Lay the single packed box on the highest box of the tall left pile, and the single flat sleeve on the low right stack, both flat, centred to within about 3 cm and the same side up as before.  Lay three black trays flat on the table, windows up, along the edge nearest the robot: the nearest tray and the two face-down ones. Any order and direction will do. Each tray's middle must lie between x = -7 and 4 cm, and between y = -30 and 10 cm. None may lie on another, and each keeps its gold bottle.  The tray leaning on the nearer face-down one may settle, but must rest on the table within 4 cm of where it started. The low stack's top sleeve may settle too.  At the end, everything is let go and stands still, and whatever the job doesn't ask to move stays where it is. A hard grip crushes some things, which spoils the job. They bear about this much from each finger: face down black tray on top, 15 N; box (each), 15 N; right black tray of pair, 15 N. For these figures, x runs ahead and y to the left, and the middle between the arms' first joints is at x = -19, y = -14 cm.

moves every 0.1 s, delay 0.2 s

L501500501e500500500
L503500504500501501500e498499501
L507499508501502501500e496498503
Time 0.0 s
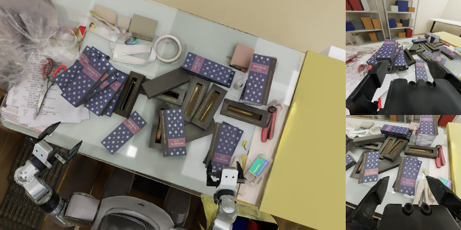C586 R546804232504564577600502493081e531786162 L428782256565528571574499433082e420791192

L512499512502503502500e494497504
L516499515502504502500e492496506
L520500517502505503500e490495507
L525502517501506503500e489493508
L529504517500506503500e488493509
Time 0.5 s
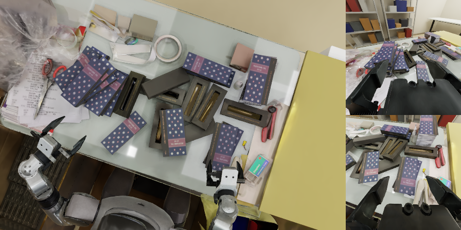C586 R546804232504564577600502493081e531786162 L433782261566529569572502431082e418789194

L532506516500506503500e488492510
L535509514499506503500e488491510
L536513510497505503500e488490510
L537517506496505503500e488489510
L535521501494504503500e489489510
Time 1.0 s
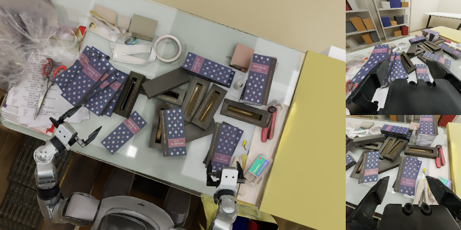C586 R546804232504564577600502493081e531786162 L446785269570534563566504425082e412786198

L533525497493503504500e489489510
L528528493492501505500e490488510
L524530489491500506500e491488509
L519532486491499507500e492488509
L514533483491499507500e493489509
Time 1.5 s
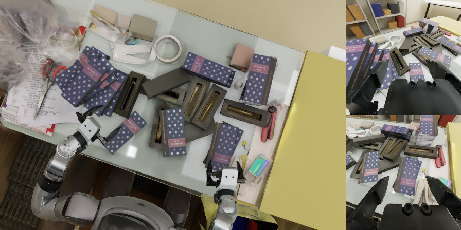C586 R546804232504564577600502493081e531786162 L460799267567549556564500423082e407780203

L509532482491498508500e494489508
L504530481491498509500e495490508
L500527482492497509500e495491507
L498522483493498508500e496492506
L498517486495498506500e497494505
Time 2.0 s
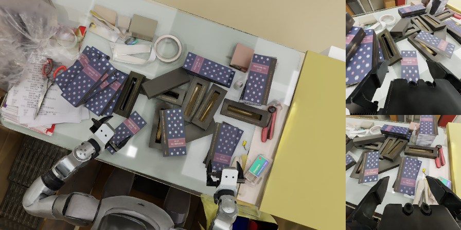C586 R546804232504564577600502493081e531786162 L462814259557565549566498425082e404775206

L497512490497499505500e498495503
L498506494499499503500e499497502
L499501498e499498501
hold
L501497502
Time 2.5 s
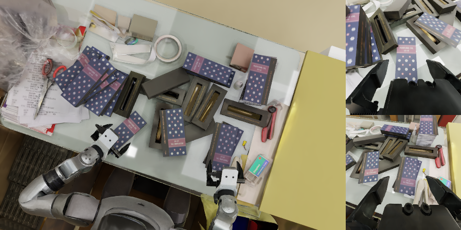C586 R546804232504564577600502493081e531786162 L460819254552571547568498427082e403774207

L501497502
L501497502
L501497502
L501498502
L500498502
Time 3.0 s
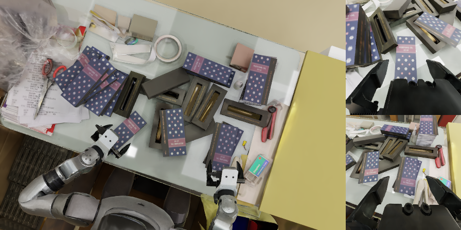C586 R546804232504564577600502493081e531786162 L461818254552571547568498427082e403773207

hold
hold
hold
hold
R500500500500500500460 L501505501500500501494
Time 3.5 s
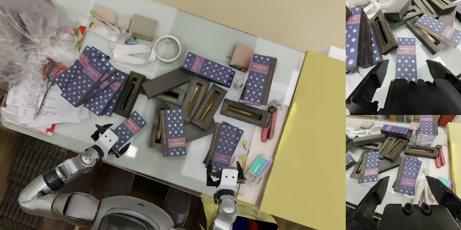C586 R546804232504564577600502493081e531786162 L461818255552571548568499427082e403774207

R500500500500500500460 L501509502500500501494
R500500500500500500463 L501513502
R500500500500500500482 L500513501
R500500500500500500493 L502511501
Re504495496 L502510501
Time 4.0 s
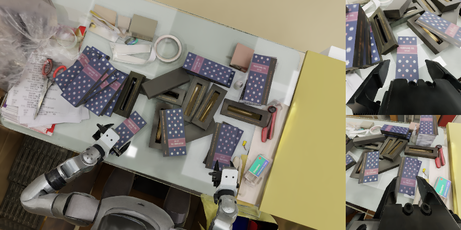C586 R546804232504564577600502493032e531786161 L461821256551571548568500427077e404775208

Re505494495 L502510501
R497500501 L501509501
R498499501 L501508501
L502506501
L502506501
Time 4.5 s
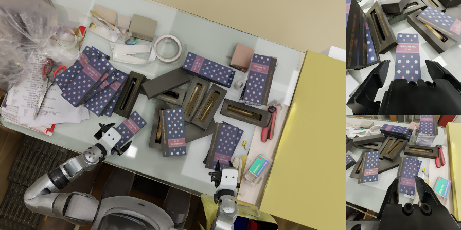C586 R546804232504564577600502493031e532785160 L462825256551571548568500427077e406777208

L502506501
Re505494495 L501507501
Re506493495 L502506500
L502506500
L502506501
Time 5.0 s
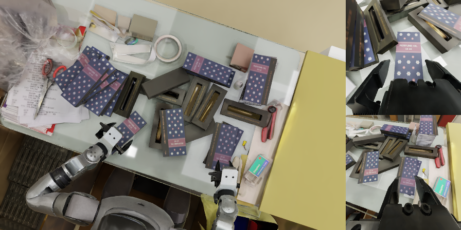C586 R546804232504564577600502493031e533784160 L462827257551571548568500427077e407779208

L502506501
L502506500
L502506500
L501504500
Re503495496 L501502500
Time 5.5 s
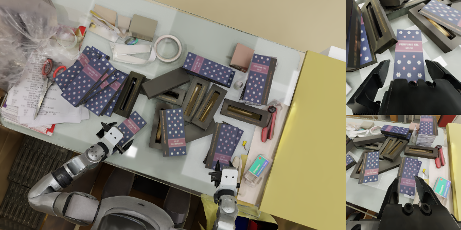C586 R546804232504564577600502493031e533783159 L462829257551571548568500427077e407780208

Re503496497
hold
hold
hold
hold
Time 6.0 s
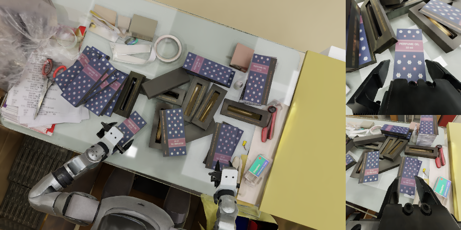C586 R546804232504564577600502493031e534783159 L463829257551571548568500427077e408780208

hold
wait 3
L500500500499501500495
L500500500499501500495
L500500500500500500491
L499501500500500501491
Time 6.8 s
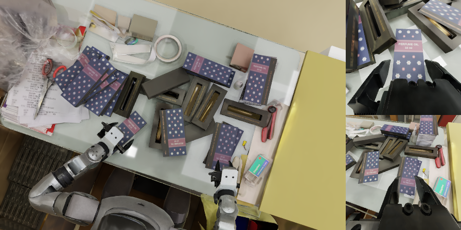C586 R546804232504564577600502493031e534783159 L463829257552571547567500426073e408780209

L499501500500500500491
L500501499499500500491
L500500500500500500493
hold
hold
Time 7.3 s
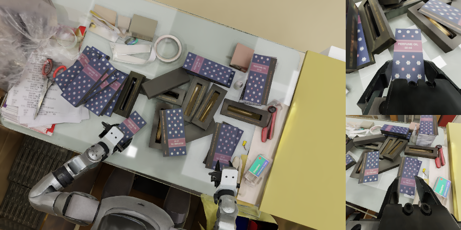C586 R546804232504564577600502493031e534783159 L463830257552571547567499426061e408780209

hold
L504498495500500500506
L507497491
L509497490
L508491493
L506487496500502498500
L505483497501502497500
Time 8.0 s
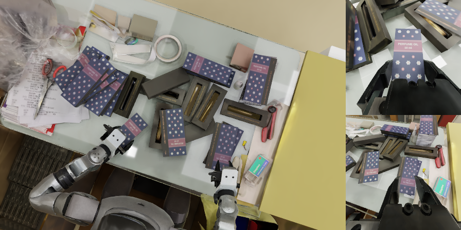C586 R546804232504564577600502493031e534782158 L465828255552572547567500426061e408780208

L503482498501502497500
Re504495496 L504486498501502498500
Re504494496 L505487497502503496500
L507486495503505494500
L509483495504507493500
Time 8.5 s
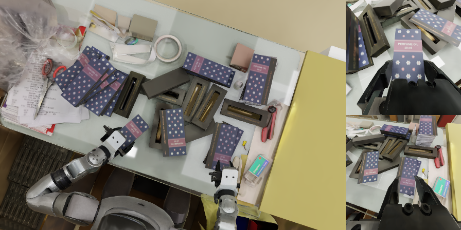C586 R546804232504564577600501493031e535782158 L466823253555570546565499424061e406778208

L510481497505508492500
L508486498504506494500
L507486499504505495500
L507483499504506495500
L506482498504506495500
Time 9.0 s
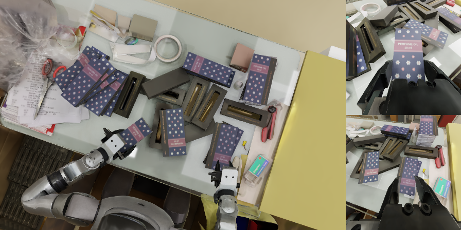C586 R546804232504564577600502493031e535781158 L469818251564563543558497418061e404775207

Re504495497 L503482501504505496500
Re504494496 L501482505504504498500
L499482507504503499500
L497484508503501501500
L495486510502499503500
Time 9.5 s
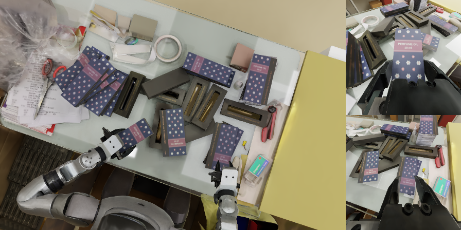C586 R546804232504564577600502493031e536780157 L469811252569559541551500414061e402771208

L494487511502499504500
L493487512502498504500
L492488512502498505500e497484511
L492488513502498505500e498484511
L494490510501498503500
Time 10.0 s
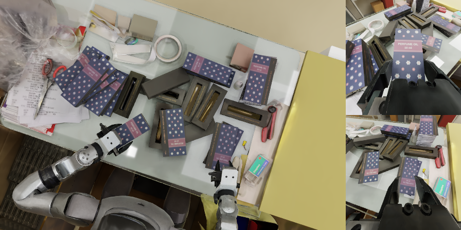C586 R546804232504564577600502493031e536779156 L466805257564563543552506415061e401766212

R498501500500498497500e503493495 L494490511501498502500
R496502500501496495500e503491493 L493490512502498504500
R493502501501494494500 L492489515503497505500
R494501502502494493500 L490489515503496506500
R495500502502494492500 L490490514502497505500
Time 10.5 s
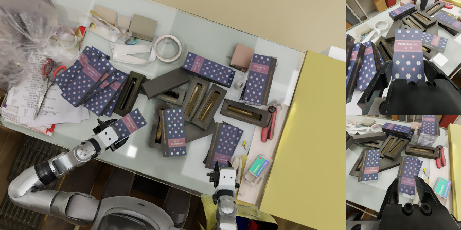C586 R544805232503564577600497498031e537777155 L463802260559567546553511416061e401761215

R492500501502492490500 L490490515502497505500
R490500502503490487500 L490489516502497505500
R490500502503491488500 L491490514502497504500
R490500502503490487500 L491491514502496504500
R488501502503489487500e506489497 L490490516502496504500e501486506
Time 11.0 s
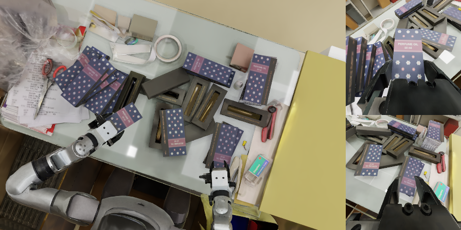C586 R541806232503561579598483509031e538774153 L460799265552571548554516417061e401756218

R489501502503490488500 L491490515502496503500e501486505
R489501502503490488500 L491490515502496502500
R489501501503490487500 L492488516503496501500
R490501501502491488500 L491489516503497502500
R489501501503491488500 L491490516502496502500
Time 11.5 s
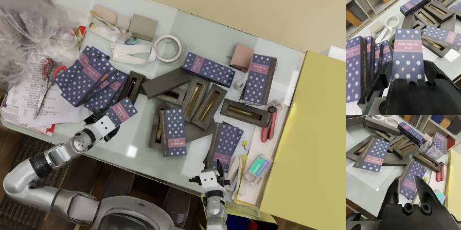C586 R536807232501559581591466523031e539771152 L456796269547573550555520419061e401752220

R488501501503490487500 L490489517502496502500
R489500502503490488500 L491491516501496501500
R489502502503490488500 L489492515500496501500
R488501502503489487500 L489490517501496500500
R490502501503491488500 L490491516501496500500
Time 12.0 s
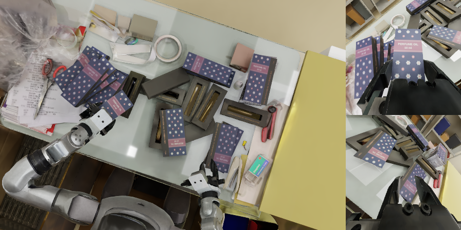C586 R532808232499557582580451534031e541769153 L453794273543575551557521421061e402749222

R490502501503491488500 L491489518502496499500
R489503502503490488500 L490490518501496499500
R489503501502490488500 L489492516501495498500
R489503501502490488500 L489491517501495498500
R489504501502490487500 L489490518501495497500
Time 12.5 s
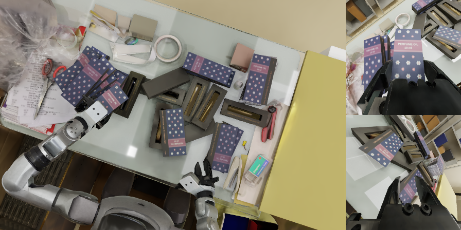C586 R527810233497555584565438543031e543769155 L449792278541576551561519423061e403747223

R490504501503490488500 L489490519501496497500
R489505500502490488500 L488492518500495496500
R488505500503490488500 L488492519500495496500
R489504501503490488500 L488492519500495496500
R489506500502491488500 L487493518500495495500
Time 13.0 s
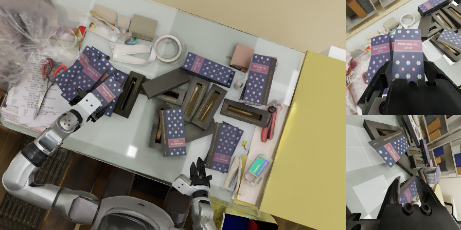C586 R523812233494553584547427550031e544770158 L446790283542575551565514426061e403747224

R488505500502490488500 L485495517499494495500
R488506500502490488500 L486494518500494495500
R492503500502493492500 L491492515501496497500
R493503500502494492500 L490494513500496498500
R492503501502494492500 L490494513500496497500
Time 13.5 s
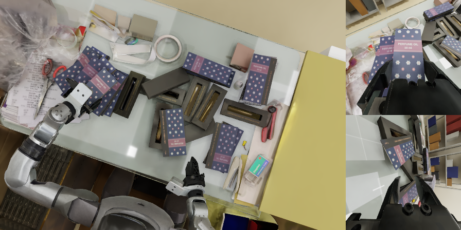C586 R519815233491553584530421553031e545772160 L442790288544574551570508429061e404749226

R491503501502493491500 L489494514500495496500
R491503501502493492500 L489493513501495497500
R493502501502495494500 L491492511501496498500
R493501501502495495500 L492493511501497497500
R493501501502495495500 L493494511501497497500
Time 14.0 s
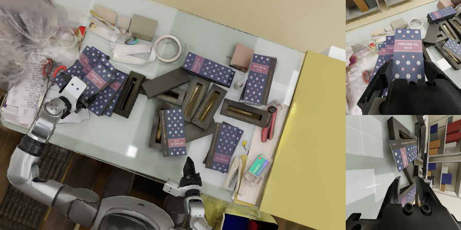C586 R516817233490553584517417554031e544774161 L440790291544574551573503432061e405751227

R493501501502495494500 L492495511502497497500
R493501501502495495500 L493494511502497498500
R494500501502496495500 L493493511502497498500
R494500502502496496500 L494493510502497498500
R494500502502496496500 L493494509501497498500
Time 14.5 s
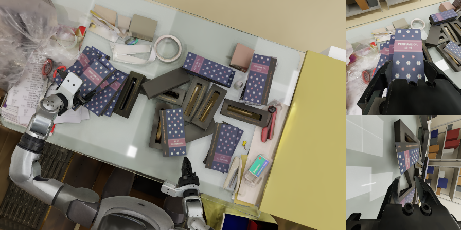C586 R515818233488553584508416554031e544775163 L438790294546573551574500433061e405752229

R494500501502496496500 L495495508502498498500
R494500501502496496500 L496496507502498498500
R494499501502496496500 L497498506502499499500
R494499502502496496500 L498498506503499499500
R493499502502496496500 L497498506503498499500
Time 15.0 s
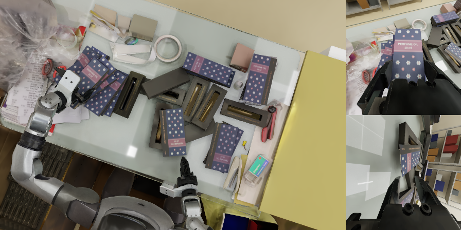C586 R513819233487553584500415553031e544776163 L437792295546573550575497434061e406753229

R493500502502496496500 L497498505503498499500
R494500501502496496500 L497499505
R495499501502497496500 L497499505
R496498501502498498500 L497499504
R496497502 L497499503
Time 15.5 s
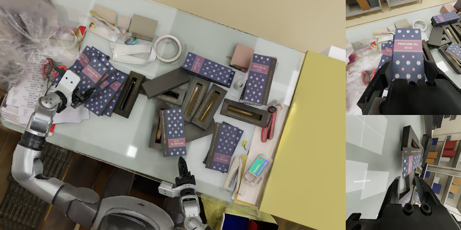C586 R512820233486553584493415553031e544777164 L437792296547572552575499434061e406754229

R497497502 L497499502
R497497502 L497499502
R498498501 L497499502
R499498501 L497499502
L497499502
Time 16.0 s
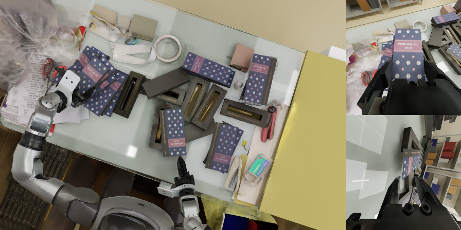C586 R511820233486552584492415552031e543777164 L437792296547571552575499434061e406754229

L498499501
hold
hold
hold
L500499500500500500515
L500499500500500500515
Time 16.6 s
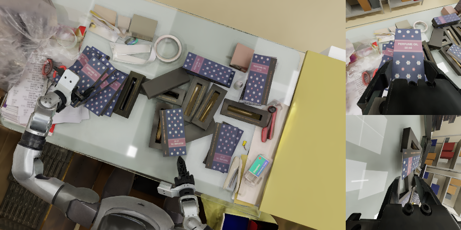C586 R511820233486552584492415551031e543777164 L436792296547571553576498435061e406754230

L501498501501501500509
L501498501
L501498501
L501498501
R498504501501500500500 L500492501
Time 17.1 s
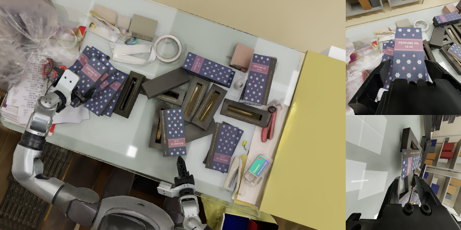C586 R511820233486552584492415551031e543777165 L436793296546572553576499435075e406754230

R497507501502500500500 L500486500
R496511501503500500500 L499485499
R497511501 L500486498
R497511500502499500500 L501485499
R497510500 L501487498
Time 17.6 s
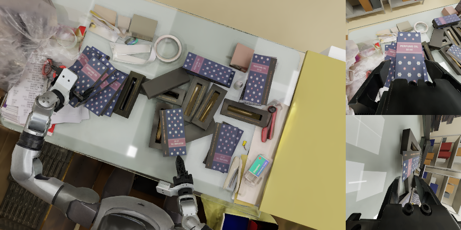C586 R509822235485548586493412548031e542779165 L435788297545572553576500435075e406752230

R497510500501500500500 L501488498
R498508499 L501492498
R499506501 L502495499
R499504504 L501498499
R498504506 L501498500
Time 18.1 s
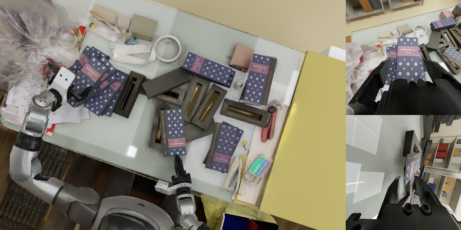C586 R508824235485546588492411545031e540781166 L435784296545572553576499435075e406750230

R499505505
R499505504
R500505504
R500504504
R500504503
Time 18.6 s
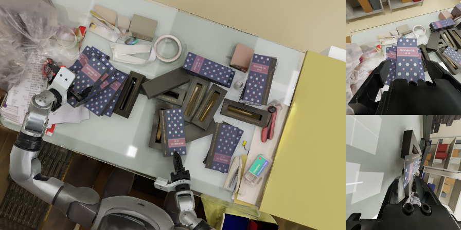C586 R507824238485545588492411544031e539783168 L436783296546571553576499435075e406750230

R500504504
R500504504
R501504505
R501504504
R501504505499501500500
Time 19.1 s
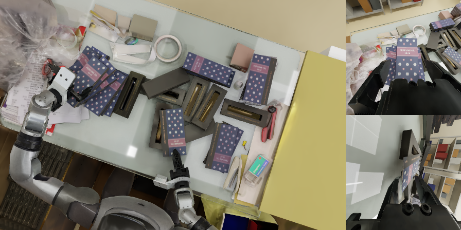C586 R507824241485545588492411545031e539784169 L436783296546571553576499435075e406750230

R500504505
R500503504
R501503502
R502503501
R502503500
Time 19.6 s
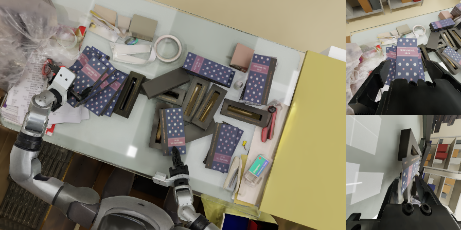C586 R506825242485545588492411545031e538785171 L436783296546571553576499435075e406750230

R502503500
R501502500
R501502500
hold
hold
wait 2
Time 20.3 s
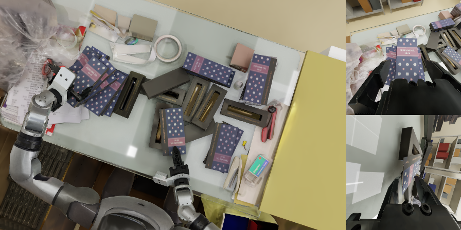C586 R507825242485546587492411545031e538785171 L436783296546571553576499435075e406750230

R500499500501500500495
R500498500500500500495
R500497500500500500490
R499497500500500501490
R500496500501500500490
R501496500501500500491
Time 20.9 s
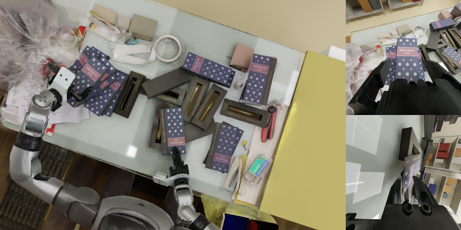C586 R506825242485546587492411546019e538785171 L436783296546571553576499435075e406750230

R501496500500500500492
R501496499500500500494
R501497499500500499495
R501497499500500499495
R501490498506500500495
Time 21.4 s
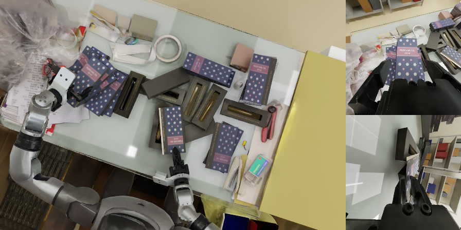C586 R507823243485545588493411544010e538784170 L436783296546571553576499435075e406750230

R501483498513501501505
R501478498518503502500
R500476499520503502500
R500476501519503502505
R501478501518502501500
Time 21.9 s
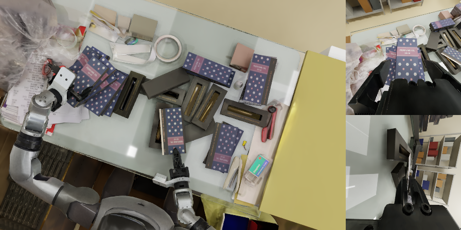C586 R507816242487528595498404528004e537784168 L436783296546571553576499435075e406750230

R500486500511501500505
R500493499505500500500
R499497499
R499498499
R499499498
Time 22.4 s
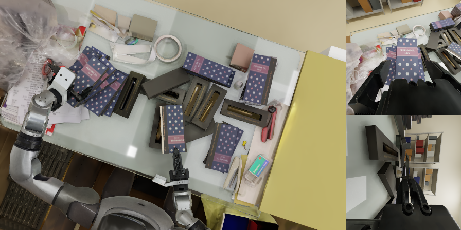C586 R507811243489514598499401514002e536785166 L436783296546571553576499435075e406750230

R499499498
R499499499
R499498500
R499499500
hold
hold
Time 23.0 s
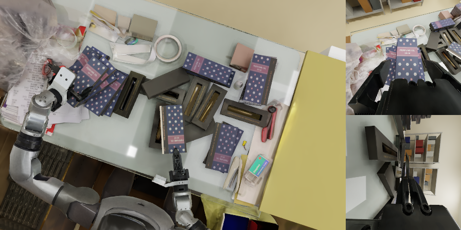C586 R507811243489513598499401513002e536785165 L436783296546571553576499435075e406750230

hold
R514499494502505499500
R528498488504511499500
R532497488505512500500
R535498489504513500500
R539500488503514500500
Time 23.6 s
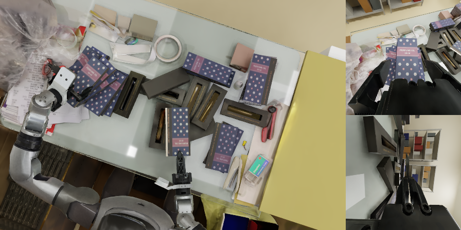C586 R513810239497509600499400509002e536783162 L436783296546571553576499435075e406750230

R537502488502514500500
R538504488501515500500
R538506487499515501500
R537508487498514501500
R524505492498509501500
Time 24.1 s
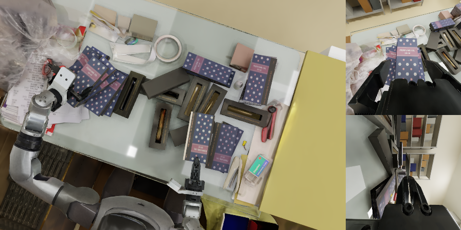C586 R528810234517506598501400506002e535781158 L436783296546571553576499435075e406750230

R520506493498507501500
R519507492497507501500
R520508492496508501500
R518507493496507500500
R516506494497506500500
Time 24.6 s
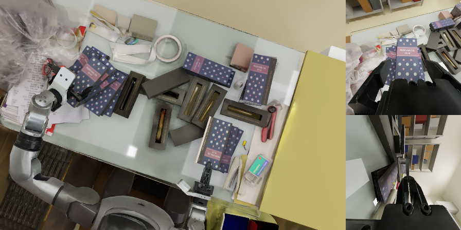C586 R537812230528509596503400509002e535779156 L436783296546571553576499435075e406750230

R514506494497505500500
R511506495497504501500
R508507497496503501500
R506510497494502502500
R506511497493502502500
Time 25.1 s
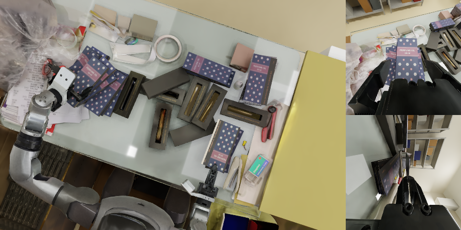C586 R541814229533512594504401512002e536779155 L436783296546571553576499435075e406750230

R505509498494502502500
R504505499497501501500
R503502499
R503502499
R503502499
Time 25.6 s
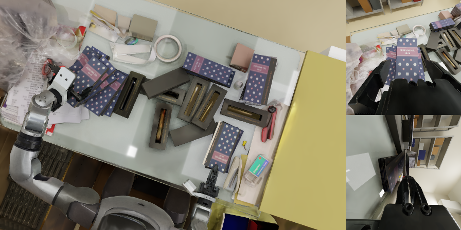C586 R542817228533519592506402518002e536778155 L436783296546571553576499435075e406750230

R503502499
R502501499
hold
hold
hold
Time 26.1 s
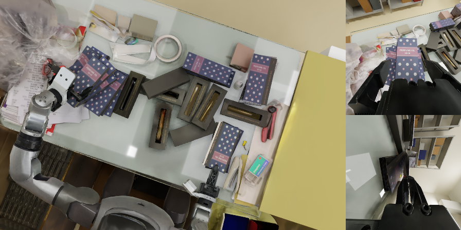C586 R542817228533519592506402518002e536778155 L436783296546571553576499435075e406750230

R501500500500501500534
R501500500500501500535
R500500500500500500522
R499500501500500501505
hold
hold
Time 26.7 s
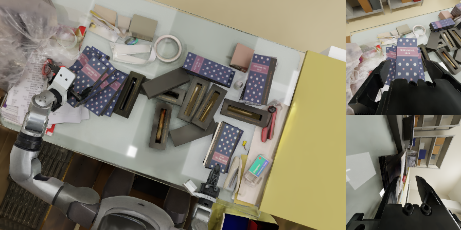C586 R542817228534519592506402518036e537778155 L436783296546571553576499435075e406750230

hold
R500501501494500503500
R500503502487500505500
R501503503483500506500
R501503503482500507500
R500504501482500507500
R499504500482501507500
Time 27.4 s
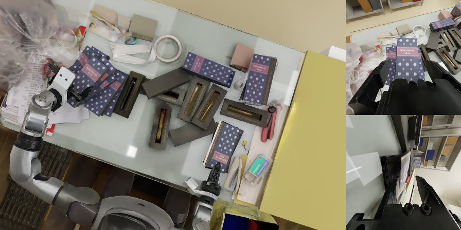C586 R543819229531541586514409538036e540775156 L436783296546571553576499435075e406750230

R496501490483501507500
R493499481484501507500
R493499483489500505500
R495490491498501506500
R496483495505502507500
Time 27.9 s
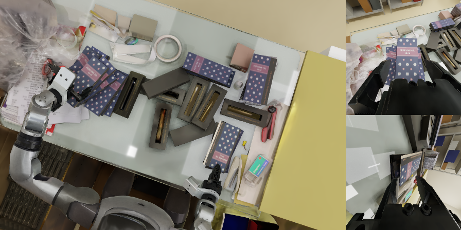C586 R541819225527561575522421557036e544770157 L436783296546571553576499435075e406750230

R496478498508502508500
R497476503510502508500
R498483504507501505500
R499490504504500502500
R500496502
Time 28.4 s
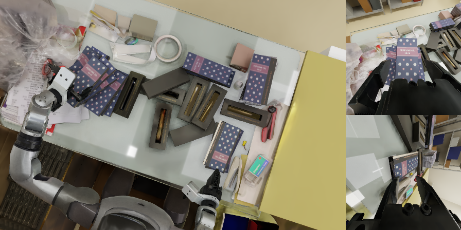C586 R540812223523558578533420550036e544765153 L436783296546571553576499435075e406750230

hold
hold
hold
hold
R500500500500501501500e500501500
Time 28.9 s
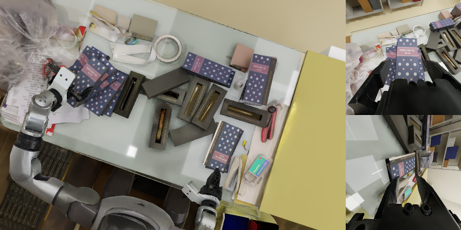C586 R540811224523557579532419549036e544765153 L436783296546571553576499435075e406750230

R499501502501502502500e499503501
R497502504503503505500e499506502
R495504507504505508500e498509504
R493507508505506511500e497512505
R491508511506508513500e497515507
R489509512507509516500e496517509
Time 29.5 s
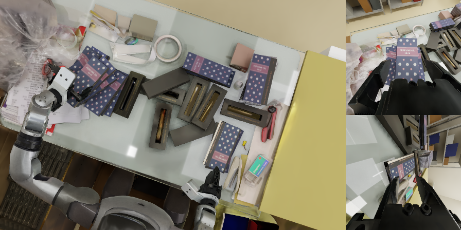C586 R538812227523553581543420541036e543768155 L436783296546571553576499435075e406750230

R487509514507510518500e495519511
R485510515507511520500e495519513
R483510517507512521500e494521516
R480510518506512523500e493521518
R478510518505512524500e493521520
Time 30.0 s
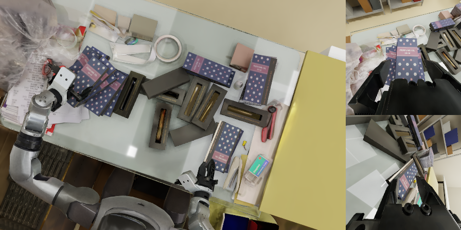C586 R533814234522549585567429523036e541776160 L436783296546571553576499435075e406750230

R476509519504512524500e492520523
R474509518503512524500e492519526
R471509517501512524500e491517528
R468509516498511523500e490516529
R466508514496509522500e489514530
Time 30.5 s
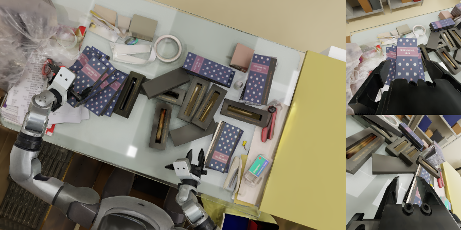C586 R523817243521549585590456503036e538784170 L436783296546571553576499435075e406750230

R465508512494507521500e489511530
R465507509492506519500e489508529
R464505507491504517500e488507529
R465504504490503514500e488505528
R466503502490501512500e489503526
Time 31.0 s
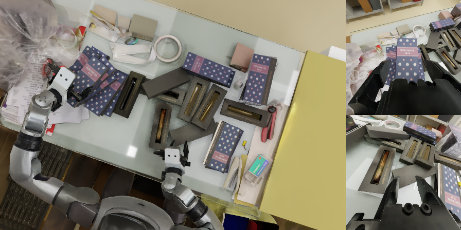C586 R507818249515561578599486492036e533789184 L436783296546571553576499435075e406750230

R468503500490500510500e489501524
R472502498490499508500e490500521
R475501497491499506500e491500518
R479500497493498505500e492499515
R484499498495498504500e494499512
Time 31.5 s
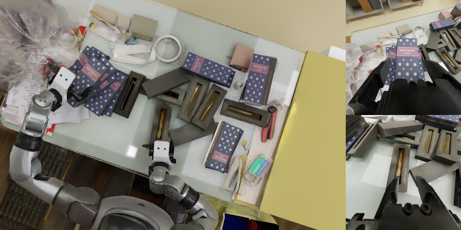C586 R497819249508572569600497492036e529790192 L436783296546571553576499435075e406750230

R489499499497498502500e496499509
R492498501e497499506
R494498502
R495497502
R495497503
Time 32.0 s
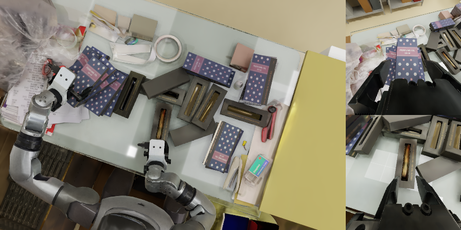C586 R493820248506576565600499493036e527790195 L436783296546571553576499435075e406750230

R495497503
R497499502
R498500500
hold
R498508501500505501537
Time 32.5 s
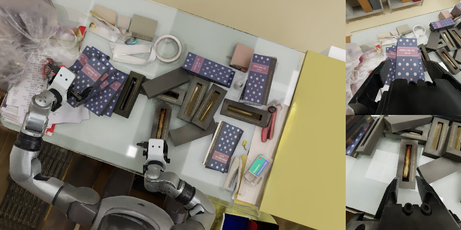C586 R493819249505575566600499493036e526790195 L436783296546571553576499435075e406750230

R497515502499509501537
R500514503500509500523
R503512503500506499506
R503512502501504499500
R501512502
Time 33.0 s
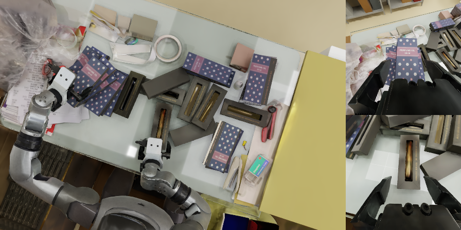C586 R492824249509576564599500485073e523792195 L436783296546571553576499435075e406750230

R501510502
R500509502e493504494
R500509501500502500500e492504493
R502508502
R504506503
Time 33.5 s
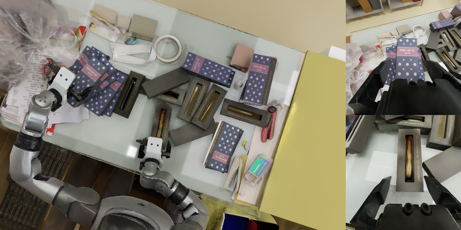C586 R491828249510577563599501483073e522792194 L436783296546571553576499435075e406750230

R502504501
R501502500
hold
hold
hold
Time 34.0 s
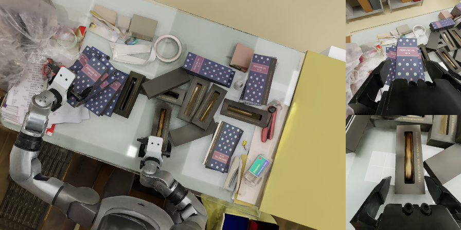C586 R492830250511577563598500482073e521793193 L436783296546571553576499435075e406750230

hold
hold
hold
R500500500500500500495
R500500500500500500495
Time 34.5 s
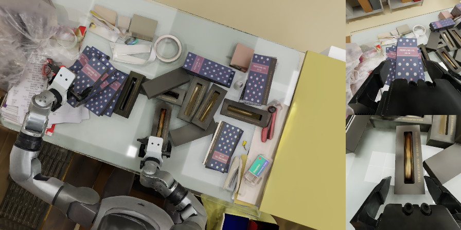C586 R492830250512576564598500482073e521793193 L436783296546571553576499435075e406750230

R500500500500500500491
R500500500500500500491
R500500500500500500491
R500500500500500500491
R500500500500500500493
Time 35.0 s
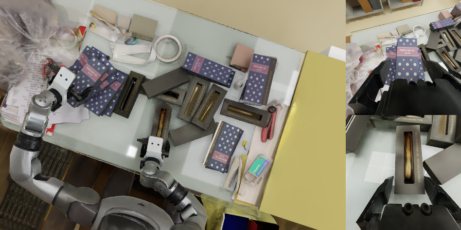C586 R492830250512576564598500482058e521793193 L436783296546571553576499435075e406750230

hold
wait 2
R498496496500496499506 L506498500501503501500
R496491493500492499500 L512497501502506503500
R493487490500489500500 L515497501503508505500
R493489491500489500500 L513500500503507505500
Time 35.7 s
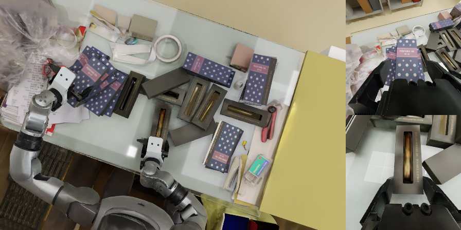C586 R492829249510576565599499486057e522793192 L437782297547571553574501433075e407750230

R494491489500486500500 L512500499503507505500
R495493486500483500500 L514499500503508505500
R495495488500485501500 L512498501503507504500
R493495488500483502500 L512499500502507504500
R493495487500481502500 L513499500503508505500
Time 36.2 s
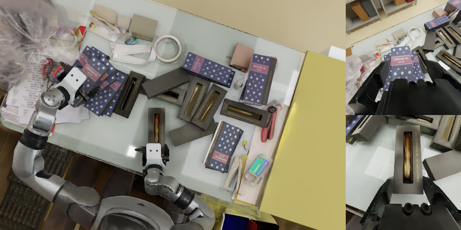C586 R490826244498576565600498505057e528791191 L444780297549571551566509425075e408751233

R495496488500485501500 L511499500502506504500
R492496488500484502500 L511500500502506504500
R491496487501481501500 L513499501503507504500
R490497488501478500500 L516498501504509505500
R485497489501478501500 L516498501504509505500
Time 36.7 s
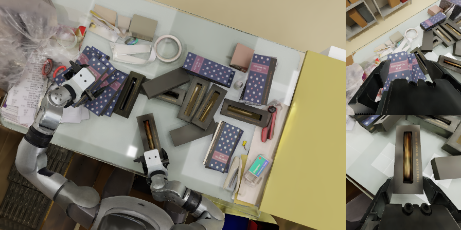C586 R487825238478576562594500534057e535787191 L450779298550571549556516419075e410751236

R489498493501484501500 L512499501503507504500
R489499495500486500500 L512501500502506504500
R487499497501486500500 L514501501502507504500
R487500498501485499500 L516501501502507504500
R487501498500486499500 L514503501501506503500
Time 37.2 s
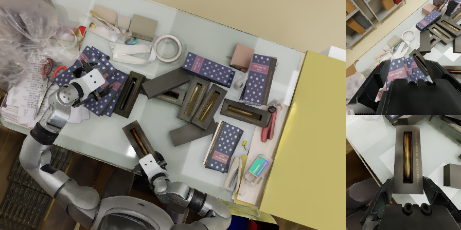C586 R481824235462575554582500557057e538784194 L456778298552572546546522414075e413752238

R486501500500487499500 L514505501501505502500
R485502500500487499500 L516505501501505502500
R489502501500490499500 L514503501501505502500
R490502501500490499500 L512505501500504501500
R488502501500489500500 L512508500498503500500
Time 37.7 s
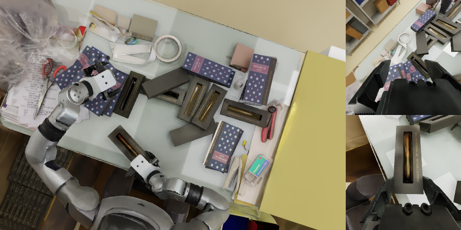C586 R475825234453575546570500571057e536783200 L462780298553573543539524411075e416753241

R486501502501488500500 L514509500498503500500
R489501502501490499500 L513507500
R489503504500491499500 L511508500498501499500
R488505505500492499500 L511510500497500498500
R488506506500492499500 L511511500496500498500
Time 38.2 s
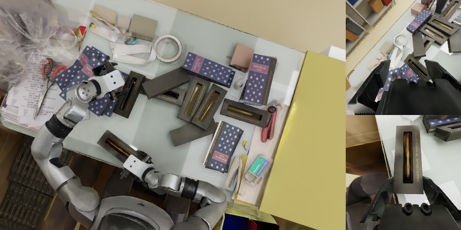C586 R467826234445575536555501583057e533782206 L468784298556574538536520409075e419755244

R488505506500493499500 L511512499496500498500
R492504506500496499500 L510513499495499498500
R496503506 L510514499495499497500
R498502507501500500500 L510515499494498497500
R497500507 L510515499495498497500
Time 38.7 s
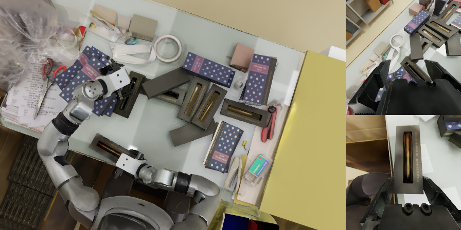C586 R463829234443577530548501588057e529782209 L472790298558575533538512408075e423758245

R497500507501499500500 L510513498495499497500
R497501507 L510514498495499497500
R497501507 L511513498495499497500
R498500507 L509510499496499497500
R500499506 L508509499496499497500
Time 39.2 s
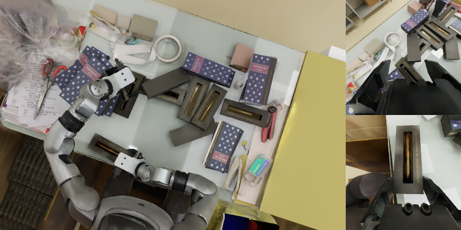C586 R461830234442577529546501589057e528782210 L475796297560575529541504409075e425761246

R501499505 L509511498496499497500
R502499505 L511513498495500497500
R502499505 L511513498495500497500
R502499505 L511513498495499497500
R502499505 L511511498496499497500
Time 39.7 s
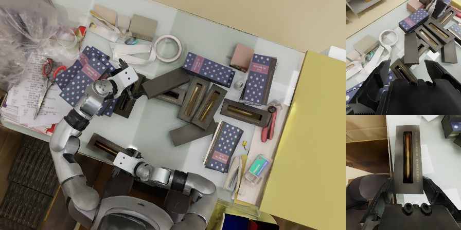C586 R461830235442576529546501589057e527782210 L478801297562574526543495410075e429764247

R501499504 L510510498496499497500
R501499502 L509508499496500497500
L507505499498500498500
L506505499498501498500
L508504499499501498500
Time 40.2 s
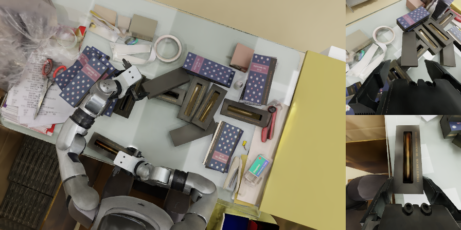C586 R461830236443577529546501589057e527782211 L481806296564573522545487412075e432766247

L508506498498501498500
L508505498498501499500
L507505498498501499500
L507505498498501499500
L507503499
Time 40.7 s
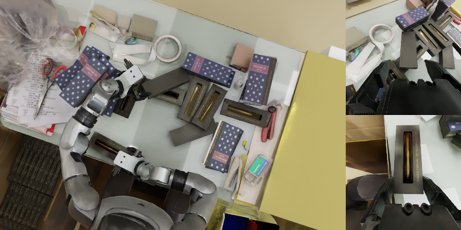C586 R461830236443577529546501589057e527782211 L483809296565573520546483413075e434768248

L507503499499501499500
L507502499
L507502498499501499500
L508501499
L508502499499501499500
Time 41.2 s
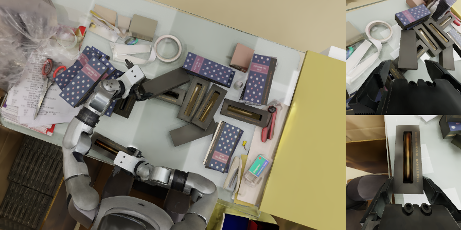C586 R461830236443576529546501589057e527782210 L484811296566572519547480414075e436768248

L508502499
L507502499499502499500
L507502498
L507502499499501499500
L506500499
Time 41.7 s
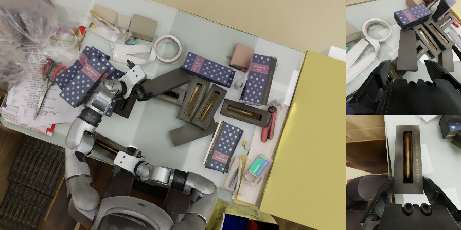C586 R461830236443576529546501589057e527782210 L485813296567572518547477415075e437769248

L505499499
L505497499
L505497499
L505497499
L505497499
L504498499
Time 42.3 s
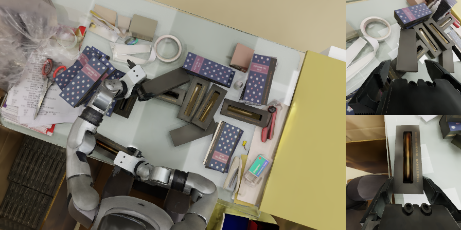C586 R461830236443576529546501589057e527782210 L486813296568572517547476415075e438769248

L502499499
hold
hold
hold
hold
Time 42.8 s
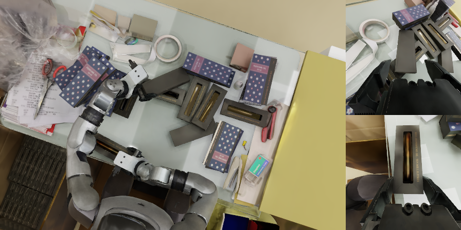C586 R461830236443576529546501589057e527782211 L487813295568571517546476415075e438769248

R500500500500499500521
R500500500500499500521
R500500500500499500513
hold
hold
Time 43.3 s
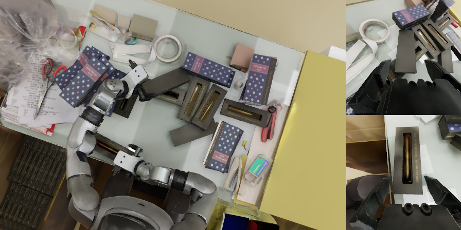C586 R461830236442576529546501589076e527782211 L487813295568571517546476415075e438769248

hold
hold
R501495500
R502489500
R502484499
R501482498498501501500
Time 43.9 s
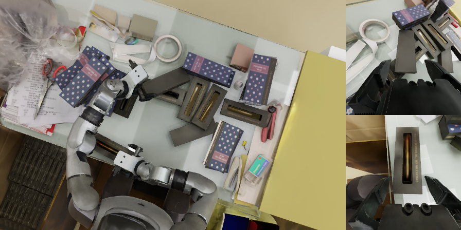C586 R462828236442576530545500589077e528781211 L487813295568571517546476415075e438769248

R501482498
R500484499
R504486500499502503500
R509488500498503506500
R509489500498503507500
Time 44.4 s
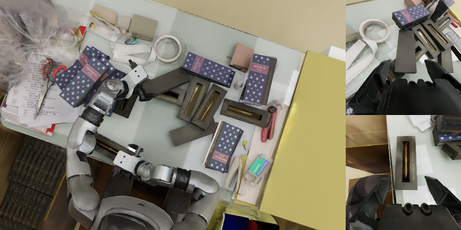C586 R463821236442576530547501588077e531779211 L487813295568571517546476415075e438769248

R508491500497503508500
R509492500497503509500
R512493501497504510500
R511493502498504510500
R510493503498504509500
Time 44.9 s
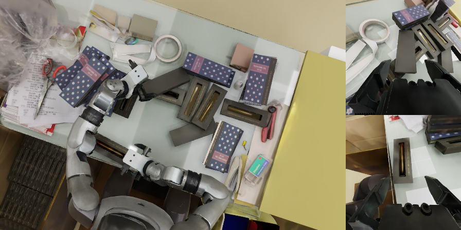C586 R469819236436571530551510586077e537778208 L487813295568571517546476415075e438769248

R511493503498504509500
R513492503498504509500
R514492504499505510500
R513492504499505510500
R511493504499504509500
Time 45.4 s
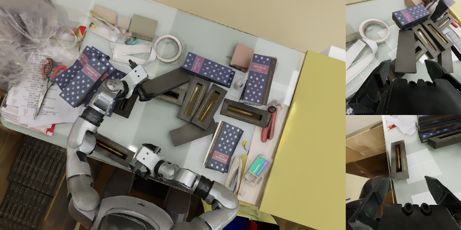C586 R475817237430564532555520581077e543776201 L487813295568571517546476415075e438769248

R512494505499504508500 L500503500
R515495505498505509500 L501505500501501499500
R516495505498505509500 L501506500
R516494505498505509500 L502507500
R514494505498505508500 L502506500
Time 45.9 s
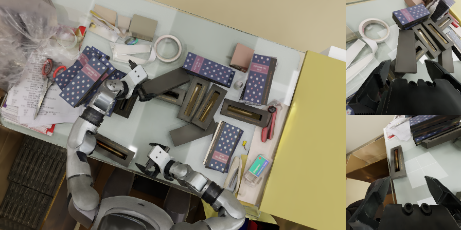C586 R481815238424555534556530577077e547774195 L487814295569571517546476414075e439770248

R513495505498505508500 L501508500501501499500
R511495504497505508500 L501508500
R511495504497505507500 L502509499
R511496504498504506500 L502508499
R510496503498504506500 L501507499
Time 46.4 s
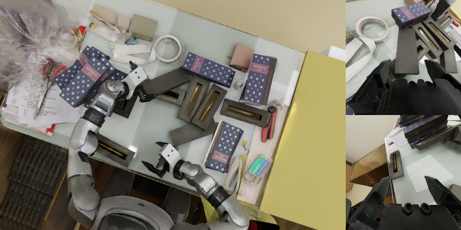C586 R486813240421548537557537573077e549773191 L487817295570570517545476414075e440771247

R510497503498504505500 L501507500501501500500
R509497503498504505500 L501507499
R508498503498504504500 L501507499
R507498502498503503500 L501505499
R507498502498503503500 L501505499
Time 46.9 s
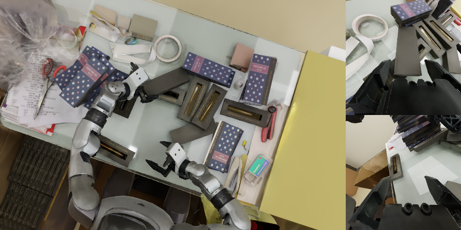C586 R489812240419543539557542571077e550772189 L488820295570569518545476414075e441772247

R507498502498503504500 L500506499
R508499503498503504500 L500506499
R508499503498503504500 L500506499
R508498503498503503500 L500507499
R508498502498504503500 L499507499
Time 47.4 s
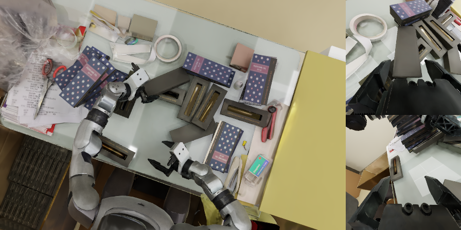C586 R490811241418540540556546569077e550772188 L489821295571568518544476413075e442773247

R508498502498504504500 L499507499
R508498502498504504500 L499507498
R508498503498503504500 L498508499
R507499502499503503500 L499506499
R506500502499502502500 L498506499
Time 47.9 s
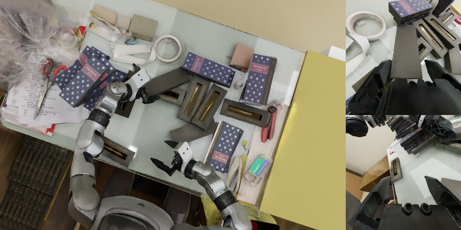C586 R493810241417537542556550566077e551772187 L490823295571568517544476413075e444773247

R504500501 L498503500
R504500501 L498503499
R503500501 L498503499
R503500502 L498503499
R502500501 L498503500
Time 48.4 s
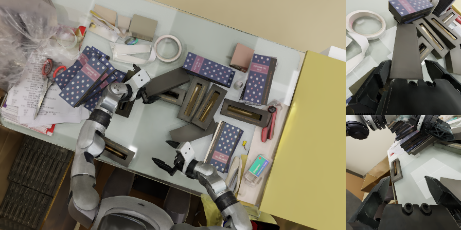C586 R493810241417536542555551566077e551771186 L490823295571568517544476413075e444773247

L498502500
hold
hold
hold
L500500500500500499495
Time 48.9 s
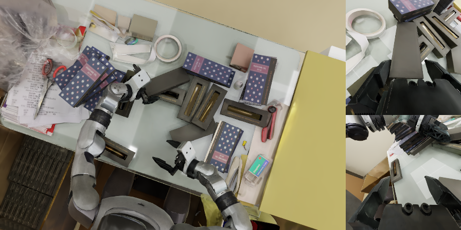C586 R494810242417536543556551565077e551771186 L489824294570569517544477413074e444773247

L500500500500500499495
L500500500500500499491
L500500500500500499491
L501499500500500499491
L502499500500500499491
L502499500500500499491
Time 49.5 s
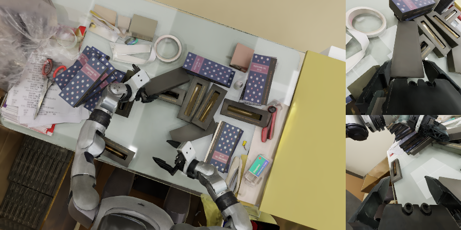C586 R494810242417536543556551565077e551771186 L489824295570569517544476414060e444773247

L502499500500500500494
L502499500
L502499500
hold
R501499502502501501500 L501496498498501500506
R503498504503501502500 L500493497495501501500
R505495509507502505500 L498492492494501502500
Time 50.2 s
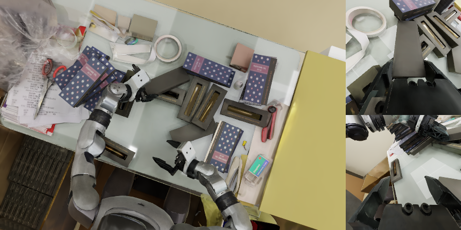C586 R494810242417536543556552565077e551772186 L489824294570569517545476414057e444773247

R506494513510502506500 L495493489495500502500
R508493514512502507500 L495493486495500501500
R507495512510502505500 L498494487496500500500
R507495511510502505500 L498494488496500500500
R507494512511502505500 L496493487495500500500
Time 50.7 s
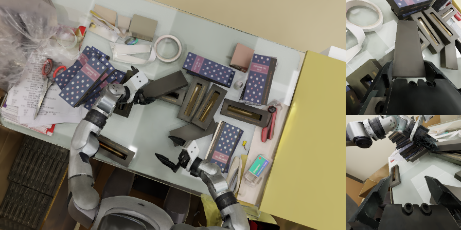C586 R496808246416522550553549569077e549775186 L487822290568573511545471416057e439773246

R508493513512502506500 L495493486495500501500
R507495511510502505500 L496494488496499500500
R506497508508502504500 L498491490496499499500
R505497507507501503500 L499487492496498497500
R504497506507501503500 L500483495497497495500
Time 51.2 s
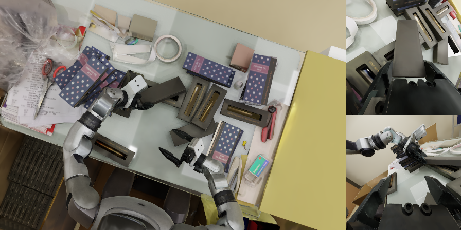C586 R499805251417506555552544573077e546779187 L485819284567574506545466418057e434773245

R503498506506501502500 L502481496497496493500
R503497506506501502500 L503480497497495492500
R503498505505500502500 L503480498497495491500
R503497506505500503500 L502480498498495491500
R504495509507501505500 L504481496497493488500
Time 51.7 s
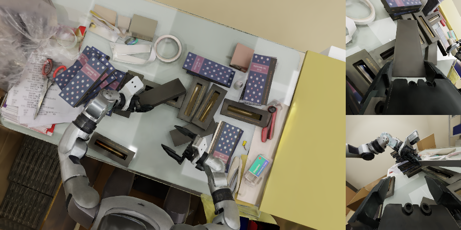C586 R501804254418498557551541575077e543781188 L485813282572569506546458422057e430773244

R505494512508502507500 L505482493495492485500
R506495510506502506500 L505484495496493486500
R507495510505503507500 L506485495496492485500
R507494511505503509500 L507486493495490482500
R506493514502503512500 L508486492494489479500
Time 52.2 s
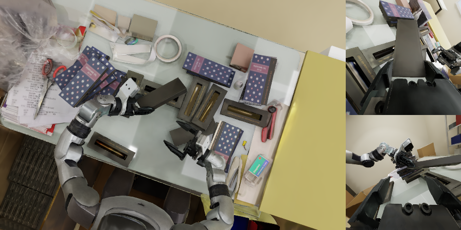C586 R503802258421484559549540577077e539784192 L487808278583555510546443432057e426778238

R508494515499504513500 L508484493495488479500
R506495514494503515500 L508485494495488479500
R504497512490502517500 L507486493495488479500
R501498510486501516500 L506487494495488479500
R499498508485500515500 L505489493495488479500
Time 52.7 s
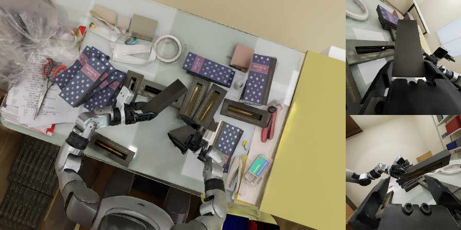C586 R506800264430472565543555571077e535786195 L490806273593531520537424447057e425786228

R496498506484499514500 L505490493495488479500
R496500504483499514500 L504491492495488480500
R495500504482498514500 L504491491495488480500
R494499504482498514500 L504491491495488480500
R494499505482498513500 L504492491494489480500
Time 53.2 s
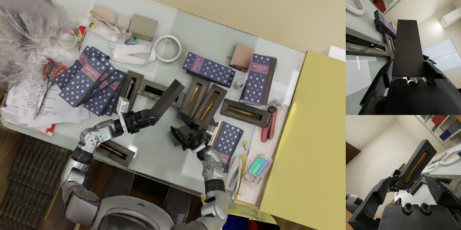C586 R506800266436474572532577555077e536785194 L493804269594509534523412459057e428793217

R493499506482498513500 L504494490494489480500
R492499507483499513500 L504496489494489480500
R491498508484499513500e493505500 L504497488494490482500
R493497507490499509500e491506500 L503499491496494488500
R493497506495498505500 L502500493498497494500
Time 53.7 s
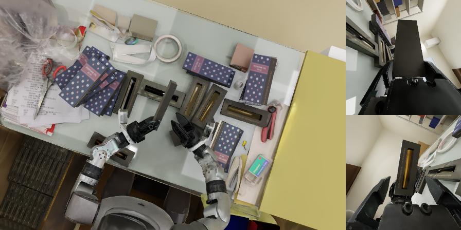C586 R505800269440483578515594532077e537785194 L494802266585485551501404471057e433797206

R493498506 L501501494499499497500
R491500507 L502502493498499497500
R491499507499499500500 L502501493498500497500
R492499506e490505505 L502501494
R492499505e490505504 L502501494499500498500
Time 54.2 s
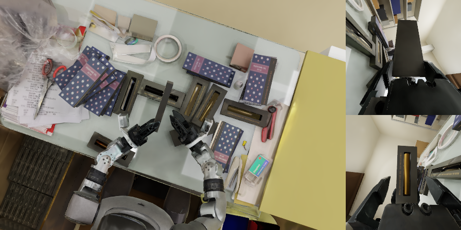C586 R503799271440484579510596527077e535787195 L495801265582481555496404472057e435798202

R493499505 L502501494
R495501504 L502502494499500498500
R492499505499498499500 L502501495499500498500
R492499505 L502500496
R491499505 L501501498499499498500
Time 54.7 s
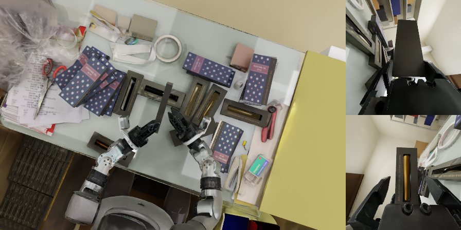C586 R502799274441484579509596526077e532788196 L495802264581480555494404473057e436798201

R491499504 L501500498
R491498504500499500500
R491498505e492503505 L500500498499499498500
R492498505500498500500e491502506
R492499505
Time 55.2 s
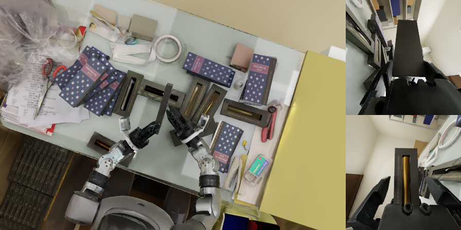C586 R500799275441485579509596525077e531788198 L495802263580479556493404474057e437798200

R494500503
R493499502
R494499500
R494498500
R493498500
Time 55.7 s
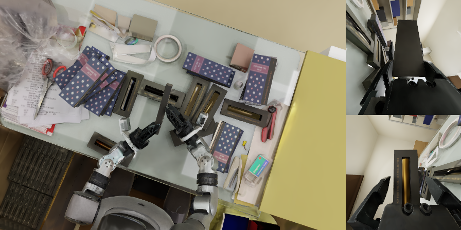C586 R500799277441485579508597524077e529788199 L495802263579478557492404474057e437798200

R493498500
R494498500
R496499500
R497499500
hold
hold
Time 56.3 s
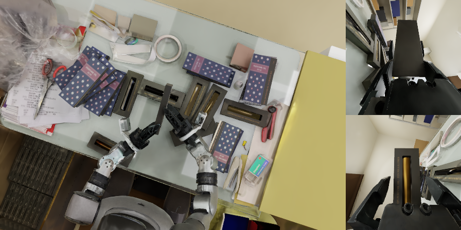C586 R498798277440485578509596525077e529788199 L495802263579478557492404474057e437798200

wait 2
R497500501499500500495
R495500502499500500495
R493499502500501501491
R493499502500501500491
R496499501500500500491
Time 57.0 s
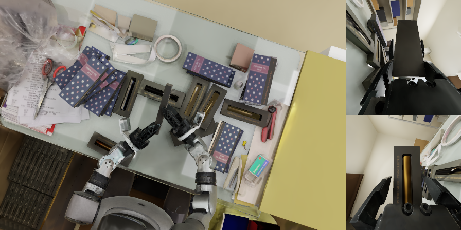C586 R496798277440485578508597524068e528788199 L495802263579478557492404474057e437798200

R499501500500500500491
R500502499500500500491
R501501499500500500493
hold
hold
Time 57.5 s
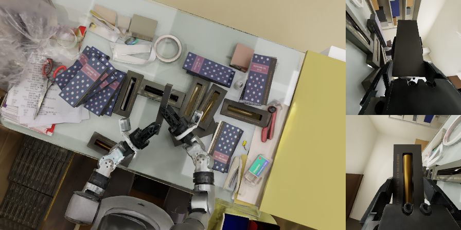C586 R495798278440485578509597525057e528789200 L495802263579478557491404474057e437798199

L501501500500499500520
R500501499500500500506 L501501500500499500520
L500501500500500500513
hold
hold
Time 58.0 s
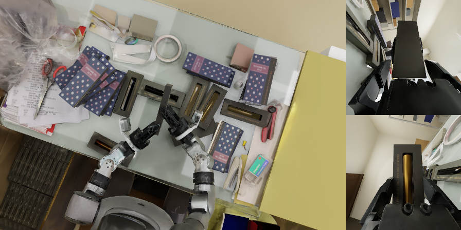C586 R495798277440485578508597525057e528789199 L495802263579478558491404474076e437798199

hold
hold
R506500498501498497500 L496501496
R511500495502496494500 L491503493
R513500494503495492500 L488503491501501501500
R511499494503495493500 L489501491
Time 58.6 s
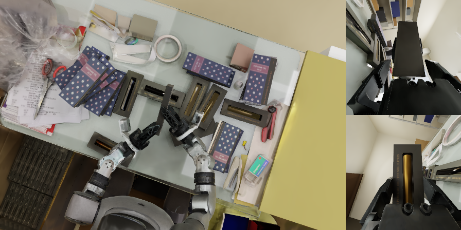C586 R497798276438487577512596526057e529788199 L494803262579478557491404475076e436797199

R510500492503494492500 L492501493505503507500
R509501489503494491500 L496502493508506513500
R505501492503495493500 L499501496507505511500
R502499490504495493500 L501501497504503506500
R503501488504495491500 L501500499502501503500
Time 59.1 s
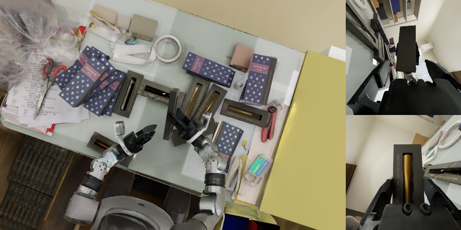C586 R502799272431492572521593531057e535785198 L491804259584484551501405468076e432796198

R505501485505494489500 L501500500502501503500
R504501488504495491500 L500500500502501503500
R504501488504495491500 L500500500502501503500
R505501487504495491500 L500499501502501503500
R506502485505495489500 L501499501502501503500
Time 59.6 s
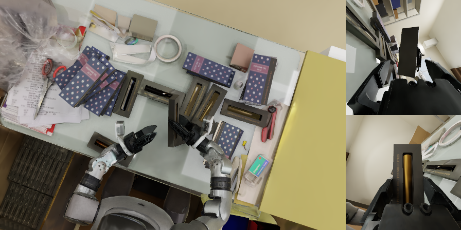C586 R504801266424499564532586539057e539783195 L491805258586486549504406466076e430796198

R505501488505495491500
R505501488505496491500
R506502488505496490500 L500500500502501502500
R507501486505496489500 L500500500502501503500
R505501489505496491500 L501500500502501503500
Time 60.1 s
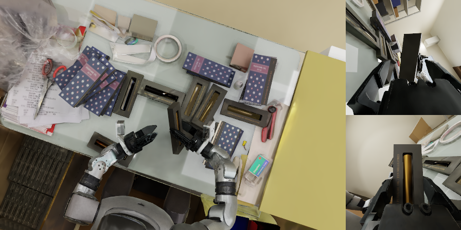C586 R506802260419508558541578547057e543781191 L492805258587488547506407464076e430796199

R505501488505496491500
R506502488505497490500 L501500500501501502500
R507503486506497488500 L501500501501501503500
R506501489505498490500 L501500501502501503500
R506501489505498490500
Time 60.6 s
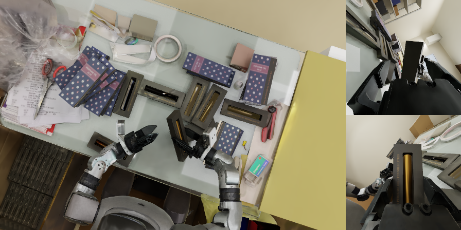C586 R507804254417516554548569554057e545779187 L492805258588490546509408463076e429796199

R507502489506498489500 L500501500501501502500
R508503488507498488500 L500500500502501503500
R507502491506499489500 L501500500502501503500
R506502490506499489500
R507503489506500489500 L501500500501501502500
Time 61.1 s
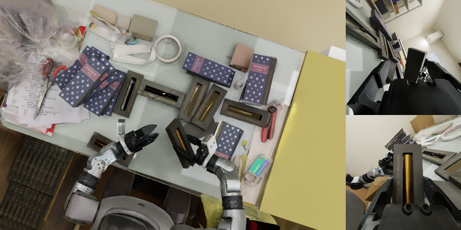C586 R509806248418525551555557561057e548777181 L492805258589492545511409461076e429796200

R508503488507500488500 L501501500501501503500
R508501492507500489500 L501501500501501503500
R508501492508500489500 L501500500501501502500
R508502491508500488500 L501500500502502502500
R509503489508500487500 L501500500502502503500
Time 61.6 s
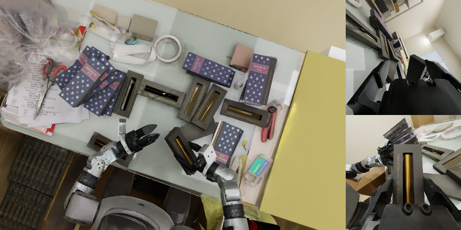C586 R510808242421533551561544566057e549774175 L493805258590494543514410459076e429796201

R508501492507500489500 L501501500501501503500
R508502492507501489500 L502501500502501504500
R508503490507501488500 L503501500503502505500
R509503488508500487500 L503501500504503507500
R508502492508500489500 L502501500503503506500
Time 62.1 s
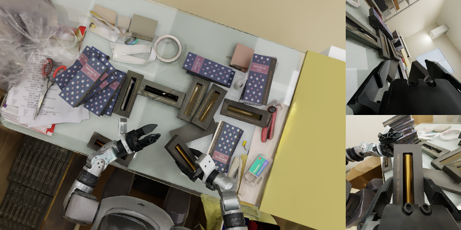C586 R512810235426541553566528570057e549771169 L494805258591497541517412456076e428795202

R508502492508500489500 L505503499506505510500
R508503490507500488500 L507504499508507514500
R509504488508500486500 L509506499510508518500
R508503488508500486500 L509506498510508519500
R508504488508500486500 L509507497510508519500
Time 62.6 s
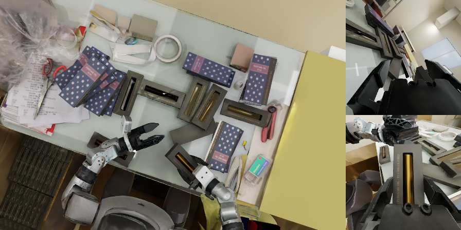C586 R514812229433548556568508573057e549767163 L497807257594512532529422444076e427795208

R508504489508499486500 L509508497511509519500
R508506489507498487500 L509509498511509519500
R507507489505497487500 L508510498510508519500
R506510489501495488500 L508510497510508519500
R505513490499493488500 L508510497510508519500
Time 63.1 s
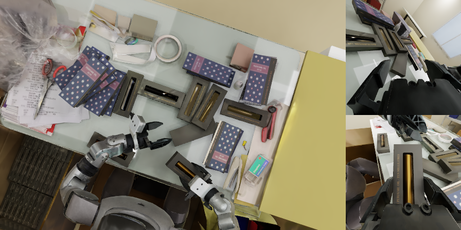C586 R516815223440555558565490576057e548764159 L501810256591534522539442428076e427793216

R504510493498495492500 L504507499507505513500
R503512493496495493500 L504507499507504512500
R503513493494494493500 L505507500508504513500
R503513494494495494500 L505505501507505512500
R503513494493495495500 L504506500506505511500
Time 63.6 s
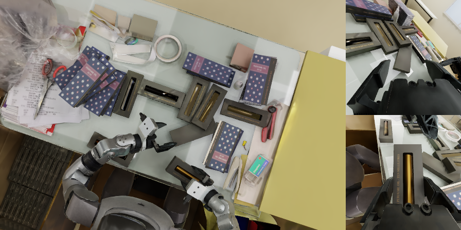C586 R516818221441562552556485581057e549764160 L504813254585549519542459419076e429792222

R502513495493495495500 L504507500506504511500
R503514495493495495500 L505507501507504512500
R503512495494496496500 L503505502505502509500
R504511495494497497500 L502505503505502508500
R504510496494497497500 L502504503505502508500
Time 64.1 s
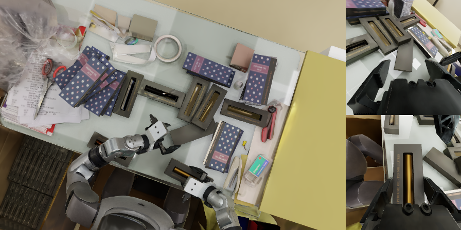C586 R515823220441569541547489587057e550765163 L507815253578560517540473413076e434791227

R504510497495497497500 L503504503505502508500
R503510497495497496500 L502504503504502508500
R503509496495498496500 L502504504504501507500
R504507497496499497500 L501502504503501505500
R503506497497498498500 L501502504503501504500
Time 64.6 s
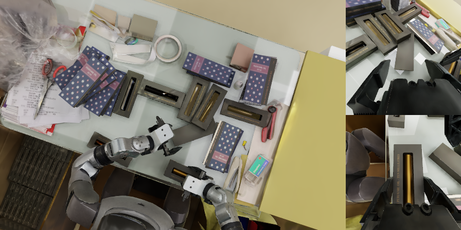C586 R515826219441574532542493591057e550767166 L508817252572568517538482409076e437790230

R503506498497498498500 L502501504504501505500
R504508498496498497500 L503502505505501506500
R504508498496498497500 L503501504504501506500
R504509498496498497500 L502502505504501506500
R504509497496498497500 L502502504504501506500
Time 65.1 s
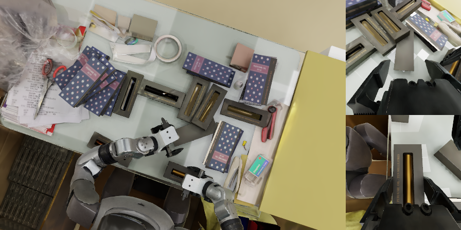C586 R514827219441576526537497593057e550768168 L510818251567572517535489407076e441789231

R504507498496499497500 L502502504504501505500
R504507498496499497500 L502501504504501505500
R504507498496498497500 L502501505504501505500
R504506498497499498500 L502500505503500504500
R505505498 L501500505502499502500
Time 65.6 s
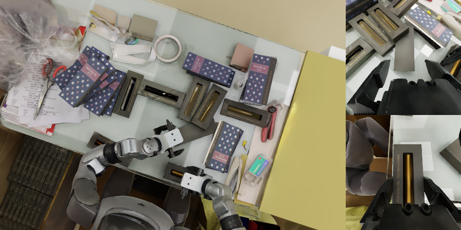C586 R514830218441579520532500595057e550769170 L511819251562576518532496405076e444789233

R504503499 L500499505
R504502500 L500498506
R504502500 L501497506
R504502500 L501497506
R503502500 L500498505
R502501500 L500498503
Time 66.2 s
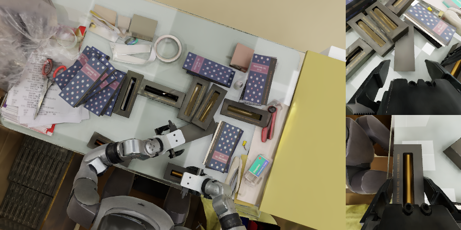C586 R515831218442580518532502595057e550770171 L511820251560578519532498405076e445788233

L501499502
hold
hold
hold
hold
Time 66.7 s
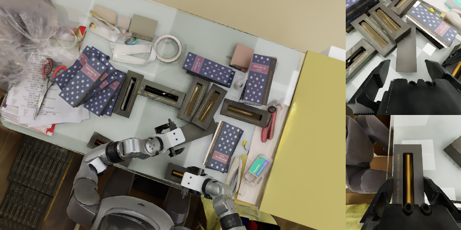C586 R515831218442580518532502595057e550770170 L511820252560577520533498406076e445788234

R500500500500500500521
R500500500500500500521
R500500500500500500513
hold
hold
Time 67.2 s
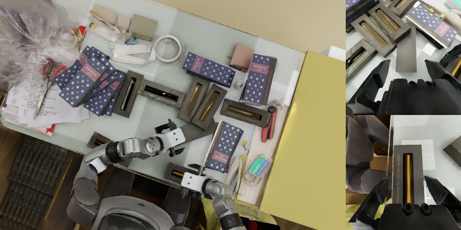C586 R515831218443580518532502595077e550770170 L511819252560577520533498406076e445788234

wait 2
R500494501
R501488501
R501483501
R500481500
R499481500
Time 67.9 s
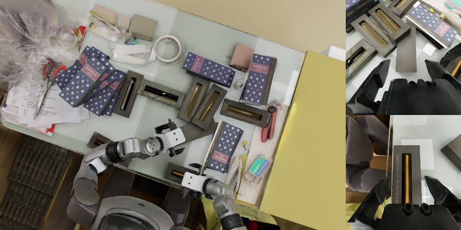C586 R516828218444580519532500595077e551768170 L511819252560577520533498406076e445788234

R499485500
R502487504499504502500
R505488507498507503500
R505490506498506503500
R507493508498507503500
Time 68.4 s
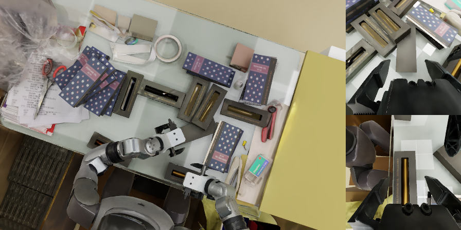C586 R518822219443580520536501593077e552764170 L511819252560577520533498406076e445788234

R510495510498508503500
R513497513498510503500 Le498497504
R512496514498511504500 Le498496504
R509497511499508503500
R509497510499508503500
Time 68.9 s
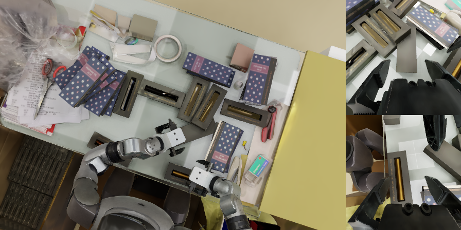C586 R522821223443578525546506589077e553764170 L511819252560577520533499406076e445788234

R510497512498509503500
R512496514498511504500
R512496514498511504500
R509496510499508503500
R509496511499508503500
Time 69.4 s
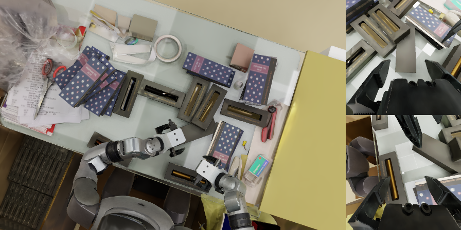C586 R526820227444577530557510582077e553765172 L511819252561577520533498406076e445788234

R510496512499508503500
R512496515498510504500
R513496514498511504500
R510496511499508503500
R510496511499508503500
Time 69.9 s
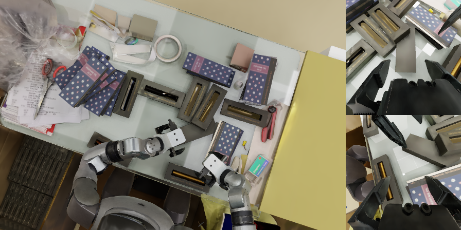C586 R531820232445576535567515573077e553766174 L511819252561577520533498406076e445788234

R510495513499509503500
R512495514499510504500
R513495514499511504500
R510495511499508503500
R509495512499508503500 L500501500
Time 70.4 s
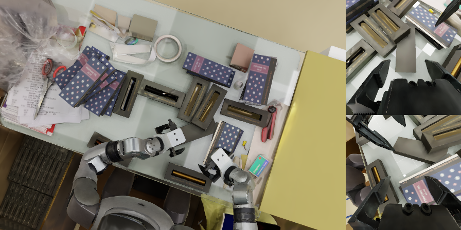C586 R535819236447574540574519564077e553767176 L511819252561577520533498406076e445788235

R511495513499509503500 L501503501
R512495515499510504500 L501504501
R513495515499510504500 L501505501
R510495512499508503500 L501503501
R509496510499508503500 L501506502
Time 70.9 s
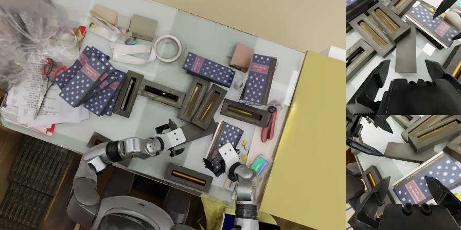C586 R540819241449574545581524553077e553768179 L512821252561577520533498406076e445787235

R509496511500508503500 L501508502
R510496512500508503500 L502509502
R510495512500507502500 L502508502
R509495511500507502500 L502508502
R508496510500506502500 L502508501
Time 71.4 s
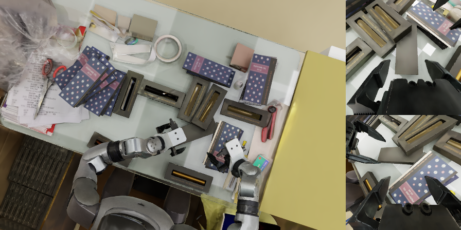C586 R543819244452573548586527544077e552769182 L512824253560577520533498406076e445788234

R505496508500505502500 L501505501
R504498507501503502500 L502504500
R503499506501503502500 L502504500
R503500507 L502505500
R503500506 L501505500
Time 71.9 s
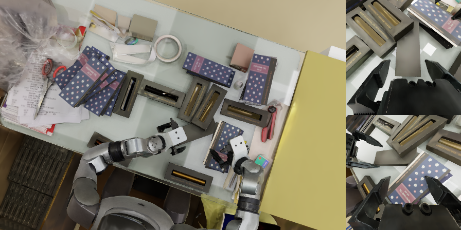C586 R545819246453573550587530539077e552770183 L512826253560577520533499406076e445788234

R503501505501502500500 L502505500
R502502504 L501505499
R501502504 L501505499
R502502503 L501504499
R502503502 L501505499
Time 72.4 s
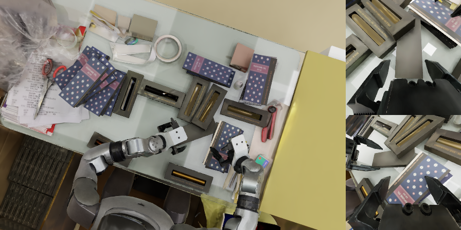C586 R545821247453572551588531537077e551771184 L513828254560577520533499406076e445788234

R501503502 L501505499
R501503503 L501505499
R501503502 L501505499
R501504502 L501505499
R501504501 L501504499
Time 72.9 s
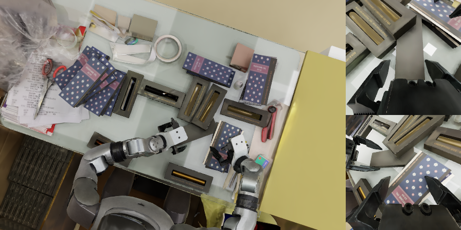C586 R545822247453571552588530537077e551772185 L513830254560577520533499406076e445788234

R501504500 L501502498
R501503499 L501501498
R500503499 L501501498
R500503499 L501501498
R500503499
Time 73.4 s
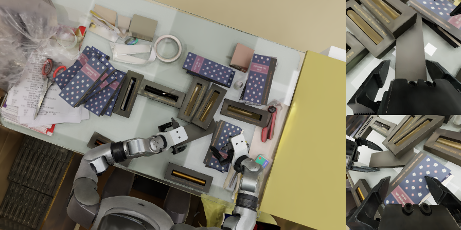C586 R545823248453571553588530538077e551772185 L513830254560577520533499406076e445788234

R500503498
R500503498
R500503499
R500503499 L500500500500500501495
R500503498 L500500500500500501495
R500503498 L499500500500500501491
R500503498 L500499501500500500491
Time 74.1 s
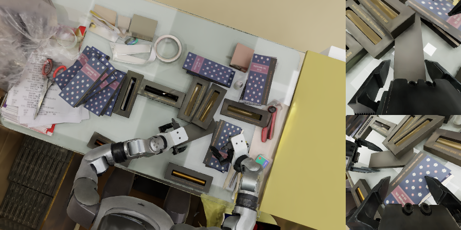C586 R545823248453571553588530538077e551772186 L513831253560578520533498406073e446788233

R500503498 L500499501500500500491
R500503498 L500499501500500500491
R500503498 L500499501500500500491
R500503498 L500500501500500500493
R500503498 L500500501500500500495
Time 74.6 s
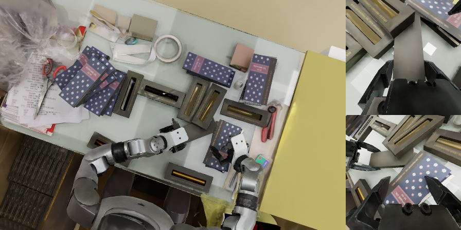C586 R545823248453571553588530538077e551772186 L513831253560578520533498406057e446788234

R500503498 L500500501500500500495
R500503498
R500503498 L495499497500500500506
R500503498 L491499493
R500502498 L488499488
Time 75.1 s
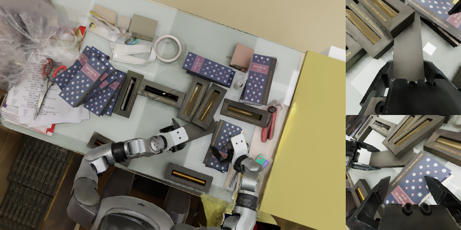C586 R545823248453571553588530538077e551772186 L513831253560578519533498406057e445788233

R500502498 L487500486
R500502498 L487500486
R500502498 L488499486
R500502498 L488500485
L489499486
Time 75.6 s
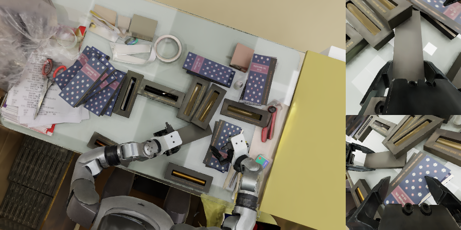C586 R545823248453571552588530538077e551772186 L507830249560578520533499406057e440790231

L492499490
L492499490
L490499488
L489498486
L488498486
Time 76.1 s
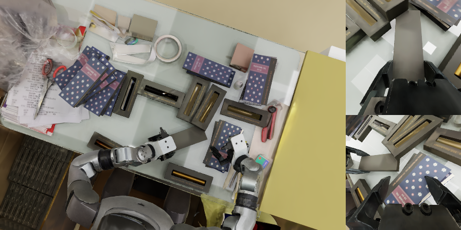C586 R545823248453571552588530538077e551772186 L502830245559578520533499406057e434790228

L488498486
L492498489
R498486499500502508500 L492485492500503496500
R495470498501504516500 L489473493500506494500
R490466501502505521500 L491468495495503488500
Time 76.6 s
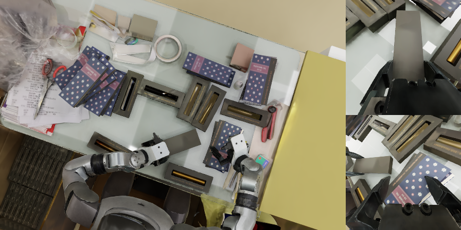C586 R545823247453572552588531537077e551772185 L498828242560577520533499405057e428790226

R486465508506505520500 L499467495489499483500
R485472511507504518500 L504472499486495481500
R485477511507504516500 L506476502486494481500
R490482511507503511500 L505486502490496487500
R490483510506503511500 L504488503490494488500
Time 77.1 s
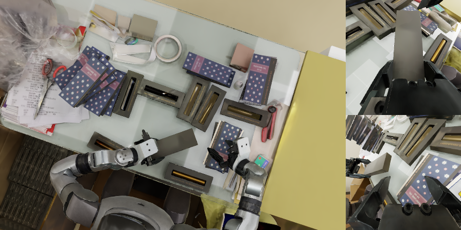C586 R540815246439557555578556528077e551771183 L496815242576563512533479408056e421786224

R488483511506504512500 L504488503488493487500
R490485511506503509500 L502491501490495490500
R490485511506503510500 L503490502490495489500
R488484511507503511500 L504489502488494487500
R485484511507504514500 L504488504485492484500
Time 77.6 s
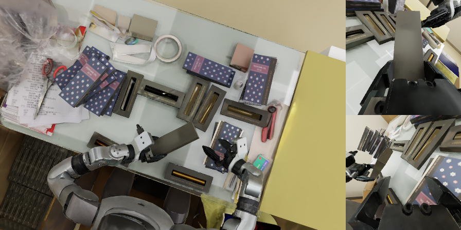C586 R536813247435549558572565526077e550774183 L497811244584553511535463414056e419787221

R486483511507505515500 L504487505484492483500
R485482512507505515500 L504488505484492483500
R486482512506505515500 L504489504485492482500
R486482512506505514500 L503490504485492482500
R486483511507505514500 L502491504485492483500
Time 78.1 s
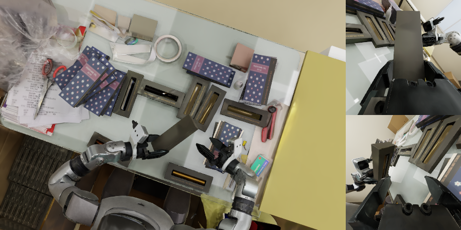C586 R528811249430533563558578523077e547777182 L499806246593534512532437429056e420789216

R486483510507505515500 L502493504485492482500
R487482511507505515500 L501494504485493482500
R488482511507505515500 L500496504486493482500
R488483511506506514500 L500497504486493482500
R488483510506506514500 L500499503486493482500
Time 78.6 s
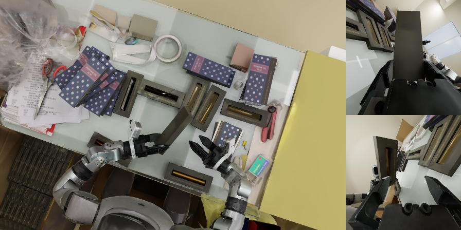C586 R521809251429517568541588522077e543782181 L500803249597512519520417447056e422792211

R488483510506506514500 L500499503486493482500
R488482510506506515500 L500500503486493482500
R488483510506506515500 L500500502485494481500
R489483511506506513500 L500501501489496486500
R490484512506505511500 L499501499492498491500
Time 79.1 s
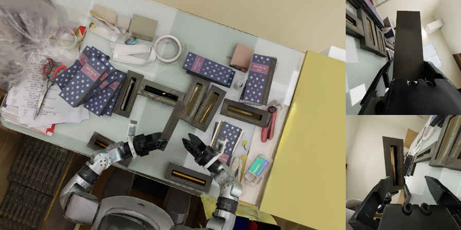C586 R512806253432499574521596520077e537787181 L501802252594488531499405468056e427795206

R491485513506505510500 L500501497495499495500
R492486512505505509500 L500500496496499495500
R494488511504504508500 L501501496496499496500
R497489508504503505500 L501501496497500497500
R498490509504503503500 L501501495497500498500
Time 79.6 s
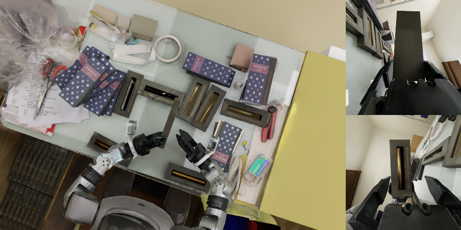C586 R508804256436490576511597522077e533790182 L500802253592483535493404472056e429796205

R497489510504502502500 L501501495
R496489511504502502500 L501500495
R497489511504502502500 L501499496
R497490511503502502500 L501499496
R498490510503502501500 L501499497
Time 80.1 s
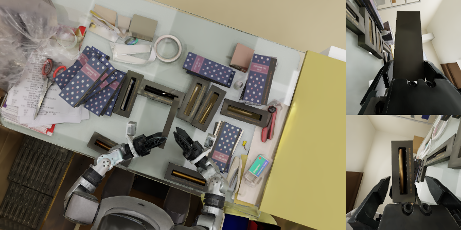C586 R505803258437488577509597522077e531791183 L500802252592483535492404474056e429796204

R498489510504502501500
R498489509504502501500
R498489509504501502500
R498490509504501502500
R497489509504501502500
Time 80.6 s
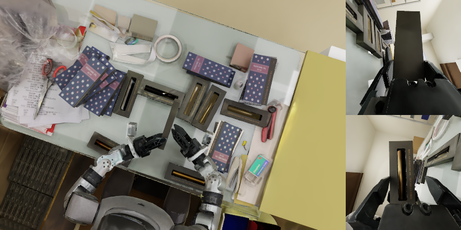C586 R504803260438489577509597522077e530791184 L500802252592483535492404475056e429796204

R497489509504501502500
R496489509504501501500
R496489509504501501500
R496489509504501501500
R495489509504501501500
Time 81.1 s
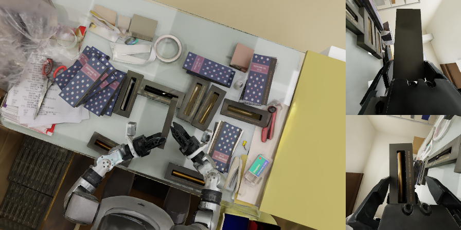C586 R503803262438488578509597522077e530791186 L500802253591483536492404474057e429796204

R495489508504501502500
R496490507503501502500
R497490506503500501500
R498490505504500501500
R498490505504500501500
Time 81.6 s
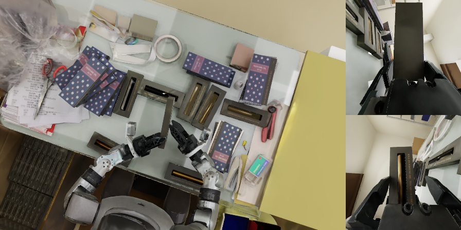C586 R502803263439488578509597522077e529791187 L500802253592483536492404474057e429796204

R498490504504500501500
R499491503503500501500
R499493502
R500495502 L499501502
R501498501 L498500504
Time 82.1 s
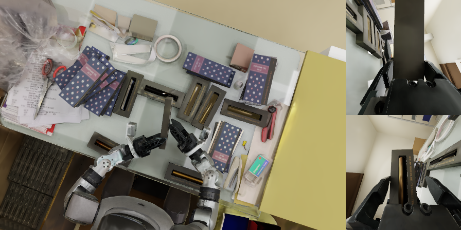C586 R502800264438485577508597524077e529791187 L501802251593483534491404475056e429796204

L497500505
L498500503
R502501500 L499500502
R502501500
hold
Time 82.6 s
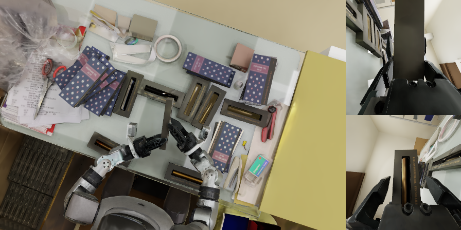C586 R501800265438485577508596525077e529791188 L500802252592483535492404475056e429796204

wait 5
R497500500500500501495
R494499501500500500495
R492498502500500500491
R490496502501500500491
R492497501501499501491
R494498500500499500491
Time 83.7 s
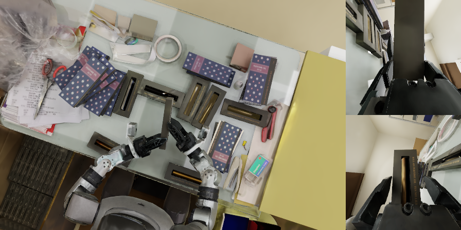C586 R500800265439485578508597525065e528792188 L500802252592483535492404475056e429796204

R496499500500499500491
R497499500500499500493
R497500500
R497500500
R497500500
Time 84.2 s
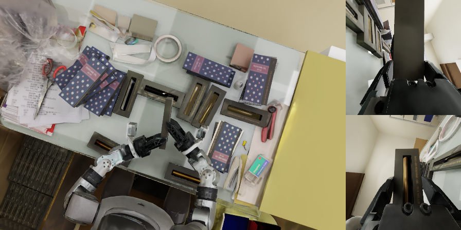C586 R500799265439485578508597525056e527792188 L500803252592483535492404475056e429796204

R498500500500499500506
R498500499
R498500499
hold
L500499499500501500521
L500499499500501500521
R502499501 L500500500500500500512
R502499501
R502499501
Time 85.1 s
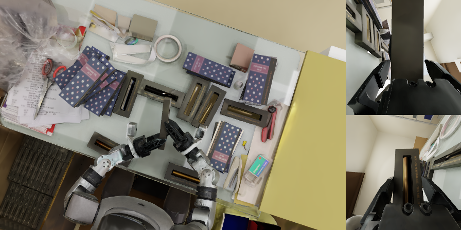C586 R498800265438486577508597524056e527792188 L500802252592482534491404475076e429796204

R502499501
R506499498501499496500 L494503498
R511500496501497492500 L489504496
R513501494502496489500 L485504495
R509500496502496492500 L488501496
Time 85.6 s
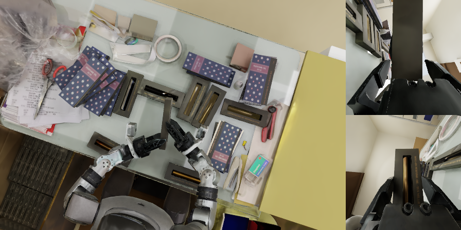C586 R501800264437488577511596525056e529791188 L499803251592483535491404475076e428795203

R502502496502495488500 L488499497
R498504495502493484500 L487499497501500501500
R493507493502492480500 L484498499501499502500
R490508494502491479500 L484497500502498502500
R489508494502491479500 L484495503502497503500
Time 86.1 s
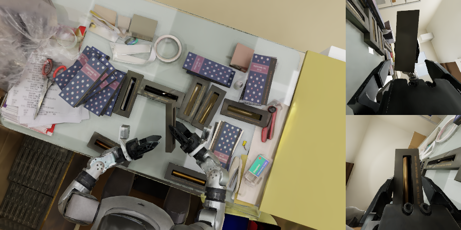C586 R502801262429498571528591530056e534789188 L493804250592484535493404474076e424794201

R489509495502492478500 L484494504502497504500
R489510494502492478500 L484493505502497505500
R489510494502492478500 L485493505502496505500
R489511494502492479500 L485493506503496505500
R489512494502492479500 L484493506503496505500
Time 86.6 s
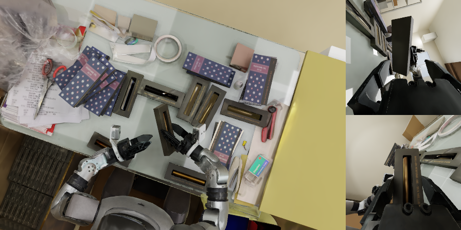C586 R497805259423522560552577538056e537787189 L486801251592489539501404471076e419791199

R493509497502495485500 L488496505502497503500
R494509497502495486500 L488495505502497503500
R493510496502495484500 L486495506502496504500
R495509497502495486500 L487496505501497504500
R495510497502495486500 L487495506502497504500
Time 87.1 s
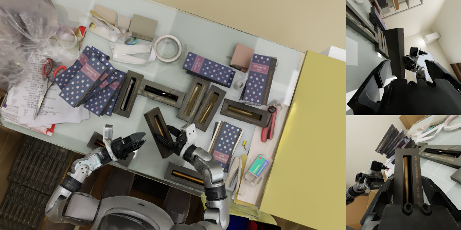C586 R493808257424536554562564545056e538786190 L481799252591493542507405468076e416788197

R494511497502495484500 L485495506502496505500
R495509497502496486500 L487496504502497505500
R494509497502496485500 L486495505502497504500
R493511497502495484500 L485494506502496505500
R493509497502495486500 L486495505502496505500
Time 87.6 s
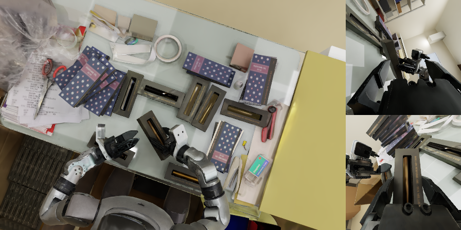C586 R489812255428549549570550552056e538785193 L476797254589497545513407466076e412785196

R494510497502495486500 L486494506502497505500
R493511497502495484500 L484494507502496505500
R494510498502496486500 L486495505502497504500
R495511497502496486500 L491497503501498502500
R495512498502496485500 L495499503
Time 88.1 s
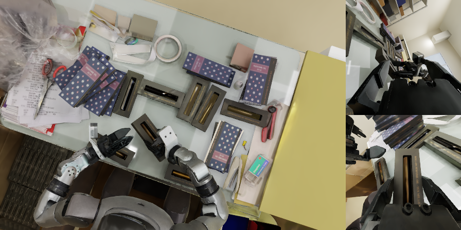C586 R485816253435562544573533560056e536785197 L471795255587501549521409465076e410783195

R495510498502495485500 L496500502
R496510498502496487500 L497500501e503503497
R498511499502497488500 L497500502e503503497
R499511500502497489500 L497501502
R499510500502497490500 L498501501
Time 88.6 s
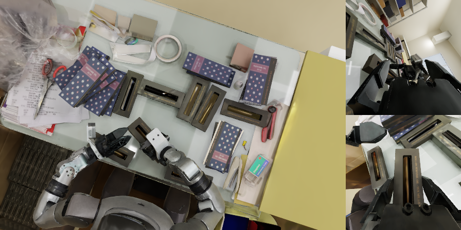C586 R482820251445573541573519565056e534785200 L470795256587501549521409465076e410782195

R501509501502499491500 L498501501
R501508502502499493500
R503508503502500494500
R503508503502500495500
R502507503502500496500
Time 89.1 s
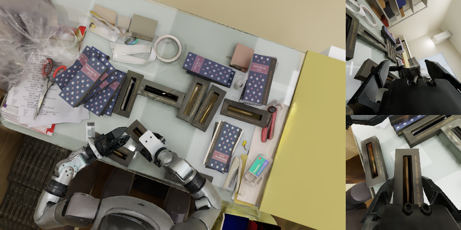C586 R481824250451578539571510569056e531785202 L470795256587502549522409464076e410783194

R502506503501500496500
R502506504501500496500
R502505504502500496500
R503506503502500496500 Le504504497
R503506503502500496500 Le505504497
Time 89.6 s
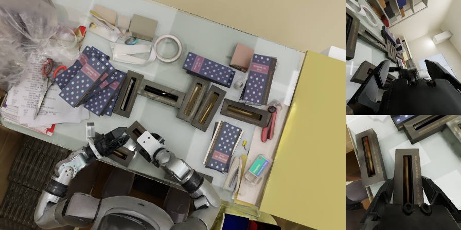C586 R480827249453579539570508571056e531785203 L470795256587502549522409464076e410783194

R503506503501500496500
R503507503501500495500
R503507502501500495500
R503507502501500495500
R503507502501500496500
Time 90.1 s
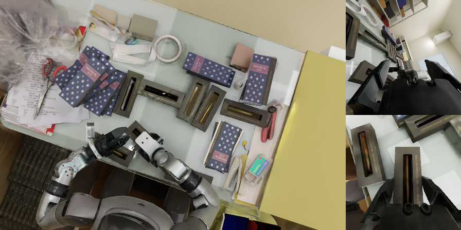C586 R480828249455580539570504572056e530786203 L470795256587502549522409465076e411784194

R503506502501501497500
R504505502500501497500
R505505501500501497500
R505505500499501497500
R505504500
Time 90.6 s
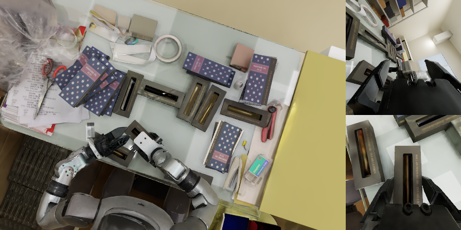C586 R479829250456580540569502572056e529786204 L470795256587502549522409465076e411784194

R506505500
R506504500
R505504500
R505504500
R505504500500501498517
R505504500500501498517
R501500502501501500510
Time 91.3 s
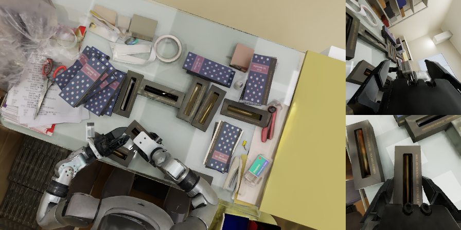C586 R480830249458582539569502572067e529786204 L470795256587502549522409465076e411784194

R500498503
R500499502
R500498502
R502483500
R504468498501499501500
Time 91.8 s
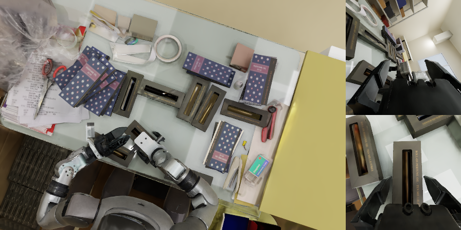C586 R481830250459582540570501571072e530785204 L470795256587502549522409465076e411784194

R508463495502495503500
R514465496504492505500
R520468496505488507500
R519466496507485510500
R509476497505489508500
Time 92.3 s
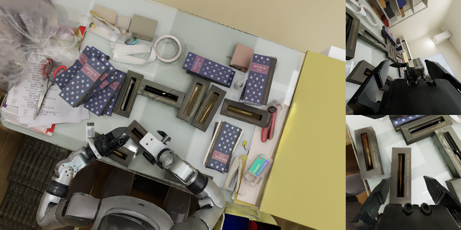C586 R488818249454579541566499576072e536782203 L470795256587502549522409465076e411784194

R497486499504494506500
R493494500502497503500
R498497501
hold
hold
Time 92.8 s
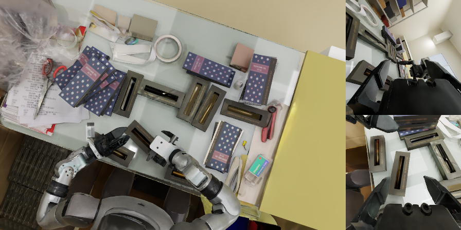C586 R490812249445573540558500581072e544776200 L470795256587502549522409465076e411784194

hold
hold
hold
hold
hold
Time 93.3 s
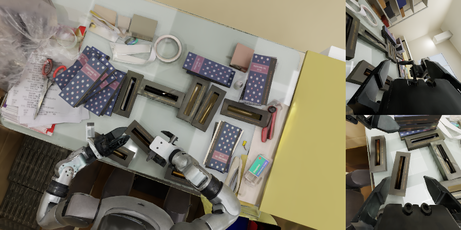C586 R490812249445573539558500582072e544776200 L470795256587502549522409465076e411784194

hold
hold
hold
hold
hold
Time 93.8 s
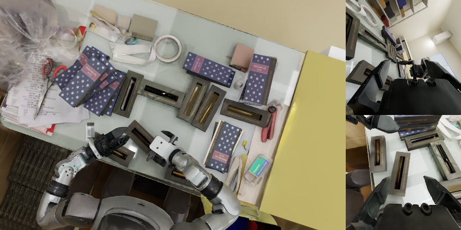C586 R490812249445573540558500582072e544776200 L470795256587502549522409465076e411784194

hold
hold
hold
hold
hold
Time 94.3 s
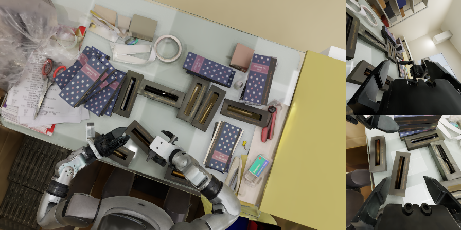C586 R490812249445573540558500582072e544776200 L470795256587502549522409465076e411784194

done
